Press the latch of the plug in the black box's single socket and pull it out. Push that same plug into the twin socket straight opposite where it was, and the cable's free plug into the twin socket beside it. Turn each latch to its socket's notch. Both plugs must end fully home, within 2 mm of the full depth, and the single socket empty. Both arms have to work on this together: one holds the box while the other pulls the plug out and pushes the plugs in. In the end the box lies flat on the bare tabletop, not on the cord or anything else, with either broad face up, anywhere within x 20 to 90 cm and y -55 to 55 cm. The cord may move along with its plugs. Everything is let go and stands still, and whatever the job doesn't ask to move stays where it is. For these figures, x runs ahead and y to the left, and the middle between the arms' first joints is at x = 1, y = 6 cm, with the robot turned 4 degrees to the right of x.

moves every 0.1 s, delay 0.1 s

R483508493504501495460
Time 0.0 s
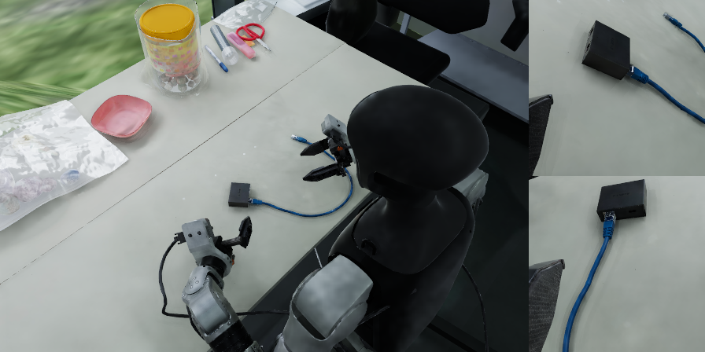C552 R522672392410542490501524597085e598658370 L484675357517530594588452499086e503665280

R465515486509501490460
R454520479512500486460
R455526477512500483477
R457528477512501482489
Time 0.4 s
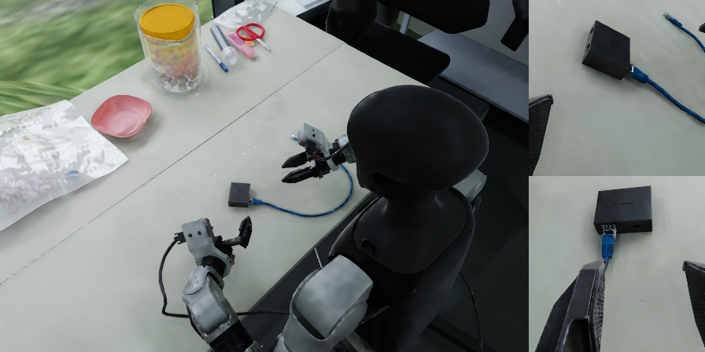C552 R509675388414552496504514599036e588661373 L484675357517530594588452499086e503665280

R458529478513501482500
R476522487509501487500
R493514496505501492500
R501506501502501497500
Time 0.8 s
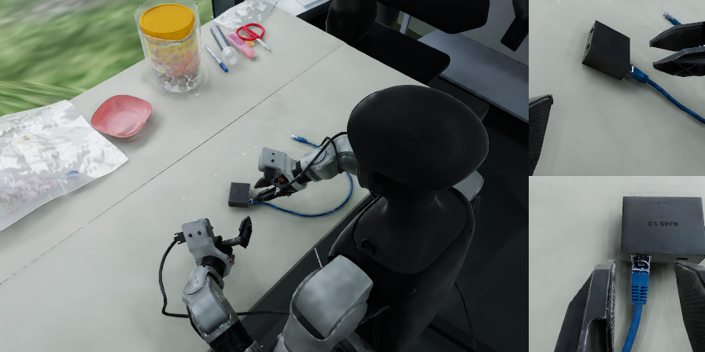C552 R496683381424565503505502600029e572663373 L484675357517530594588452499086e503665280

hold
R499499499
R499499498
R499499498
R499499499
R498498498
R498498498
R498499498
R499498499
R499498499
R498498499
R498498499
R499499499
R499498499
R498498499
R498498499
R499498499
R498498499
R498498499
R499498499
R499499499
R498498499
R495506499502500500500
R493514498503501500500
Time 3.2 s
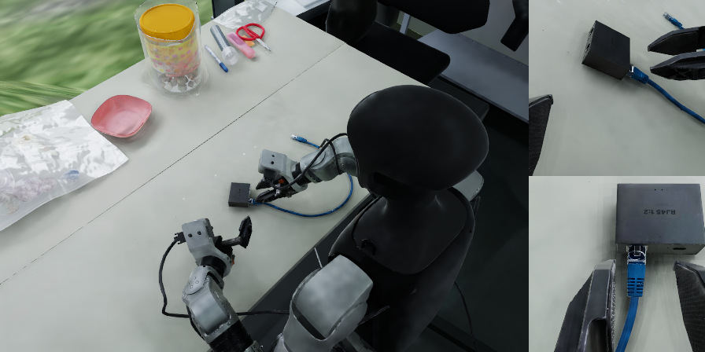C552 R496684381425566504507501600029e571664373 L484675357517530594588452499086e503665280

R491517498
R491515499
R494508499
R496503498
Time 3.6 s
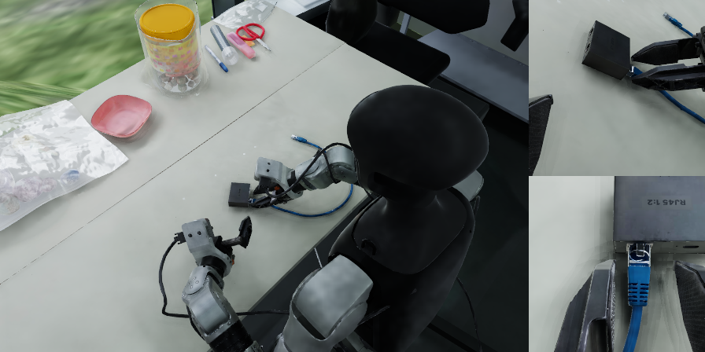C552 R494690382426567507508499600029e571664372 L484675357517530594588452499086e503665280

R497499498
R498499498
R498498498
R498498498
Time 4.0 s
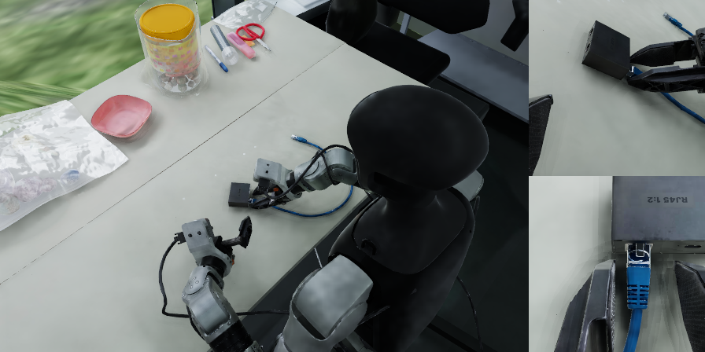C552 R494691382426567507508498600029e571664372 L484675357517530594588452499086e503665280

R498498498
R498498498
R498498498
R498498498
R498498498
R498498499
R498498499
R499498499
R499498500
R499498500
R498498500
R498498499
R499498500
hold
R499498500
R499498500
R499498500
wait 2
R499499500500500501470
R500500500500501501470
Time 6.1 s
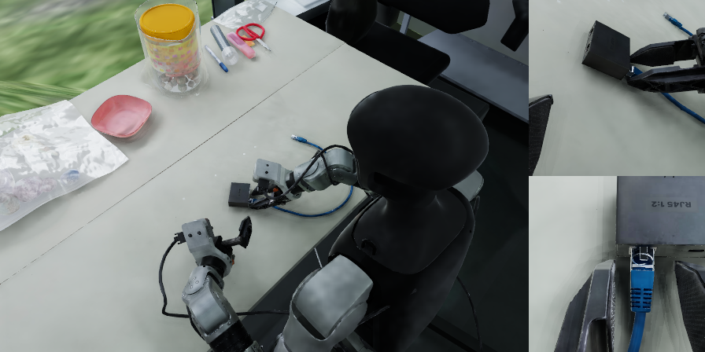C552 R494690381425566507508498600022e571664372 L484675357517530594588452499086e503665280

R500500500500501501484
R500500500500500500490
R500500500500500500490
R500500500500500500490
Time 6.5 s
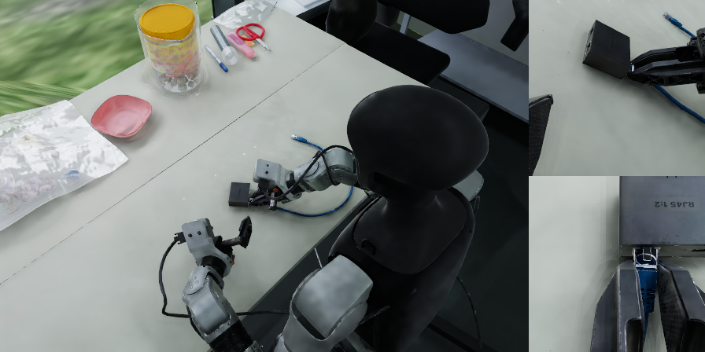C552 R494690381425566507508498600010e571664372 L484675357517530594588452499086e503666280

R500491500498500501490 L500500501500500499500
R500481500497500502490 L501499502501500498500
R503476500487500506490 L503498507502502492486
R505478499479499509490 L506496512504503486486
R508480499470499513490 L509496517505505481493
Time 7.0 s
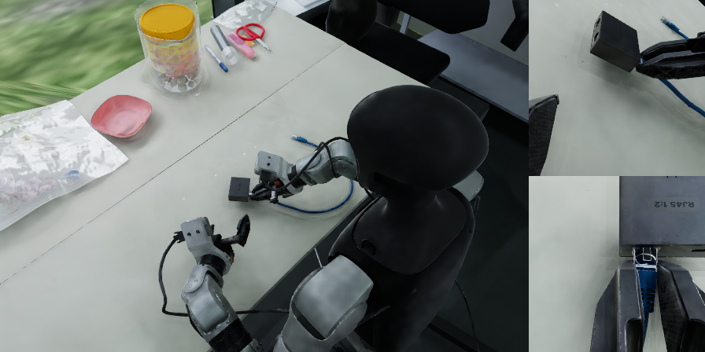C552 R494685381423564502507506600010e571664372 L484675358519527594585448498076e502666282

R509482500466499515490 L511496518505505478500
R509481502464500516490 L512496519505506477500
R508480502464500517490 L512495519506506476500
R509480502463500517490 L512495519506506477500
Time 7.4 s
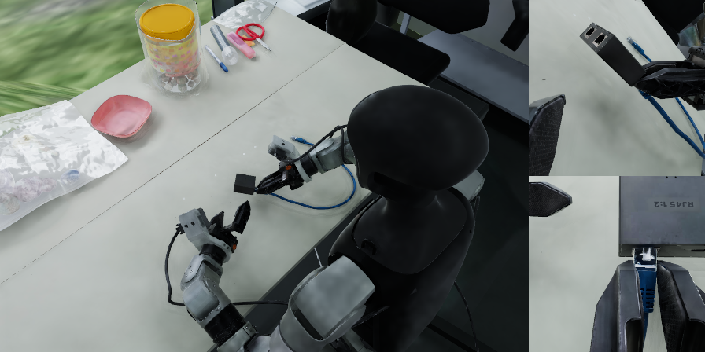C552 R497679382414546479502545589010e576664372 L486673365529514595570429489073e501668289

R510480502463500517490 L512495519506506477500
R510480503463499517490 L512494519506506477500
R510479503463499517490 L512494519506506477500
R511480503462499517490 L511493520506507477500
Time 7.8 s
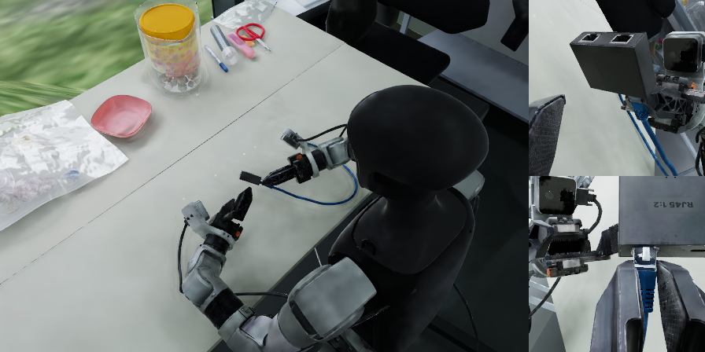C552 R501673382408517465490578562010e577665371 L489671372536498593547414480073e500668297

R511479502462500517490 L511493520506507477500
R508487502475500512490 L508496513504505484500
R505493501487500506490 L506499505502503492500
R503497501496500502490 L504498501
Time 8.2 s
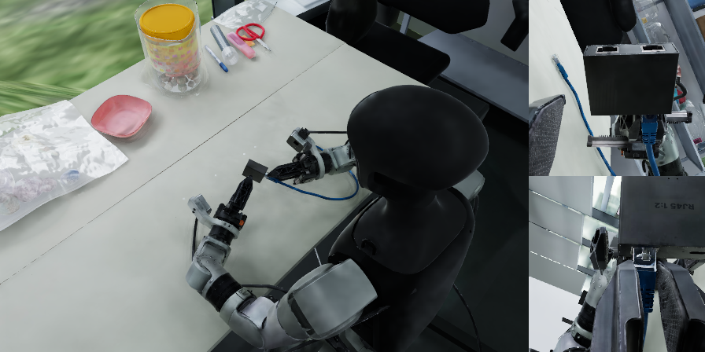C552 R503669383407489464477592532010e577666370 L491670378538484591526407473073e500668304

R502497501497500502490 L504496501
R502497501 L503496502
R502498501 L503496502
R501498501 L503496502
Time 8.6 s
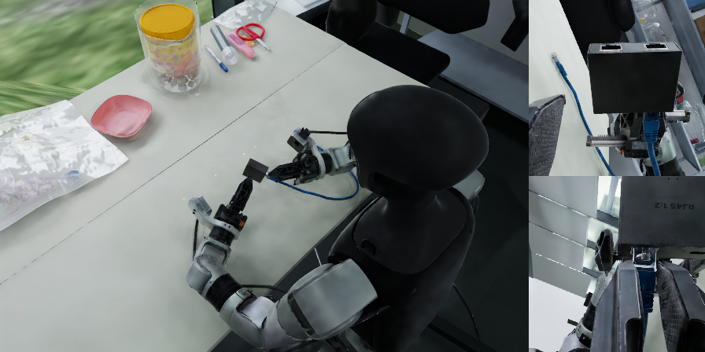C552 R503668383408488464476592530010e577666370 L492671378538484591525407473073e500668304

R501498501 L503496502
R501498500 L503496502
R501497500 L503497501
R501497500 L502497501
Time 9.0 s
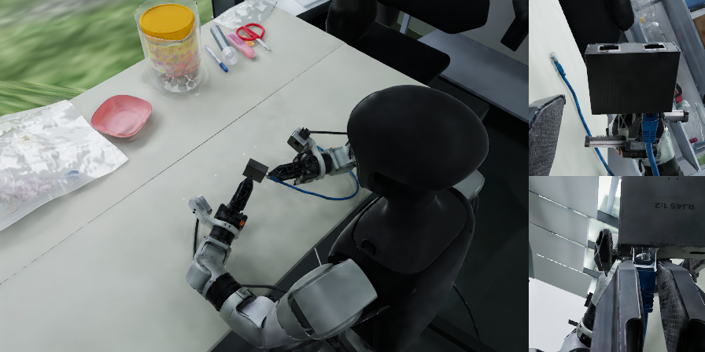C552 R503669383408487464476592530010e577666370 L492671378539484591525407472073e500668304

R501497500 L502497501
R501497500 L502497501
R501497500 L502497501
R501498500 L502497501
L502497501
L502497501
L502497501
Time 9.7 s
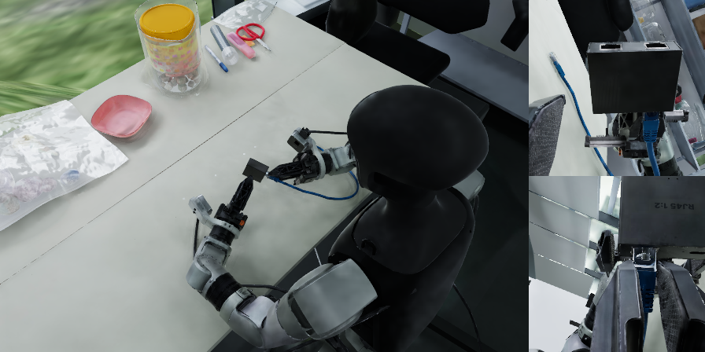C552 R503668383408487464475592529010e577666370 L492670378539483591525407472073e500668304

L502498501
hold
hold
hold
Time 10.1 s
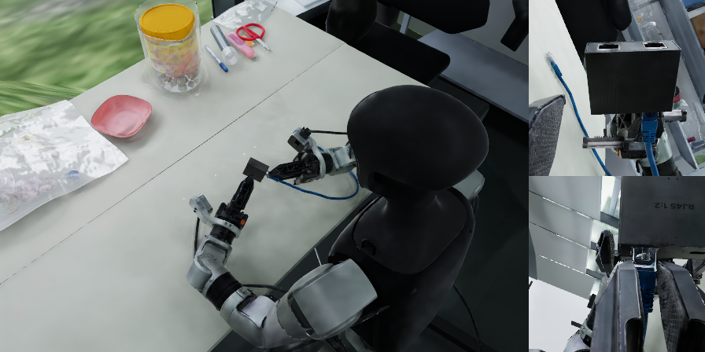C552 R504668383408486464475592529010e577666370 L492670378539483590524407471073e500668305

hold
L505497512497499500500
L509495524495497500500
L509494525496497500500
L505496520497498501500
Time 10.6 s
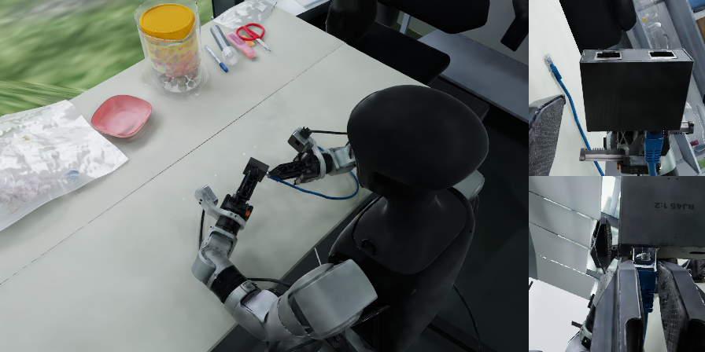C552 R504668383408486464475592529010e577666370 L495669384538485591525406475073e502668308

L502499511
L500501505
L500503501499499500460
L500502500500500500460
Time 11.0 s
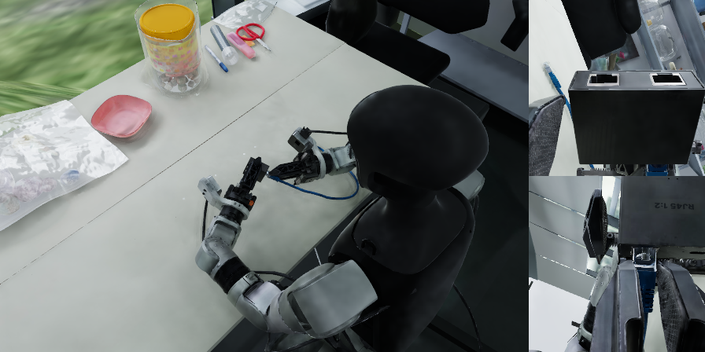C552 R504668383408486464475592529010e577666370 L496668388537487592525406477065e503668311

L500501500500500500460
L500501500500500500460
L500501500500500500460
L500501500500500500460
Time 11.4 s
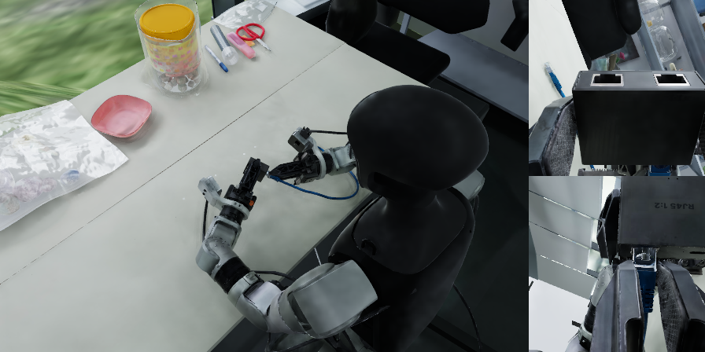C552 R504668383408486464475592529010e577666370 L496668388537487592525406477056e503668311

hold
hold
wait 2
R500501500500500500520
R500501501500500500520
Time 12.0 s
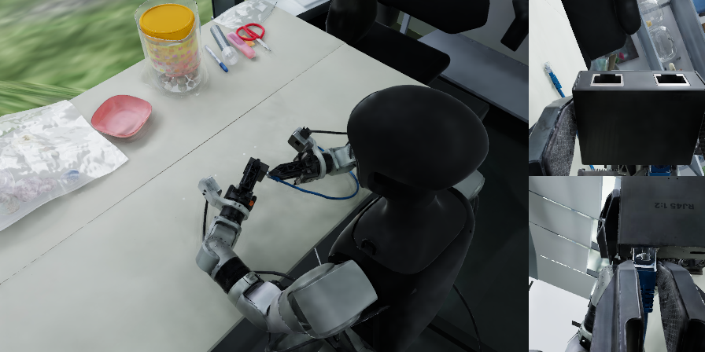C552 R504668383408486464475592529012e577666370 L496668388537487592525406476056e503668311

R500501500500500500515
hold
hold
hold
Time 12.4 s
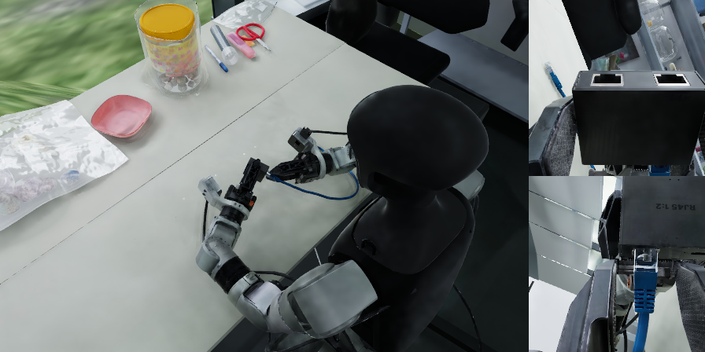C552 R504668383408485464474592528028e577665370 L496668388537487592525406477056e503668310

hold
R500502500511500495500 L499501499497497502490
R500504499522499491500 L498501499495493504490
R500504498530498488500 L497499498494491505490
R499505498531498488500 L495497498495491506490
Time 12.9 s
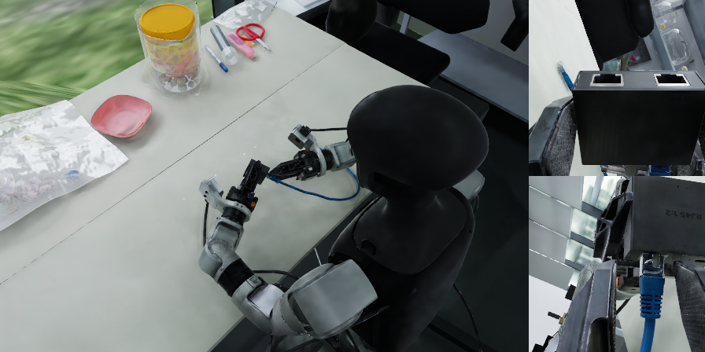C552 R504668383407497462480588543028e578665371 L496669387533493594529406483056e505669310

R499505499531498488500 L495498498494491506490
R498504501532499489500 L496498498494490506490
R498504502532500490500 L497498498494490506490
R498504503532501490500 L497499498494491506490
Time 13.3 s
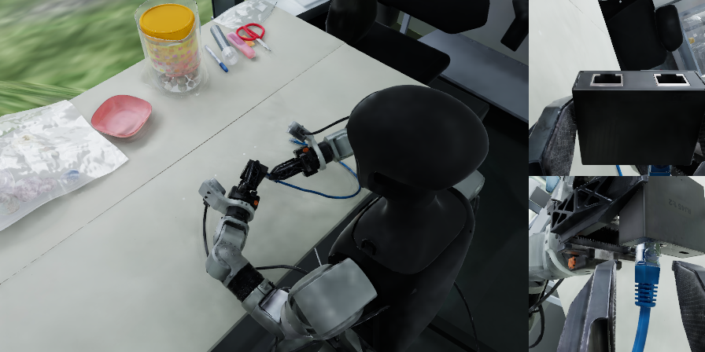C552 R504670383410525465490568572028e580663374 L495670387522503598538408495056e510671308

R498504504532503490500 L496500498494491506490
R498504504533504490500 L497500498493491506490
R499504505533505490500 L497500497493490506490
R499504506533506490500 L497501497493490507490
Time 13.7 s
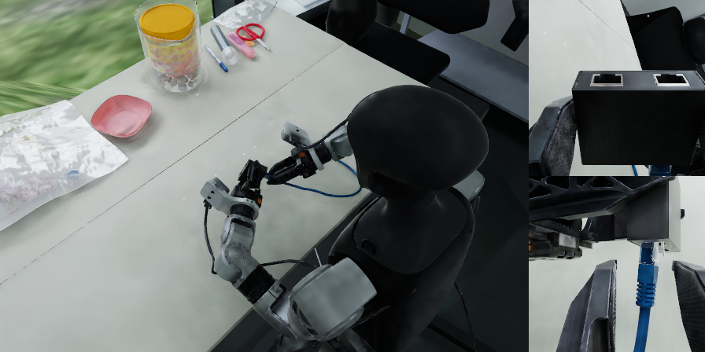C552 R503671383414547480499537593028e580662375 L494670386510513599544411507056e514672308

R500502506521504494500 L498501498495493505490
R500500504510502497500 L499500499498497503490
R500500505503502499500
R500499505
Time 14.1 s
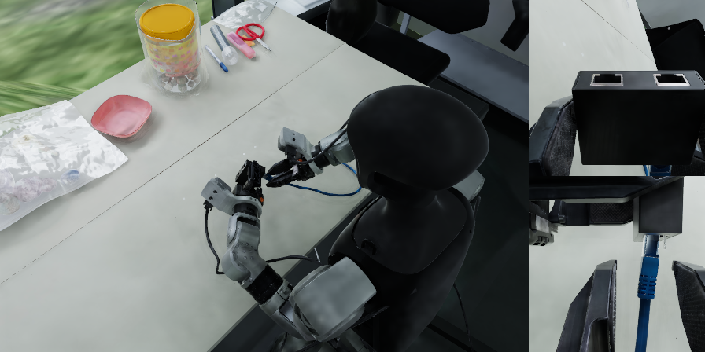C552 R503672383417555494503515599028e579662375 L492670385502518598547413515056e517673308

R500499504 L502501500
R500499504 L502501500
R499499504
R499499504
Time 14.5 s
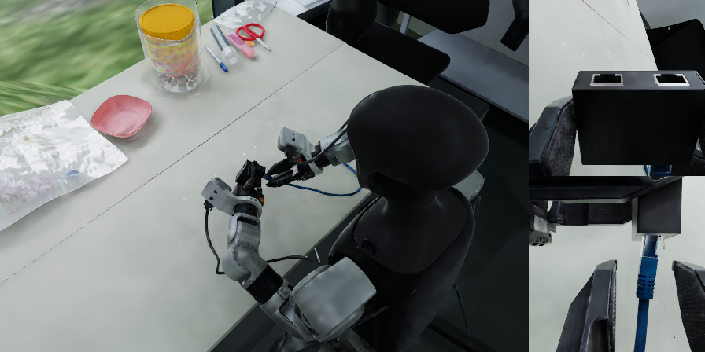C552 R503672383417556494503515599028e578662375 L492670386502518598548413515056e517673308

R500499504
R500499504
R500499504
R500499504
R500499504
R500499503
R500499503
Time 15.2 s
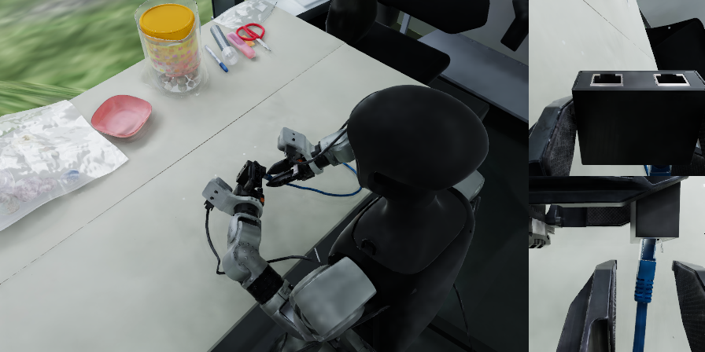C552 R503672383417556495504514599028e578662375 L493670386502518598548413515056e517673308

hold
hold
R496499501
R492498500501500501500
R494499500
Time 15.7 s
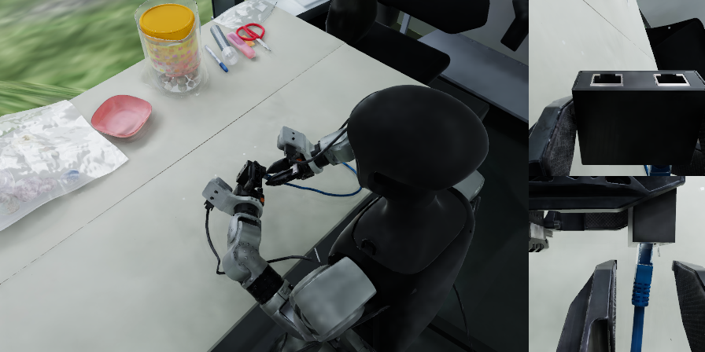C552 R502671384417555496504514599028e578662375 L493670386502518598548413515056e517673308

R498501499
R499501500500500500471
R499501500500500500471
R499501500500500500485
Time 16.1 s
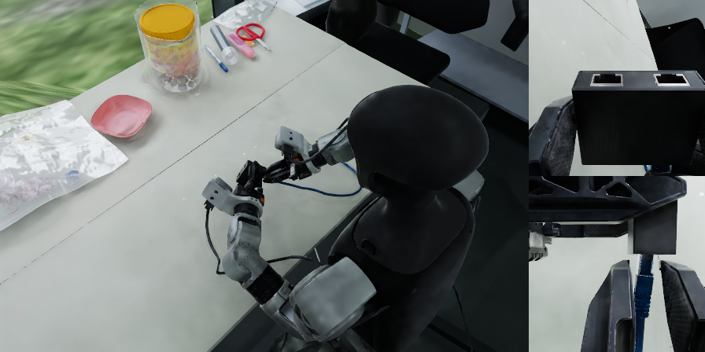C552 R501671384417555496504513599011e577662375 L493670385502518598548413515056e517673308

R499500499500499500493
R499501499500499500493
R499501499500499499493
hold
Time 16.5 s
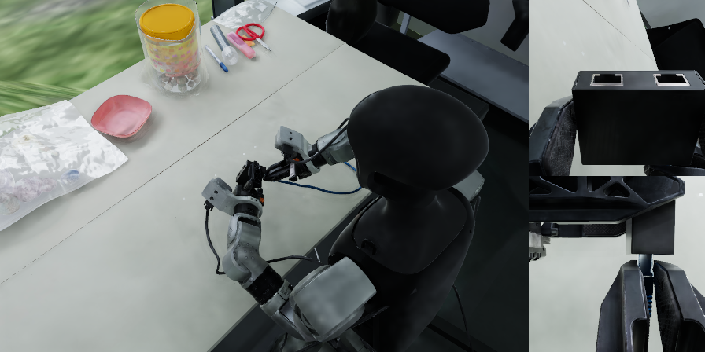C552 R501671384416555496504513599007e577662376 L493670385502518598548413515056e517673308

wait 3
R501501499
R502502499
R503502499
R504503499
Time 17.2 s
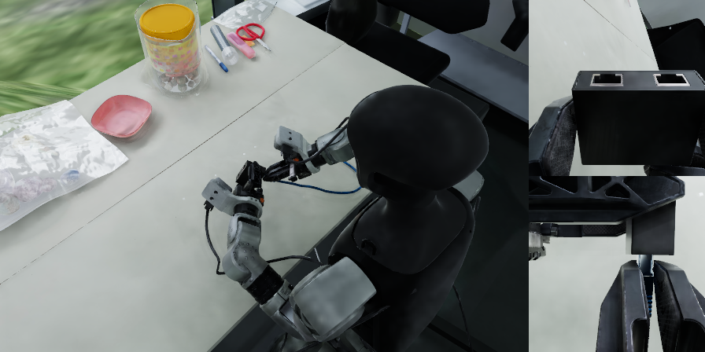C552 R501671384417555496504512599007e577662376 L493670385502518598548414515056e517673308

R505503499
R505504499500501499493
R505504499
R506505499e508498501 L498499500
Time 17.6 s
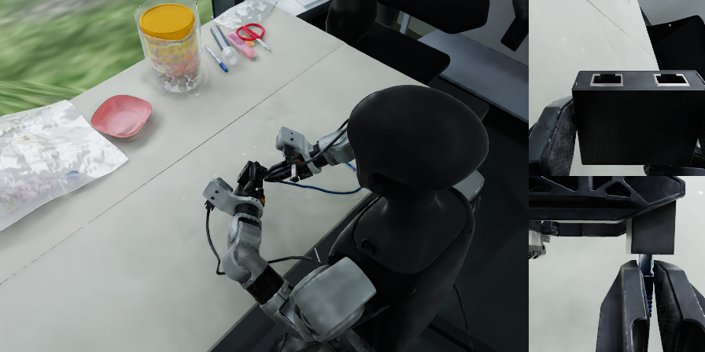C552 R502672384416555497504512599007e578662375 L493670385503519598548414515056e517673308

R507506499e510498501 L498499500
R507507497 L498499500
R509510497498501497493 L497499500
R513512498498501496493 L497499500
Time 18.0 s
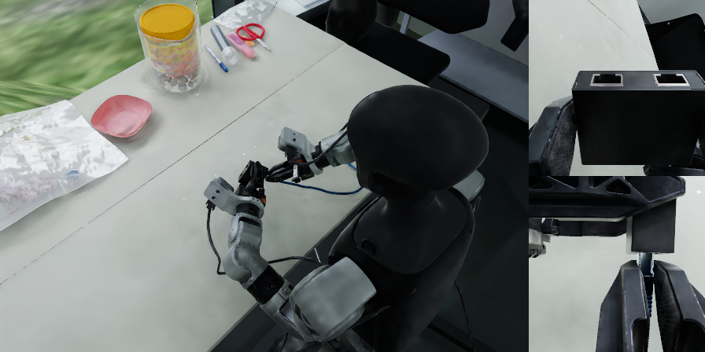C552 R502672384416554497505512599007e580662375 L494670386504518598548413514056e517673308

R518518498497502494493 L496498500
R522523498496503492493 L495498500
R518521498497503492493 L492497500501497500490
R515518499498502492493 L490494500502496500490
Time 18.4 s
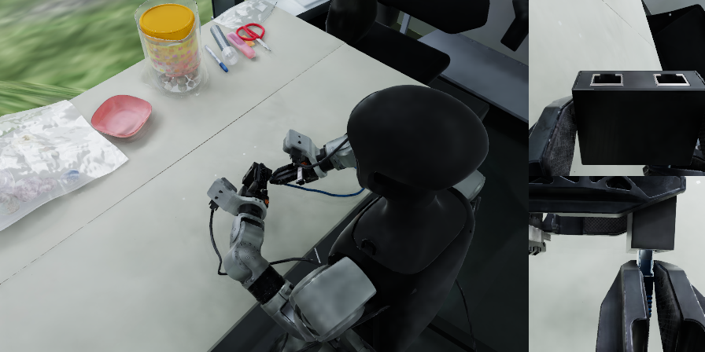C552 R505673383415553498507514599007e583662374 L496672385507520598548413515056e518673308

R513516499498501492493 L489493501502495501490
R512516499498500493493 L489492501503495501490
R512515499498500493493 L488493501503496501490
R511515499498501493493 L488493501503496501490
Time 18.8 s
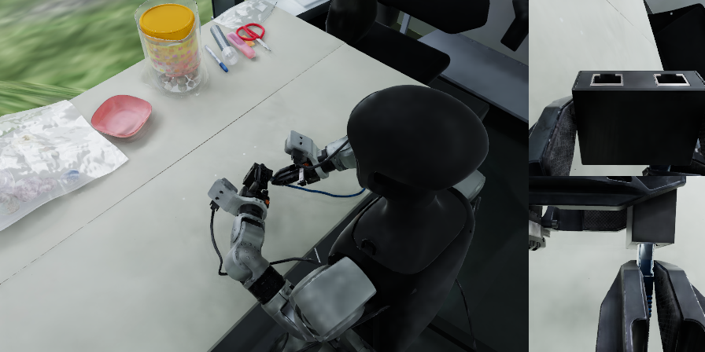C552 R506674383416554498507514599007e584663373 L496672385507521598547413515056e518673308

R511516499498501493493 L489493501502496501490
R511515499498501493493 L489493500502496501490
R510514499498501494493 L491493501502497502490
R502502500 L506501500
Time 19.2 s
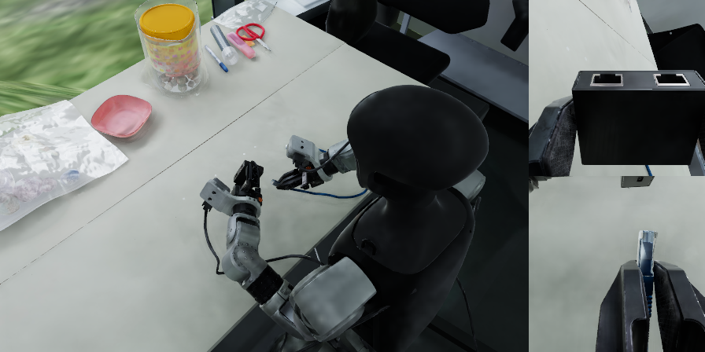C552 R508678383419559498508515599007e585663373 L491670385500518598547413516056e517673308

R501501500 L505501501
L505501500
L505502500
L505501500
L504502500
L504502500
L505502500
L504502500
L504502500
L504502500
L505502500
L505502500
L503502500
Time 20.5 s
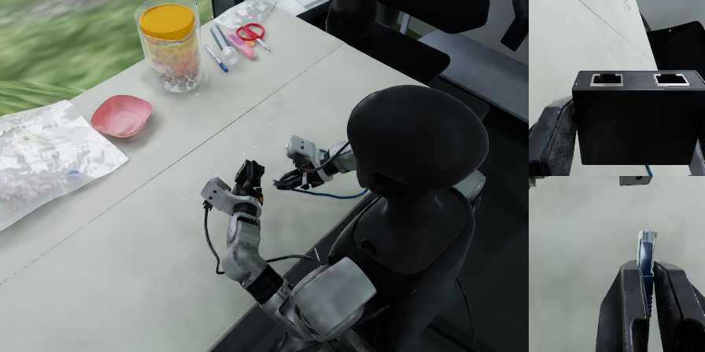C552 R509678383420560498509515598007e585663373 L492669385501518598548413515056e517673308

L503502500
L503502500
L504499500500503516490
L504498501500505532490
L503496501500506543490
L504496502501507545490
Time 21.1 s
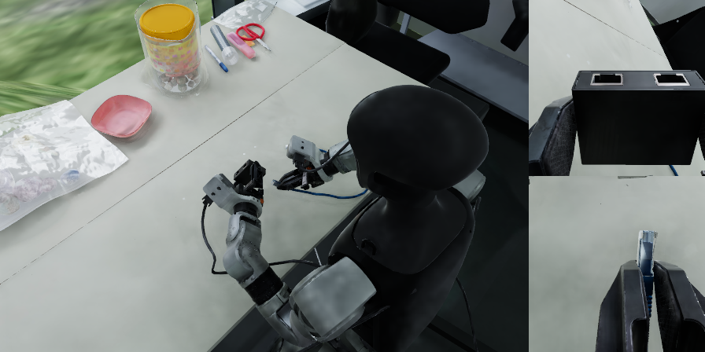C552 R509678383420560498509515598007e585663373 L492669385500518598567427513056e514673305

L505496501501507545490
L505497501500507545490
L504497501500507545490
L504497501501506546490
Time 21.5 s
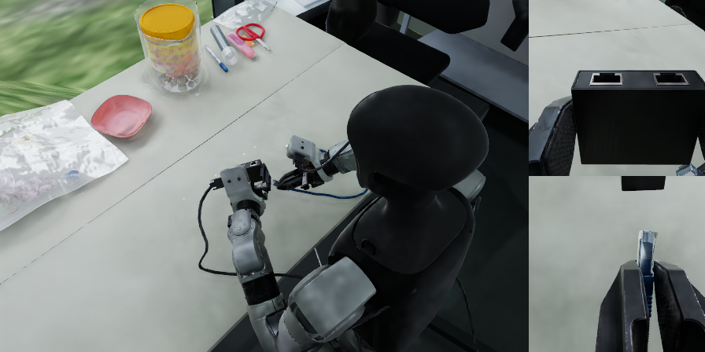C552 R509678383420560498509515598007e585663373 L494667386501517598596472504056e507671300

L503496501502506546490
L502495500502506546490
L501495500501506547490
Re503497503 L501496500501506547490
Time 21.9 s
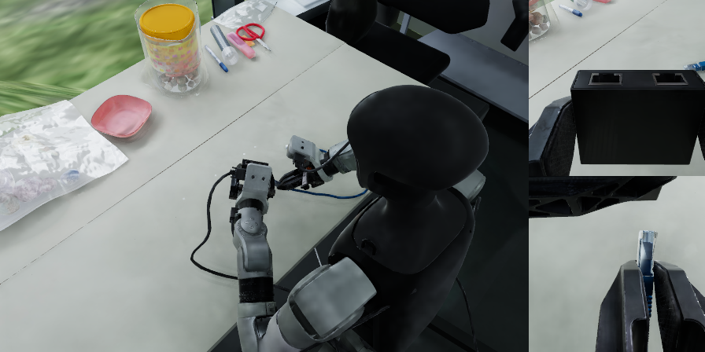C552 R509678383420560498509515598007e585663373 L497666386501517599596526494056e500668297

Re503496504 L499496500502505547490
L499497500502505546490
L498497500502505547490
L496497501502505547490
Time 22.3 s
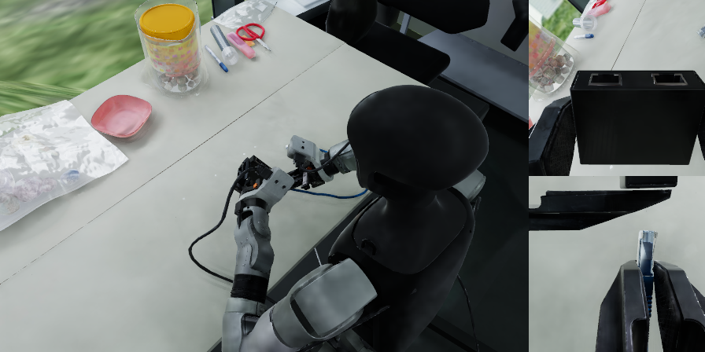C552 R509678383420559498509515598007e586662374 L499666386503516599567573486056e493663296

L496496500503505547490
L495496500503504547490
R500498501502498502493 L494496500503504547490
R500496501503496503493 L493495501503504547490
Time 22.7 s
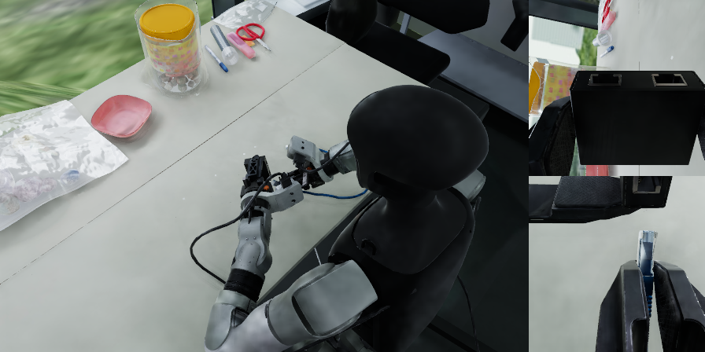C552 R509678383420559498509515598007e586662374 L501667386504517599518597483056e488658296

R499493501504495505493 L492495501503504546490
R498492502504494505493 L492495501504503544490
R495492502503495504493 L491495501504502533490
R492493503503497503493 L491494501503500523490
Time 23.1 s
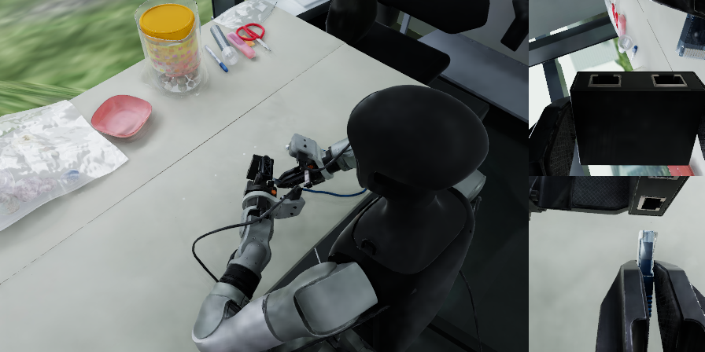C552 R508676383417555494501512599007e588660375 L502667386506517598466593486056e485654297

R494495502 L490493502503498513490
R497498502 L490492502503497507490
R499500502 L489491502503497504490
R499500502 L489490502504497503490
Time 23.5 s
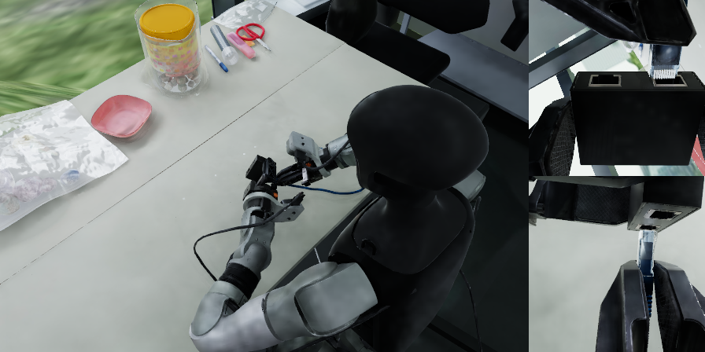C552 R507674383416554493499511599007e587659376 L502668385505518598454588486056e484653298

R499499502 L489490502504497503490
R499499502 L490491502504497503490
R500499502 L490491502504497503490
R500499502 L490491502503497503490
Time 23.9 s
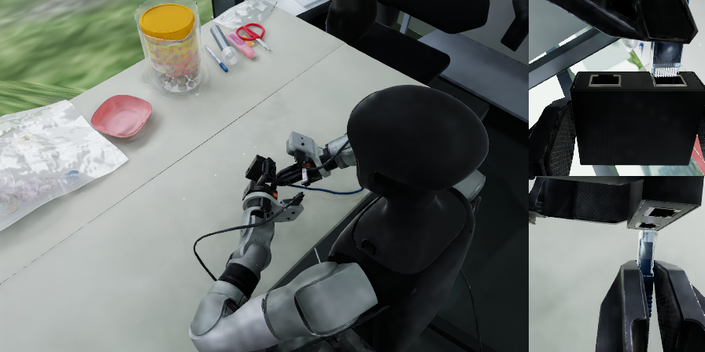C552 R507674383416554493499511599007e587659376 L502668385505518598454588486056e484653298

R500499502 L490491502503497502490
R500499502 L490491502503497502490
R500499502 L490491502504497502490
R500499502 L490491502504497502490
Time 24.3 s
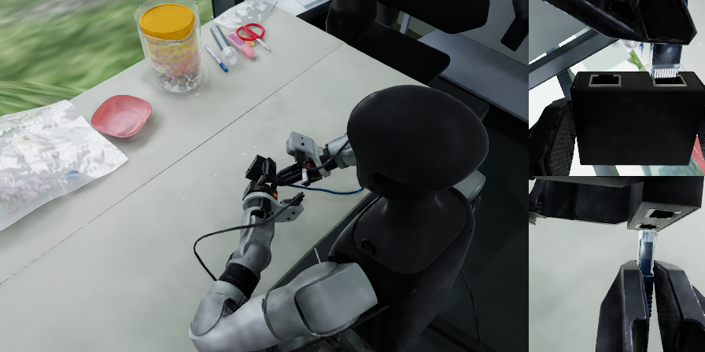C552 R507674383416554493499511599007e587659376 L502668385505518598454588486056e484653298

L489491503504497502490
L489491502503497502490
L489492502503496502490
L490491502503497502490
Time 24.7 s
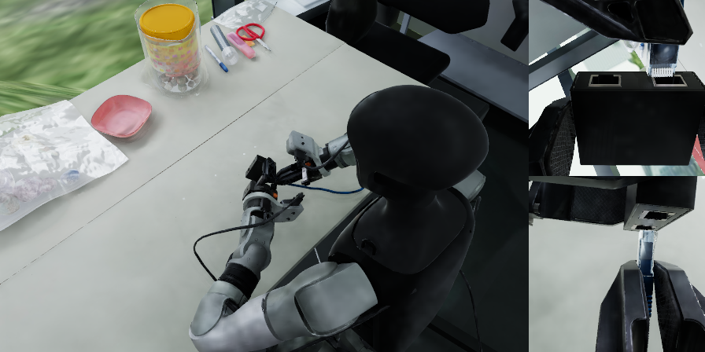C552 R507674384416554494499510599007e587659376 L502668385506518598453588487056e484653298

L490490503504497502490
L490490503504497502490
L490490503504497502490
L490491503503497502490
L490490503503497502490
L490491502504497502490
L489491502504496502490
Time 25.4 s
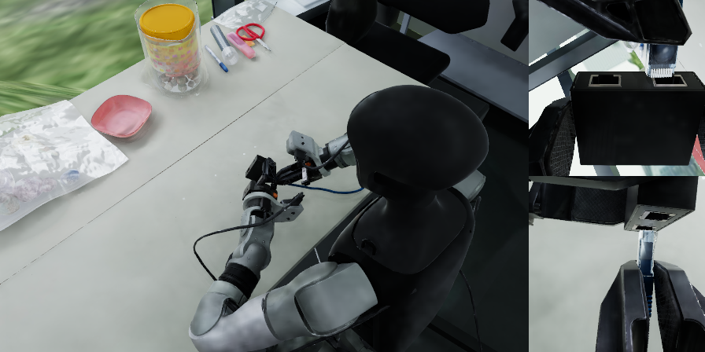C552 R507674384416553494499510600007e587659376 L502668385506518598453587486056e484653298

L489491502504496502490
L489490503504496502490
L490491503503497502490
L490491502503497502490
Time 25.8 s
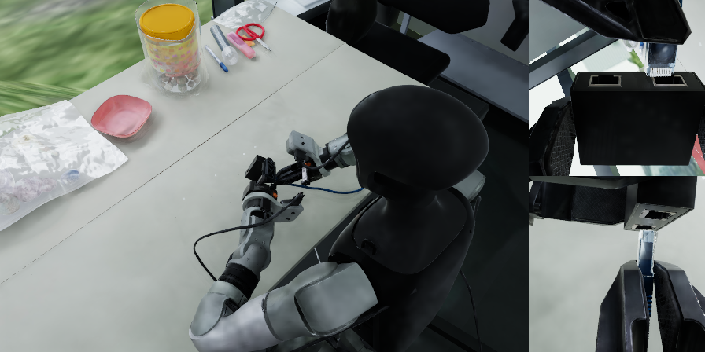C552 R506674384416553494499510600007e587659376 L502668385505518598454588486056e484653298

R498501498497500500493 L490491502503497502490
R497502497494499500493 L490491502504497502490
R496502498494499500493 L490490502504497502490
R496500499495500500493 L489490502504497502490
R495498499 L489491502503497502490
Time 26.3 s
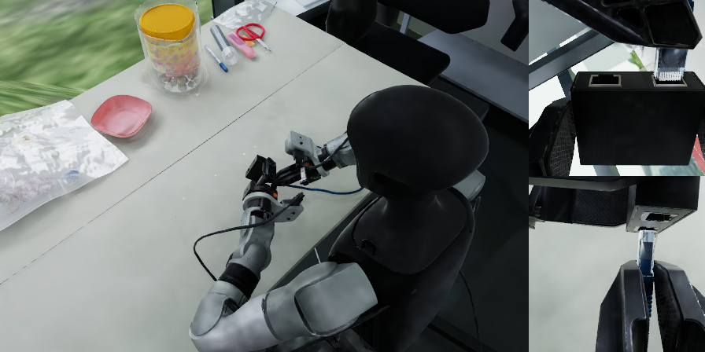C552 R506675383416553491499514599007e586660376 L502668385506518598454588487056e484653298

R496498499 L490491502503497502490
R496498500 L489491503503496502490
R495497501 L489490503504496502490
R495496501 L489490503504497502490
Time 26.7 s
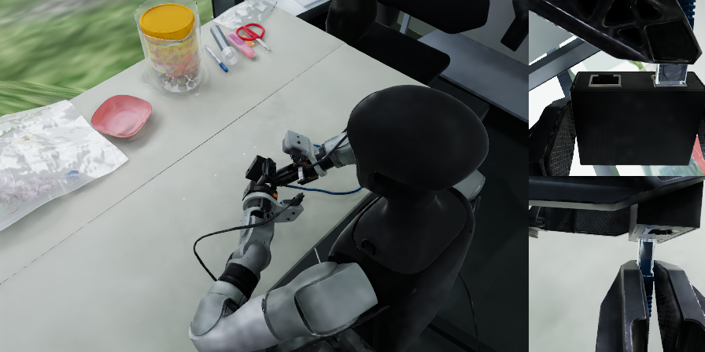C552 R504674383416553491499516599007e584660377 L502668385506518598454587486056e484653298

R495495501 L490490502504497502490
R497497500 L490491502503497502490
R497497500 L490491502503497502490
R498497500 L491492502503497502490
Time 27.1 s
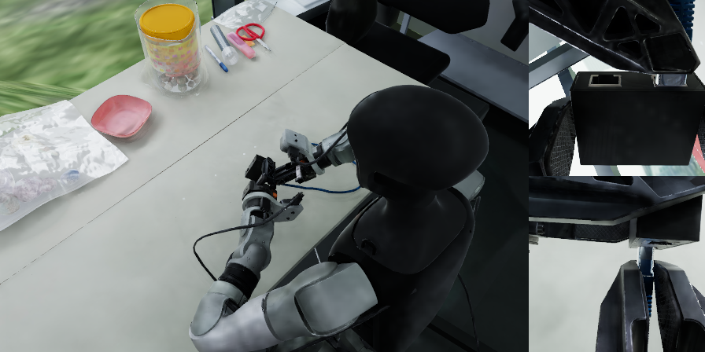C552 R503673383416554490499516599007e583660377 L501668385505518598454588487056e484653298

R498497500 L491492502503497502490
R498497500 L491492502503497502490
R498497500 L491491502503497502490
R498497500 L491491502503497502490
L492493502503497502490
L492494502503498502490
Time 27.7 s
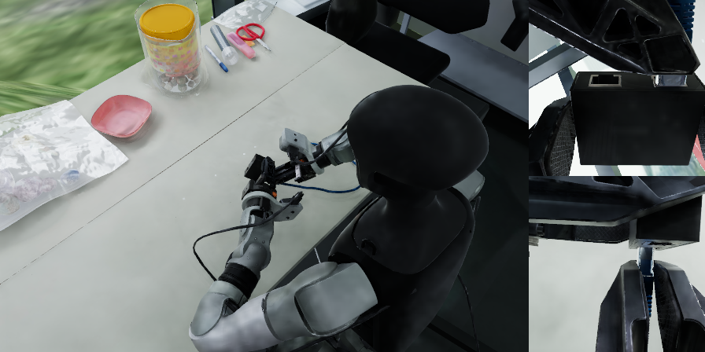C552 R503673383416553491499516599007e583660377 L501667385505517598453588487056e484653298

L492494502503498502490
L492494501502498502490
L492494501502498502490
L492494501502497502490
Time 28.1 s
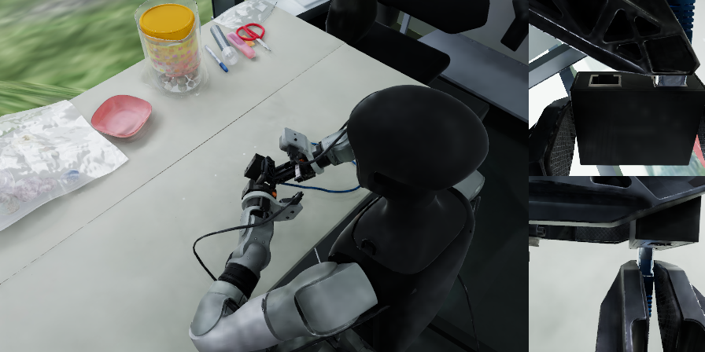C552 R503673383416553491499516599007e583660377 L501667386505517598453587487056e484653298

L492494501502497501490
L492494502502497502490
L492494502502498501490
L492494501502498502490
L493494501502498502490
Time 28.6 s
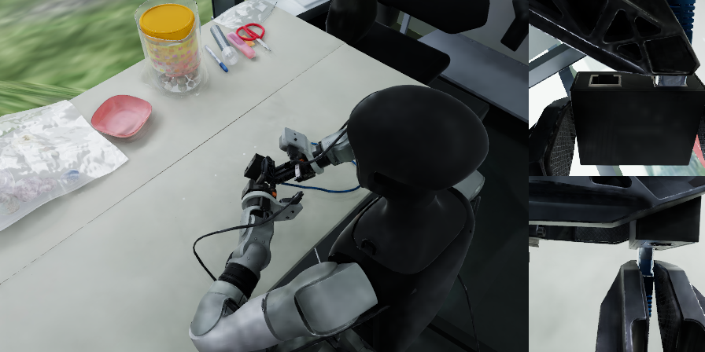C552 R503673383416553490499517599007e582660377 L501667386505517598453587487056e484653298

L492494501502497502490
L492494501502497501490
L492494502502498501490
L492494502502498501490
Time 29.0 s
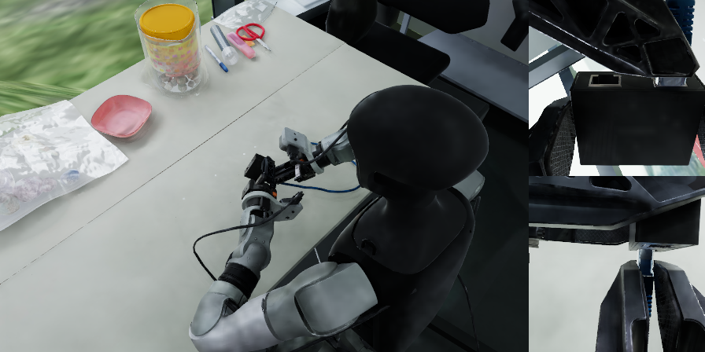C552 R503673383416553490499517599007e582660377 L501667385505517598453587487056e484653298

L492495502502498501490
L492494501503497502490
L492494501503497502490
R499500500 L492494501502497501490
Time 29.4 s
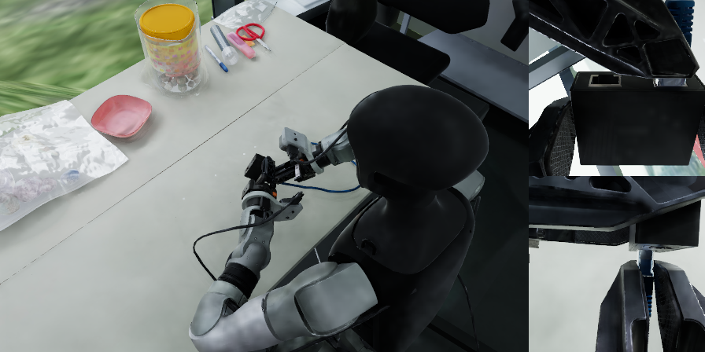C552 R503673383416553490499516599007e582660377 L501667386505517598453587487056e484653298

R497499500 L493495502502498501490
R495497500501500501493 L495496501
R494496500 L496498501501499501490
R493494501501499502493 L499499500500500500490
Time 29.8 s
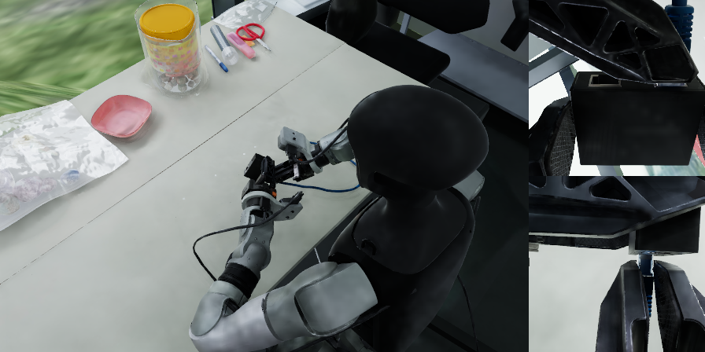C552 R502672383416553491499516599007e582659378 L501667386504517599453587487056e484653298

R492492501501499503493 L504502500500501500490
R493492500500500504493 L504501500
R495492500501500504493 L503501500
R495492500501500504493 L504501500
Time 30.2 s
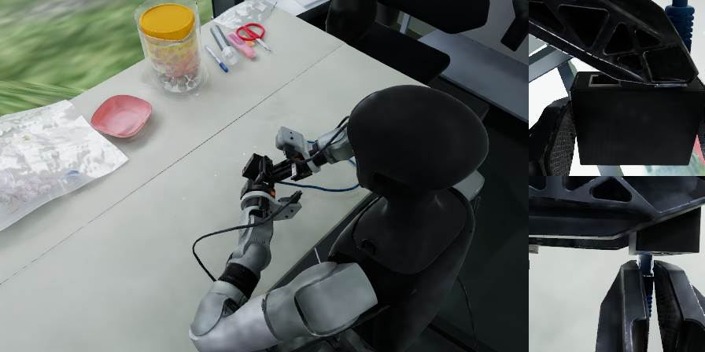C552 R501672384416553490499516599007e580659378 L500667386502516599454588487056e484653298

R496493500501500503493 L504501500
R496493500501500503493 L504501500
R496493500501500503493 L504501500
R495492500501500504493 L504501500
R495492500501500504493 L504501500
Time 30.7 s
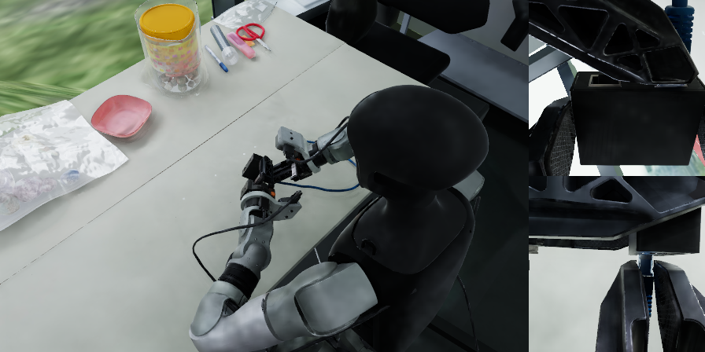C552 R501672383416553490499516599007e580659378 L500667386502516599454588487056e484653298

R496492500501499504493 L504500500
R496492500501500504493 L504500500
R498496500500500502493 L499498500500501501490
R500499500500500500493 L495495501501499501490
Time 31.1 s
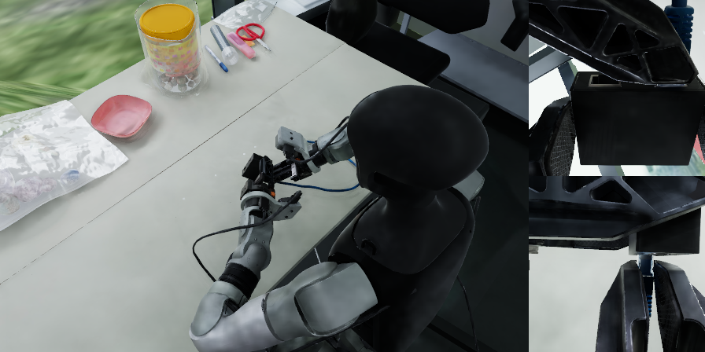C552 R501672384416553490499516599007e580659378 L500667386502516599453587487056e484653298

L496495501
L496495501
R500499500500500501517 L497496501
R500499500500500501517 L497496501
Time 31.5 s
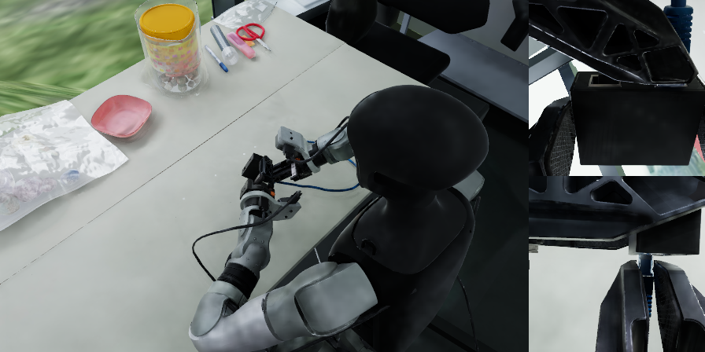C552 R501672383416553490499516599008e580659378 L500667386503517599453587487056e484653298

R500499500500500500513 L497496501
L497496501
L497496501
L497496501
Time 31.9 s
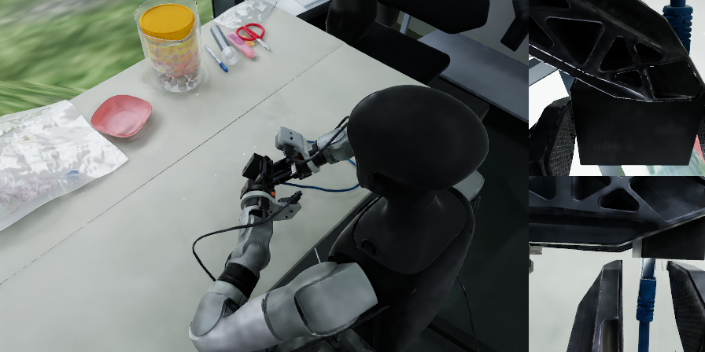C552 R501672383416553490498516599023e580659378 L500667386503517599453587487056e484653298

L497496501
R506489503 L496496501
R513478505 L496496501
R521477512501502499508 L496497501
R528486518501504496508 L494496501
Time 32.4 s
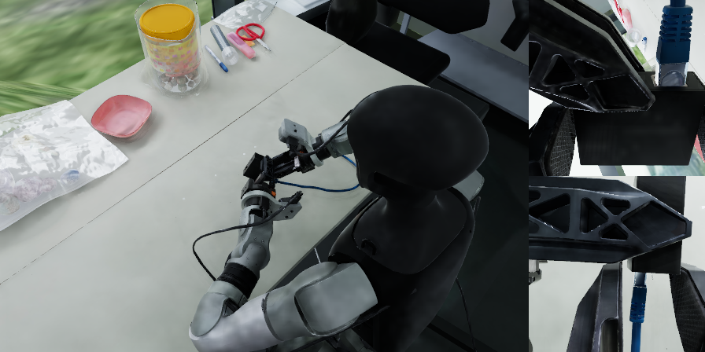C552 R503666385415552491499515599024e581658380 L500667386504517599452587487056e484653298

R534497529502507494505 L494496501
R539506538503510492500 L494496501502498501490
R541514541503510492500e537482499 L494496501502498501490
R539517544504512493500e535483496 L494496501502498501490
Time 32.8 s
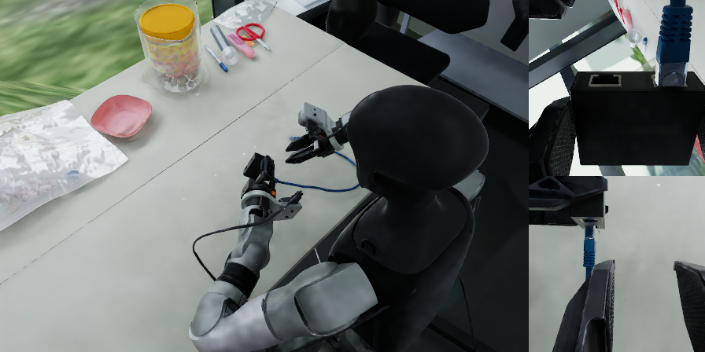C552 R515664395418557499507511599030e589653381 L501666386505516599453587488056e484653298

R537521544505512494500 L494497501
R535522542505511494500 L493497501
R536525543505511494500 L493497501
R536526543505511493500 L493497501
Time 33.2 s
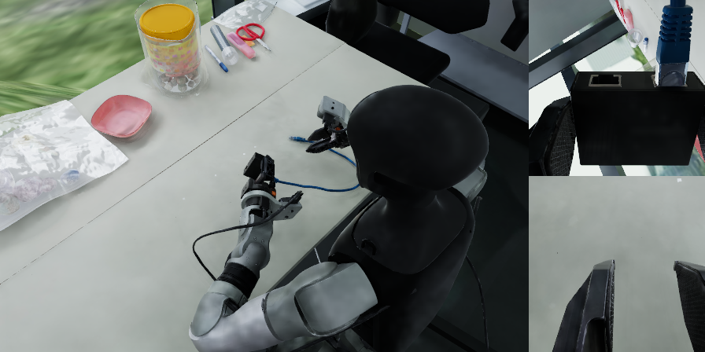C552 R527671408423562512520506598030e599649379 L501666386505516599453587488056e484653298

R526519529504507495500 L494497501
R515511514502504496500 L494497501
R508506505501502497500 L494497500
R507505504500502497500 L494497500
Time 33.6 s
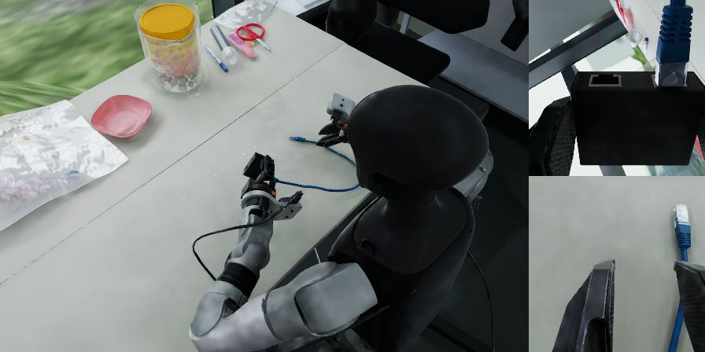C552 R533676416425564520527501596030e602648378 L501666386505516599453587488056e484653298

R507505503500501497500 L494497501
R507505503500501497500 L493497501
R507505503500502497500 L494497501
R507505503500502497500 L494497501
R507505503500502497500 L493497501
R507505503500501497500 L493497501
R507505503500501497500 L493497501
R507505503500501497500 L494497501
R507504503500502497500 L494497501
R507504503500502497500 L494496501
R507504503500502497500 L495497500
R506504503 L495497500
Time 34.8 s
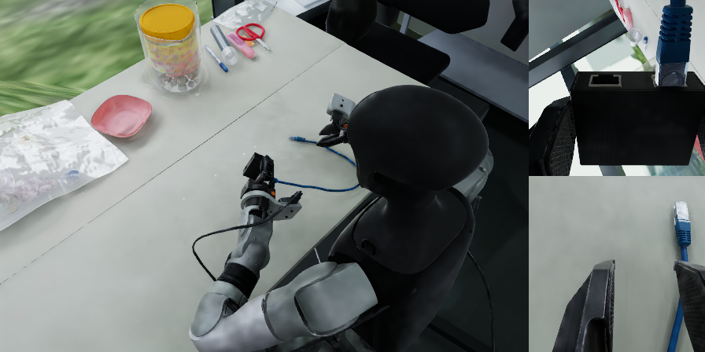C552 R533676416426564520527501596030e602648378 L500666386504516599453587488056e484653298

R506504503 L495497501
R506504502 L495497501
R506504502 L495497500
R506504502 L495497500
R506504502 L495497500
R506504502 L495497501
R506504502 L495497501
R506504502 L496498500
R506504502 L497498500
R505503502 L497498501
R504502502 L497498500
R503501502 L497498500
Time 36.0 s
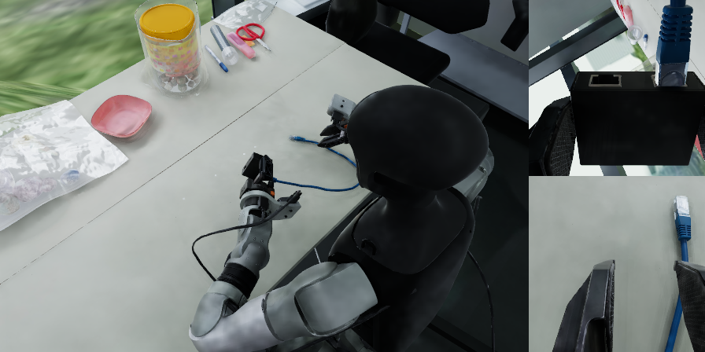C552 R534677417427565520527501596030e601648378 L500666386504516599453587488056e484653298

R503501502 L497498500
R492507515499500502500 L497498500
R481513529498499505500 L497498500
R475519535497499507500 L498498501
R478525532496499505500
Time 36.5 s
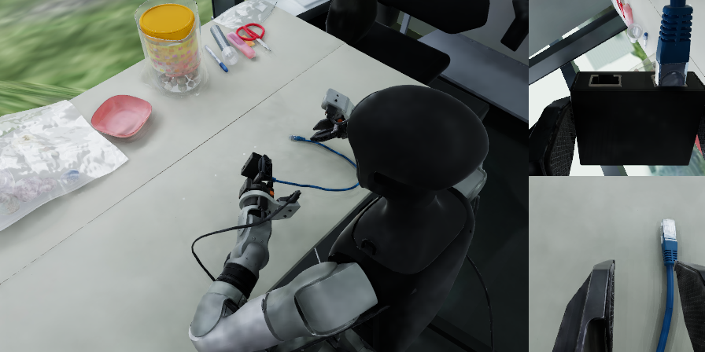C552 R529678423423561519527503596030e596649381 L499666386503515599453587488056e484653297

R486525522497500502500
R491524513
R495522505
R493518503
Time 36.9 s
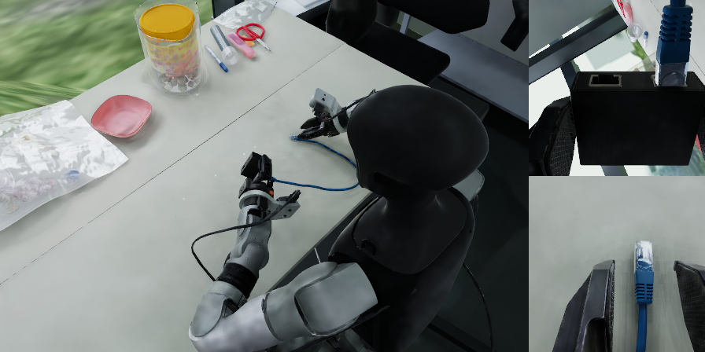C552 R523685431421559518527508596030e586651384 L499666386503515599453587488056e484653297

R496510501
R498504500
R498500499
hold
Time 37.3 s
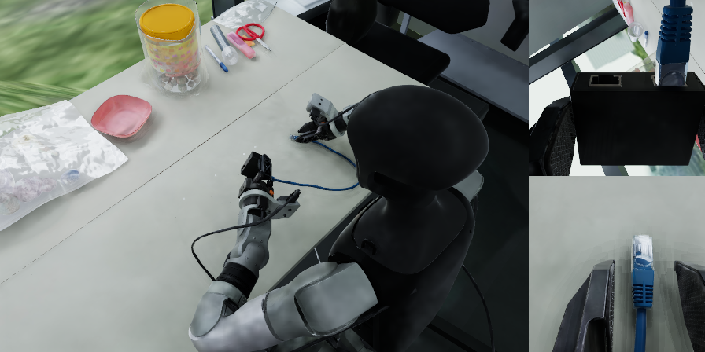C552 R522689431421559518527507596030e583652384 L499666386503515599452587488056e484653298

hold
hold
hold
hold
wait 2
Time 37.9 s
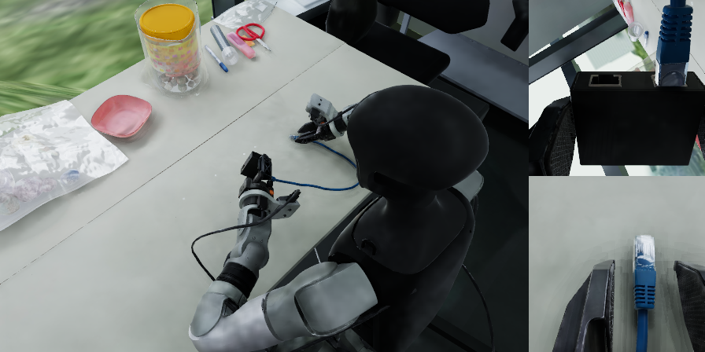C552 R522689431421559517527507596030e583652384 L499666386503515599452587488056e484653298

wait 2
R499503500501500500493
R499506501501501500493
R499505501501501500495
R500503500
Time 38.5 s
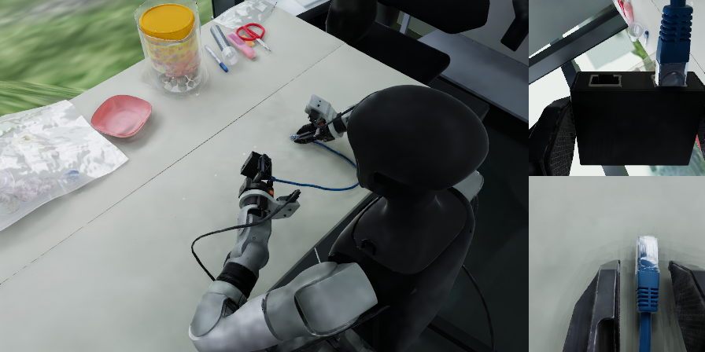C552 R522690431421559517526507596024e583652384 L499666386503515599452587488056e484653298

R500501500500501500475
R500501500500501500476
R500501499500500500489
R500501499500500500490
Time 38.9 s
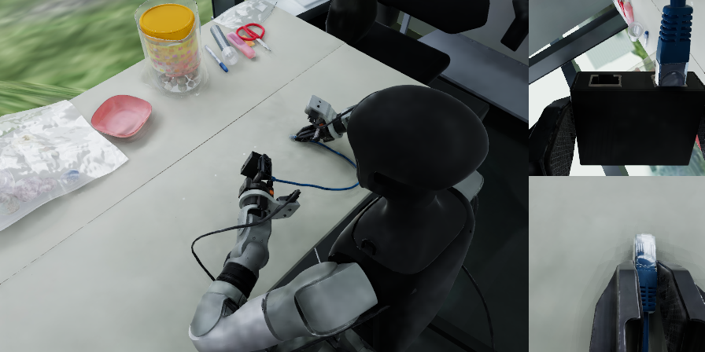C552 R522690431422559519527506596010e583652384 L499666386503515599452587488056e484653298

R500501499500500500490
R500491496498500501490 L500501500
R499480494497499502490 L500501500501501499490
R499476482489498507490 L500501500503504498490
R498478471482498512490 L501503500505507496490
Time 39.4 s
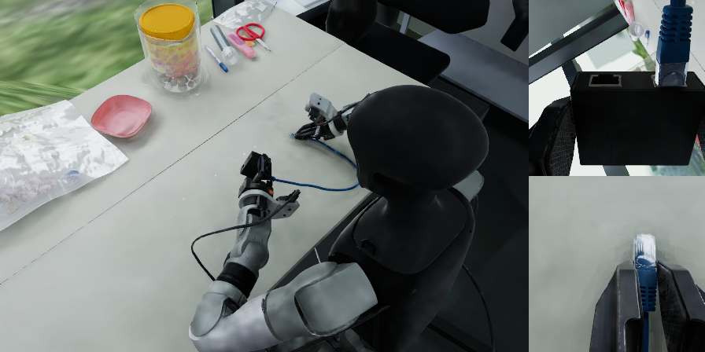C552 R522687430421559517526508596010e585652384 L499665386504514599452587490056e484653298

R496481459475496516490 L501506499506509494490
R495480455472496519490 L501506499507510493490
R495480453470495520490 L500506499507511493490
R494480452470495521490 L500506499508511493490
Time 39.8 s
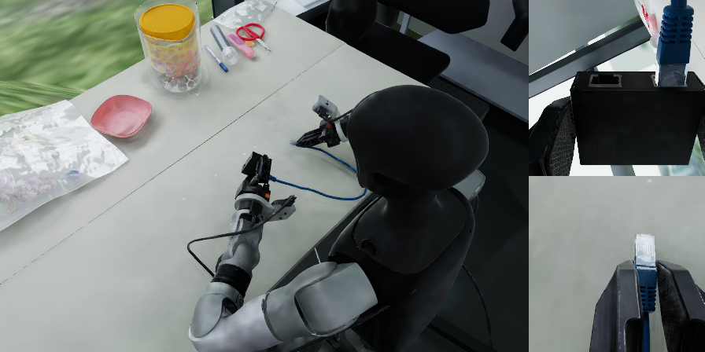C552 R521682417412547498519539590010e589654381 L499666386515504599456590503056e484653298

R495479452470495521490 L500506499508511492490
R495479452470495521490 L501506499508512492490
R496479452470495520490 L501506499507512492490
R497479453470494520490 L501506499507512492490
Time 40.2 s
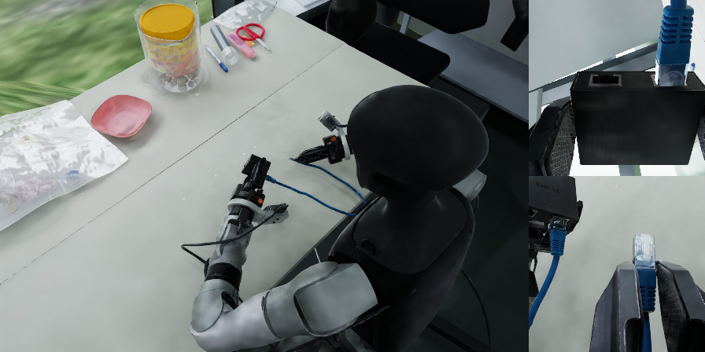C552 R519677400404521481502571570010e592659374 L500667387529491595465592519056e484654300

R494481457475495518490 L500506499506509493490
R490483462479496515490 L498506498505507494490
R485487471487497509490 L498505498502504496490
R482492478492498505490 L499504499501503498490
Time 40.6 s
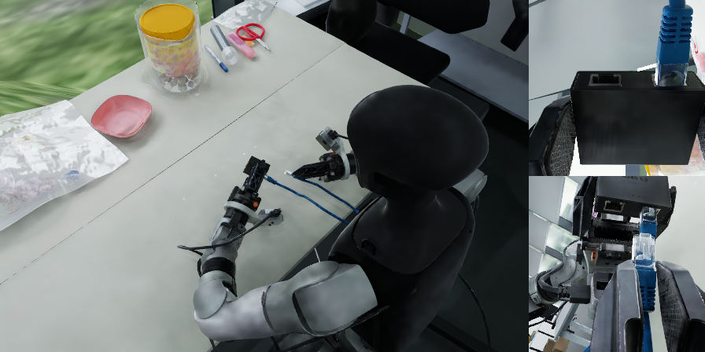C552 R516672387403496475484586548010e591664367 L500669387538481591474592530056e485654305

R482495485496498502490 L500502499
R483494490497499502490
R490495494
R496497494
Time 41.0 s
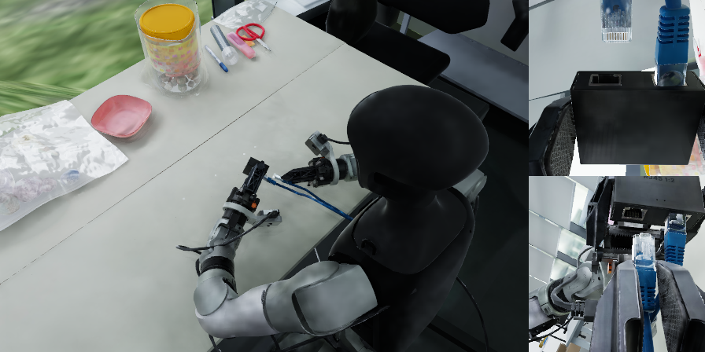C552 R510671383404493475482587545010e588666365 L499669387539479590476592532056e485655306

R499498494
R499497494
R500497494
R500497495
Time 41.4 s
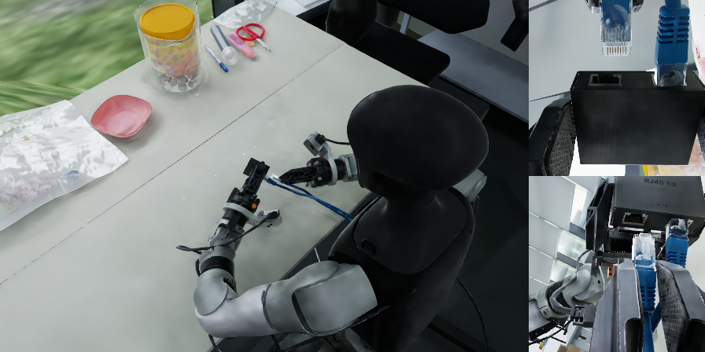C552 R509671383403493475482588545010e587666365 L500669386539480590476592531056e485654306

R500497495
R500498495
R500498495
R500498495
R500498495
R500498495
R500498496
R500499497
R501499498
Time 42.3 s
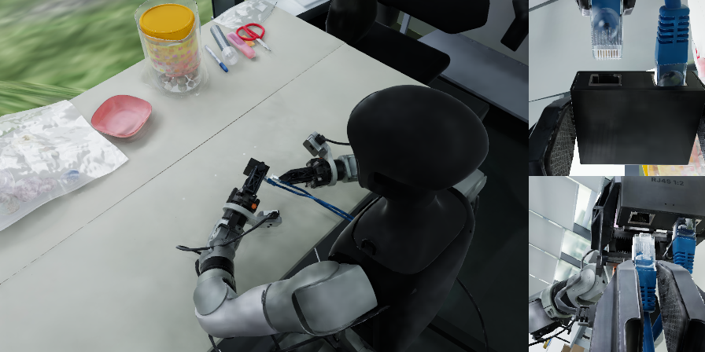C552 R509670382404492474481588543010e587666365 L500669386539480590476592531056e485654306

R501500498
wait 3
R497498501499498500490
R494496503
R493497504
R495499503499499500490
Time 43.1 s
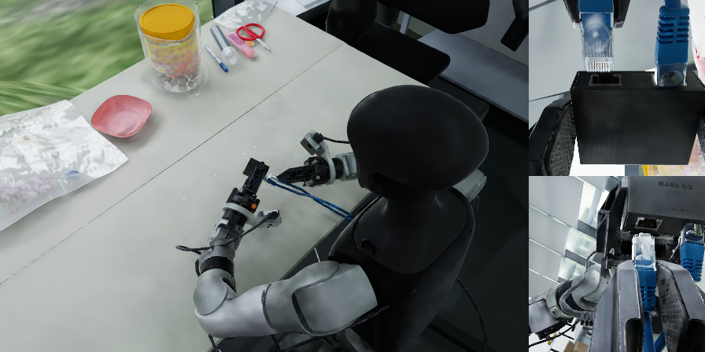C552 R508669382404490472479588542010e586666366 L499669386539480590476592531056e485654306

R495499503
R495499502
R497499502
hold
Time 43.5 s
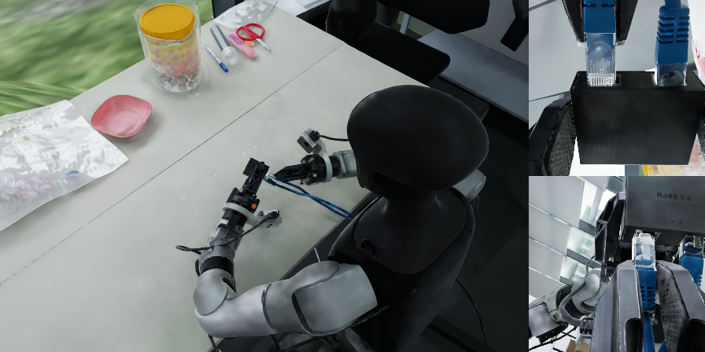C552 R507668383405490472479588542010e585666368 L499669386539480590476592531056e485654306

hold
hold
hold
R499500502
R499500503
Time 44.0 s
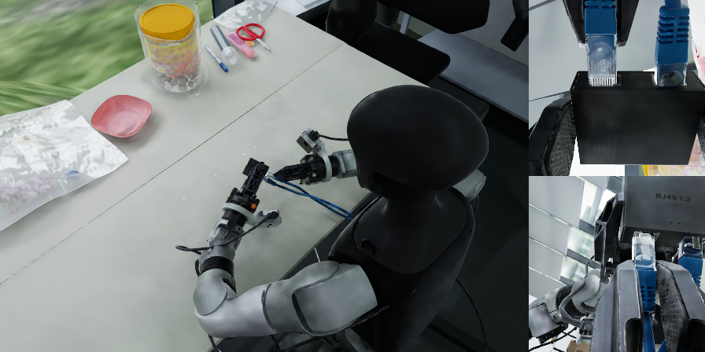C552 R506668383405490471479589541010e584666368 L499669386539480590476592531056e485654306

R499501503
hold
hold
hold
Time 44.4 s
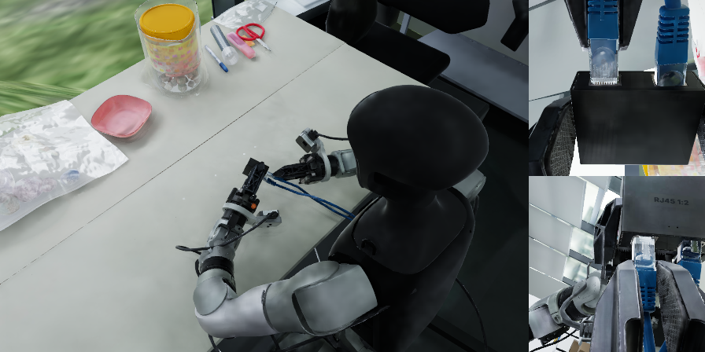C552 R506668384405490471478589540010e584666368 L499669386539480590476592531056e485654306

hold
R498500502 L501500500
R496498503 L502500500
R495496503 L505502499499502500490
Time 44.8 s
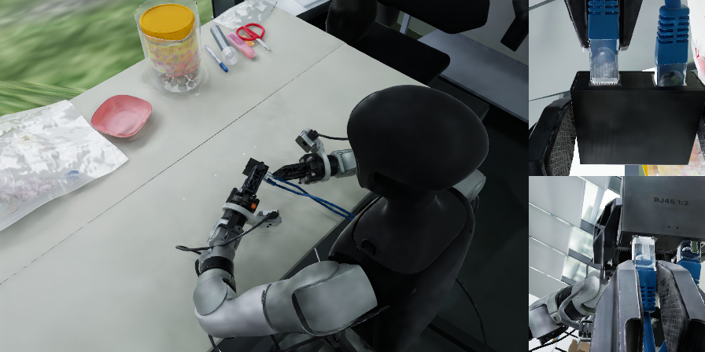C552 R506668384405490471478589541010e583666369 L499669386539480590476592531056e485654306

R495495503501501501490 L510504498498503499490
R495493504501501503490 L514506496497505498490
R494490504501502504490 L519507495497507498490
R493489504501502505490 L523510494497508497490
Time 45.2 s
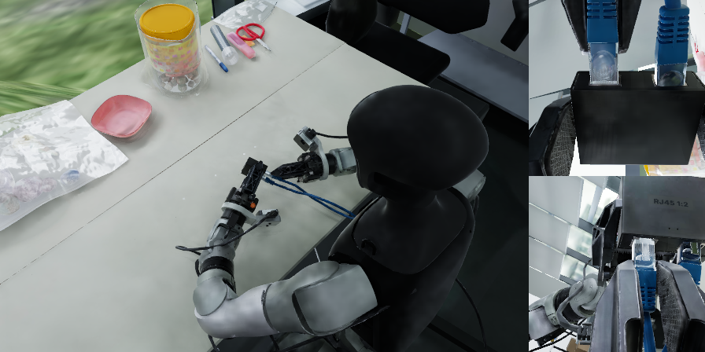C552 R505668384405491471479588541010e583665369 L499669387538480590475592530056e485654306

R494488505502502505490 L523511494497508498490
R494489505502502505490 L521511494497508498490
R495489504502502505490 L521510494496508498490
R495489504502502505490 L521510494496508498490
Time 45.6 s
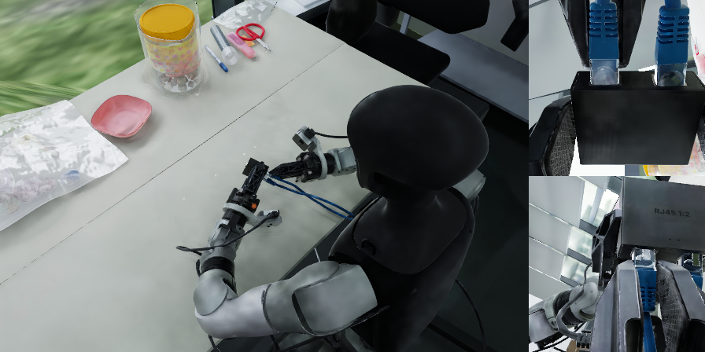C552 R504668384405490471478588541010e582666369 L499669386538480590475592531056e485654306

R495488504502502505490 L522509494496508498490
R495488504502502505490 L521509494497508498490
R495488504502502505490 L522509494497508498490
R495488504502502505490 L522509494497508497490
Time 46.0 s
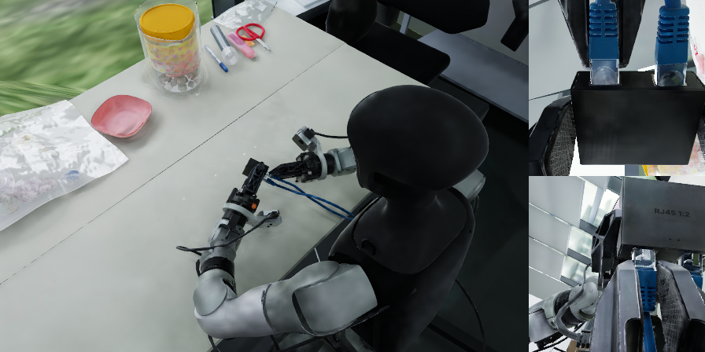C552 R504668384405490471478588541010e582666369 L499670386538480590475592530056e485654305

R495488504502502505490 L522509494497508497490
R497491503501501503490 L515506496498506498490
R499495502501501502490 L509503498499504499490
R500498501500501500490 L503500499500502499490
R502500500500500499490 L497498500501499499490
L499497500501500499517
L499498500501500500517
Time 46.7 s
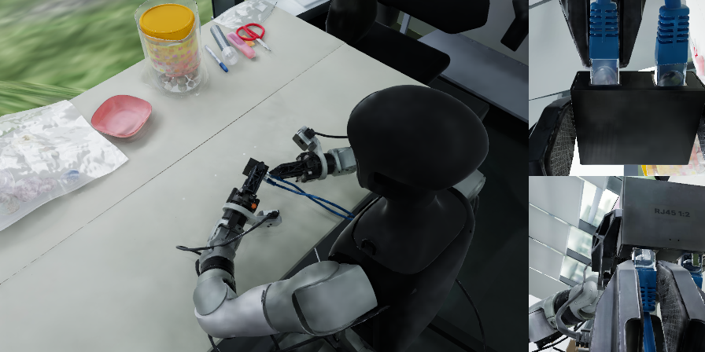C552 R504668384405491471479588542010e582665369 L499669386539480590476592530057e485654306

L500499500500500500513
hold
hold
hold
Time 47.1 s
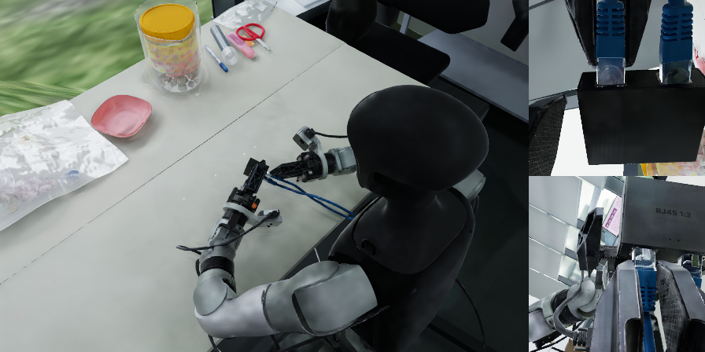C552 R504668385405491471479588542010e582665369 L500669386539480590476592530071e485654305

hold
R499501501502500500490 L494503486
R498502502504500498490 L488506473
R494507506515500495490 L489505472
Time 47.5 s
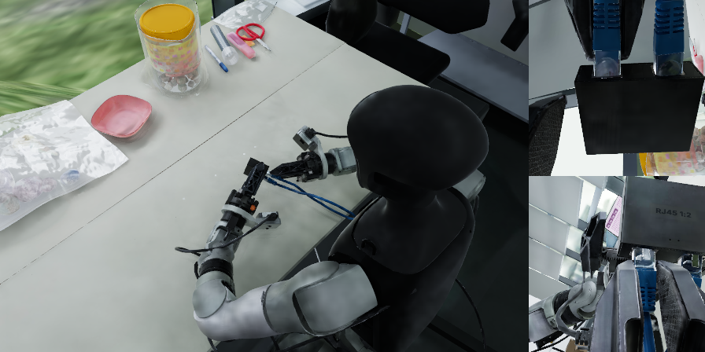C552 R504668385405491471479588542010e582665370 L498670384538481590476592530071e485654304

R489512509524499491490 L494502480
R486515511531499488490 L497501485
R486517512534499487490 L496501486
R486518513536499486490 L496501487
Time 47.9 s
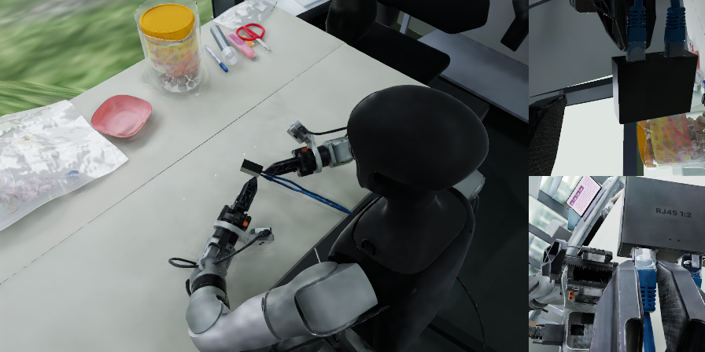C552 R501671388405509470487575565010e581663374 L495671376539480590476592530071e483653298

R485517514536499487490 L496501487
R485517515536499487490 L496502487
R486517516536500487490 L496502487
R486516517537500487490 L496502487
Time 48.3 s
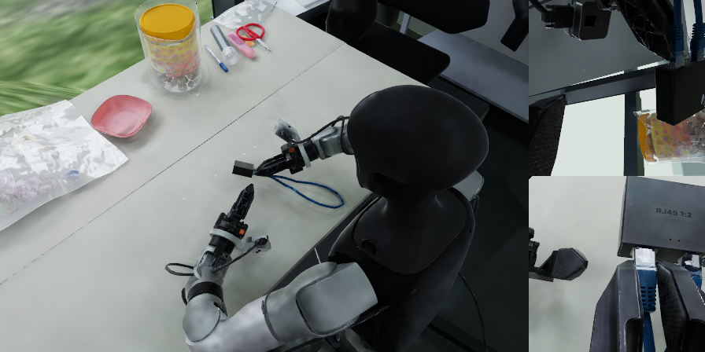C552 R496677392409536478495544590010e577659378 L493671372539480590476592531071e483652295

R486515518537499487490 L496502486
R487515518535499488490 L496502487
R489516517532500489490 L497502488
R492517513522500493490 L498501492
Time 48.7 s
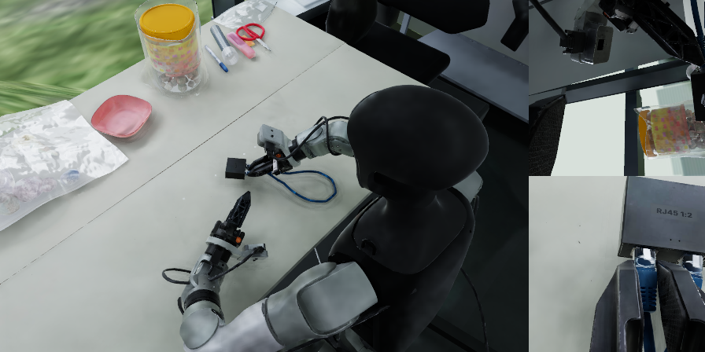C552 R492682395417555494496505600010e573656381 L492671368539480590476592531071e483651292

R494517509514500496490 L499501495
R497513508508501499490 L499502497
R497508507505501500490 L499502498
R498504506504501500490 L499503498
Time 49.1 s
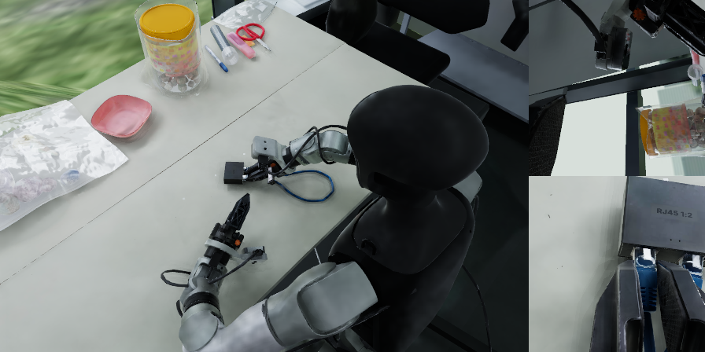C552 R490688397420560501495492600010e571657381 L492671367539479590477592531071e483650291

R498501505503501500490 L499503498
R499501505 L498503498
R500500505 L498503498
R500500505 L499503498
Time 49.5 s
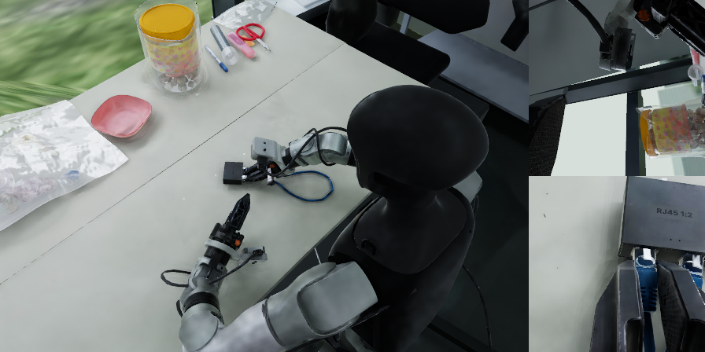C552 R490689397420559502495491599010e570657381 L492671367539479590477592531071e483650291

R500500505 L499502498
R500500505 L499502498
R500500505 L499502498
R500500505 L499503498
R500500505 L499503498
R500500504 L499502499
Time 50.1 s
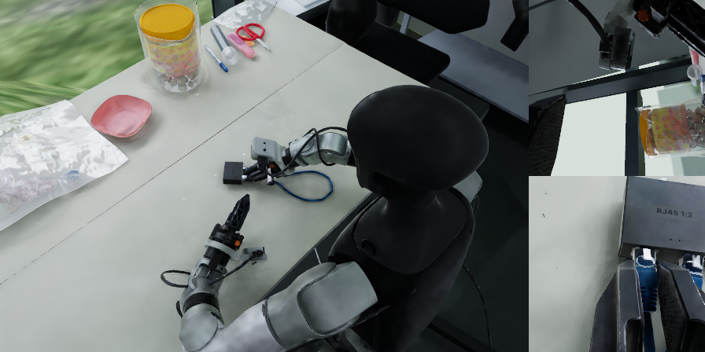C552 R490689397420560502496490599010e570657381 L492671366539480590477592531071e483650291

R500500503 L499502499
R500500502 L499502499
L499502499
L499502499
hold
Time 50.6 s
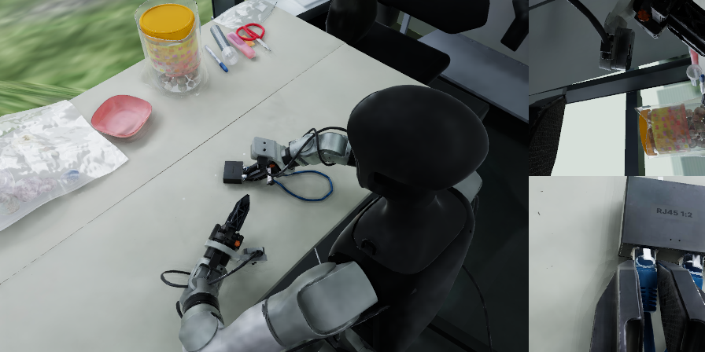C552 R490689398420560503496489599010e570657381 L492671366539480590477592531071e483650291

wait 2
R500499501500500500514
R500499501500500500509
R499499501500500500505
R499498500
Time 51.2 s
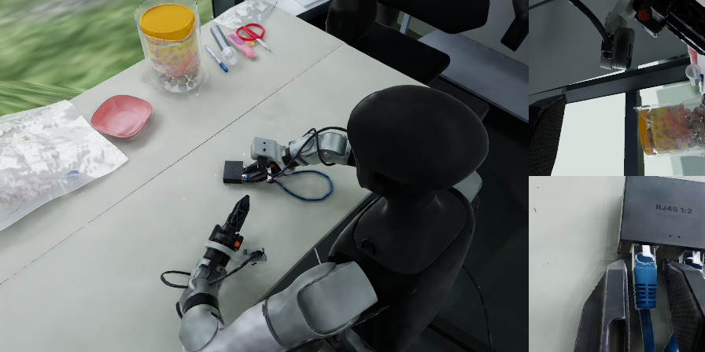C552 R490689398420560503496489599019e570657381 L492672366539480590477592531071e483650291

R499498500
R499497499
R500492499
R501487499
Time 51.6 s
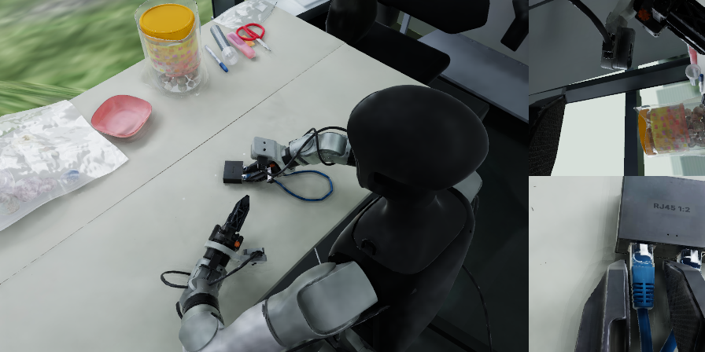C552 R490689398421561504496489599018e570657381 L492672366539480590476592531071e483650291

R501482498
R501480497
R506472497499499502536
R511465497499499502536
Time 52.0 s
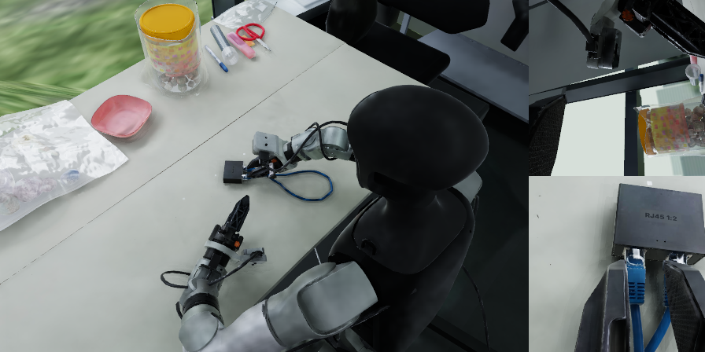C552 R492685399421561504497488599025e572655382 L492672366539480590476592531071e483650291

R513459496499499502523
R514459494499499501505
R509472495
R504486496
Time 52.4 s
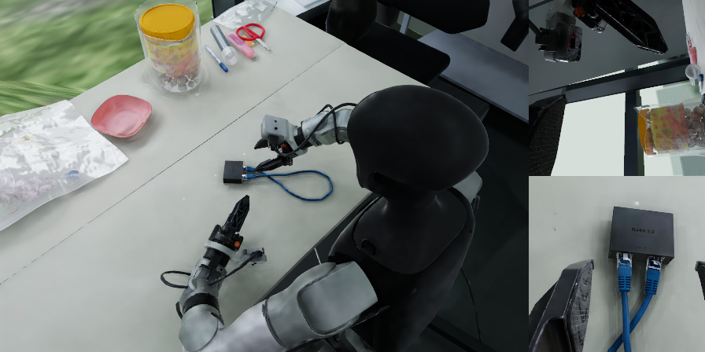C552 R496672399421561505497488599053e575652385 L492672366539480590476592531071e483650291

R500495497
R499496499
R499497499
R499497499
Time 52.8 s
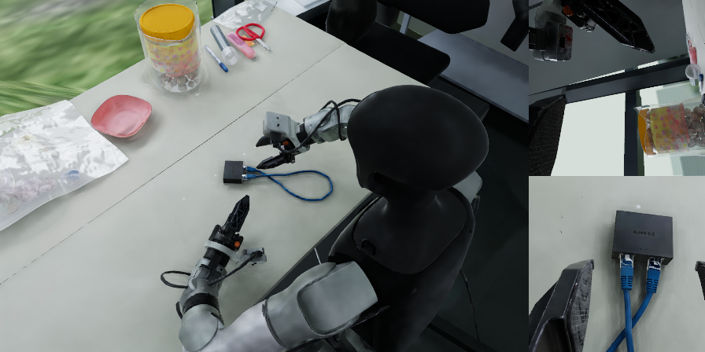C552 R497671398421561504497489599053e575651385 L492672366539480590476592531071e483650291

R500497499
R500497499
R500497499
R499497499
R499498498
R499498499
R499498499
R499498499
R499498499
R500498499
R500498499
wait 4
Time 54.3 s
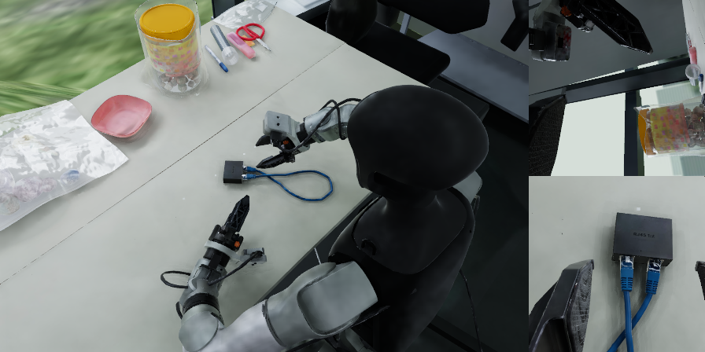C552 R497670398420560504496489599053e575651385 L492672366539480590476592531071e483650291

hold
hold
hold
hold
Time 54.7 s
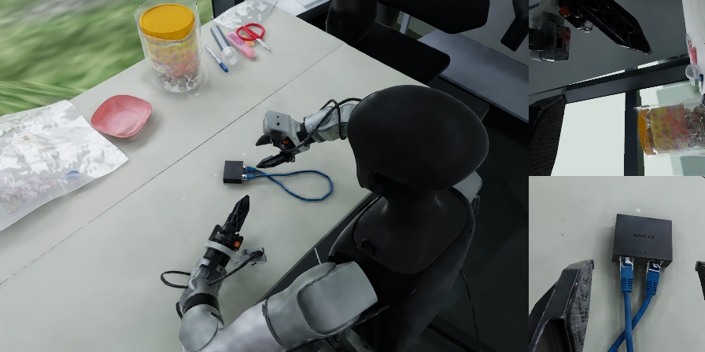C552 R497670398420560504496489599053e575651385 L492672366539480590476592531071e483650291

hold
hold
hold
hold
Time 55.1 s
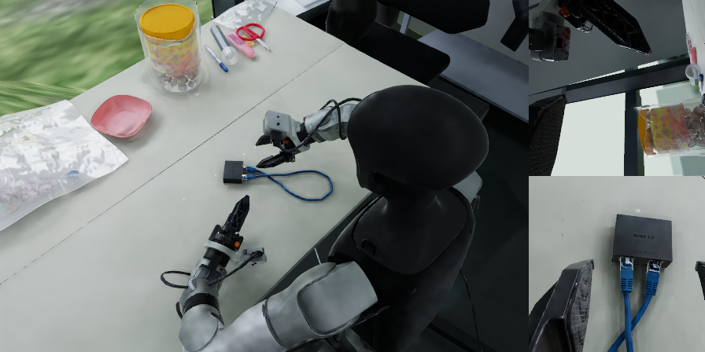C552 R497670398420560504496489599053e575651385 L492672366539480590476592531071e483650291

done
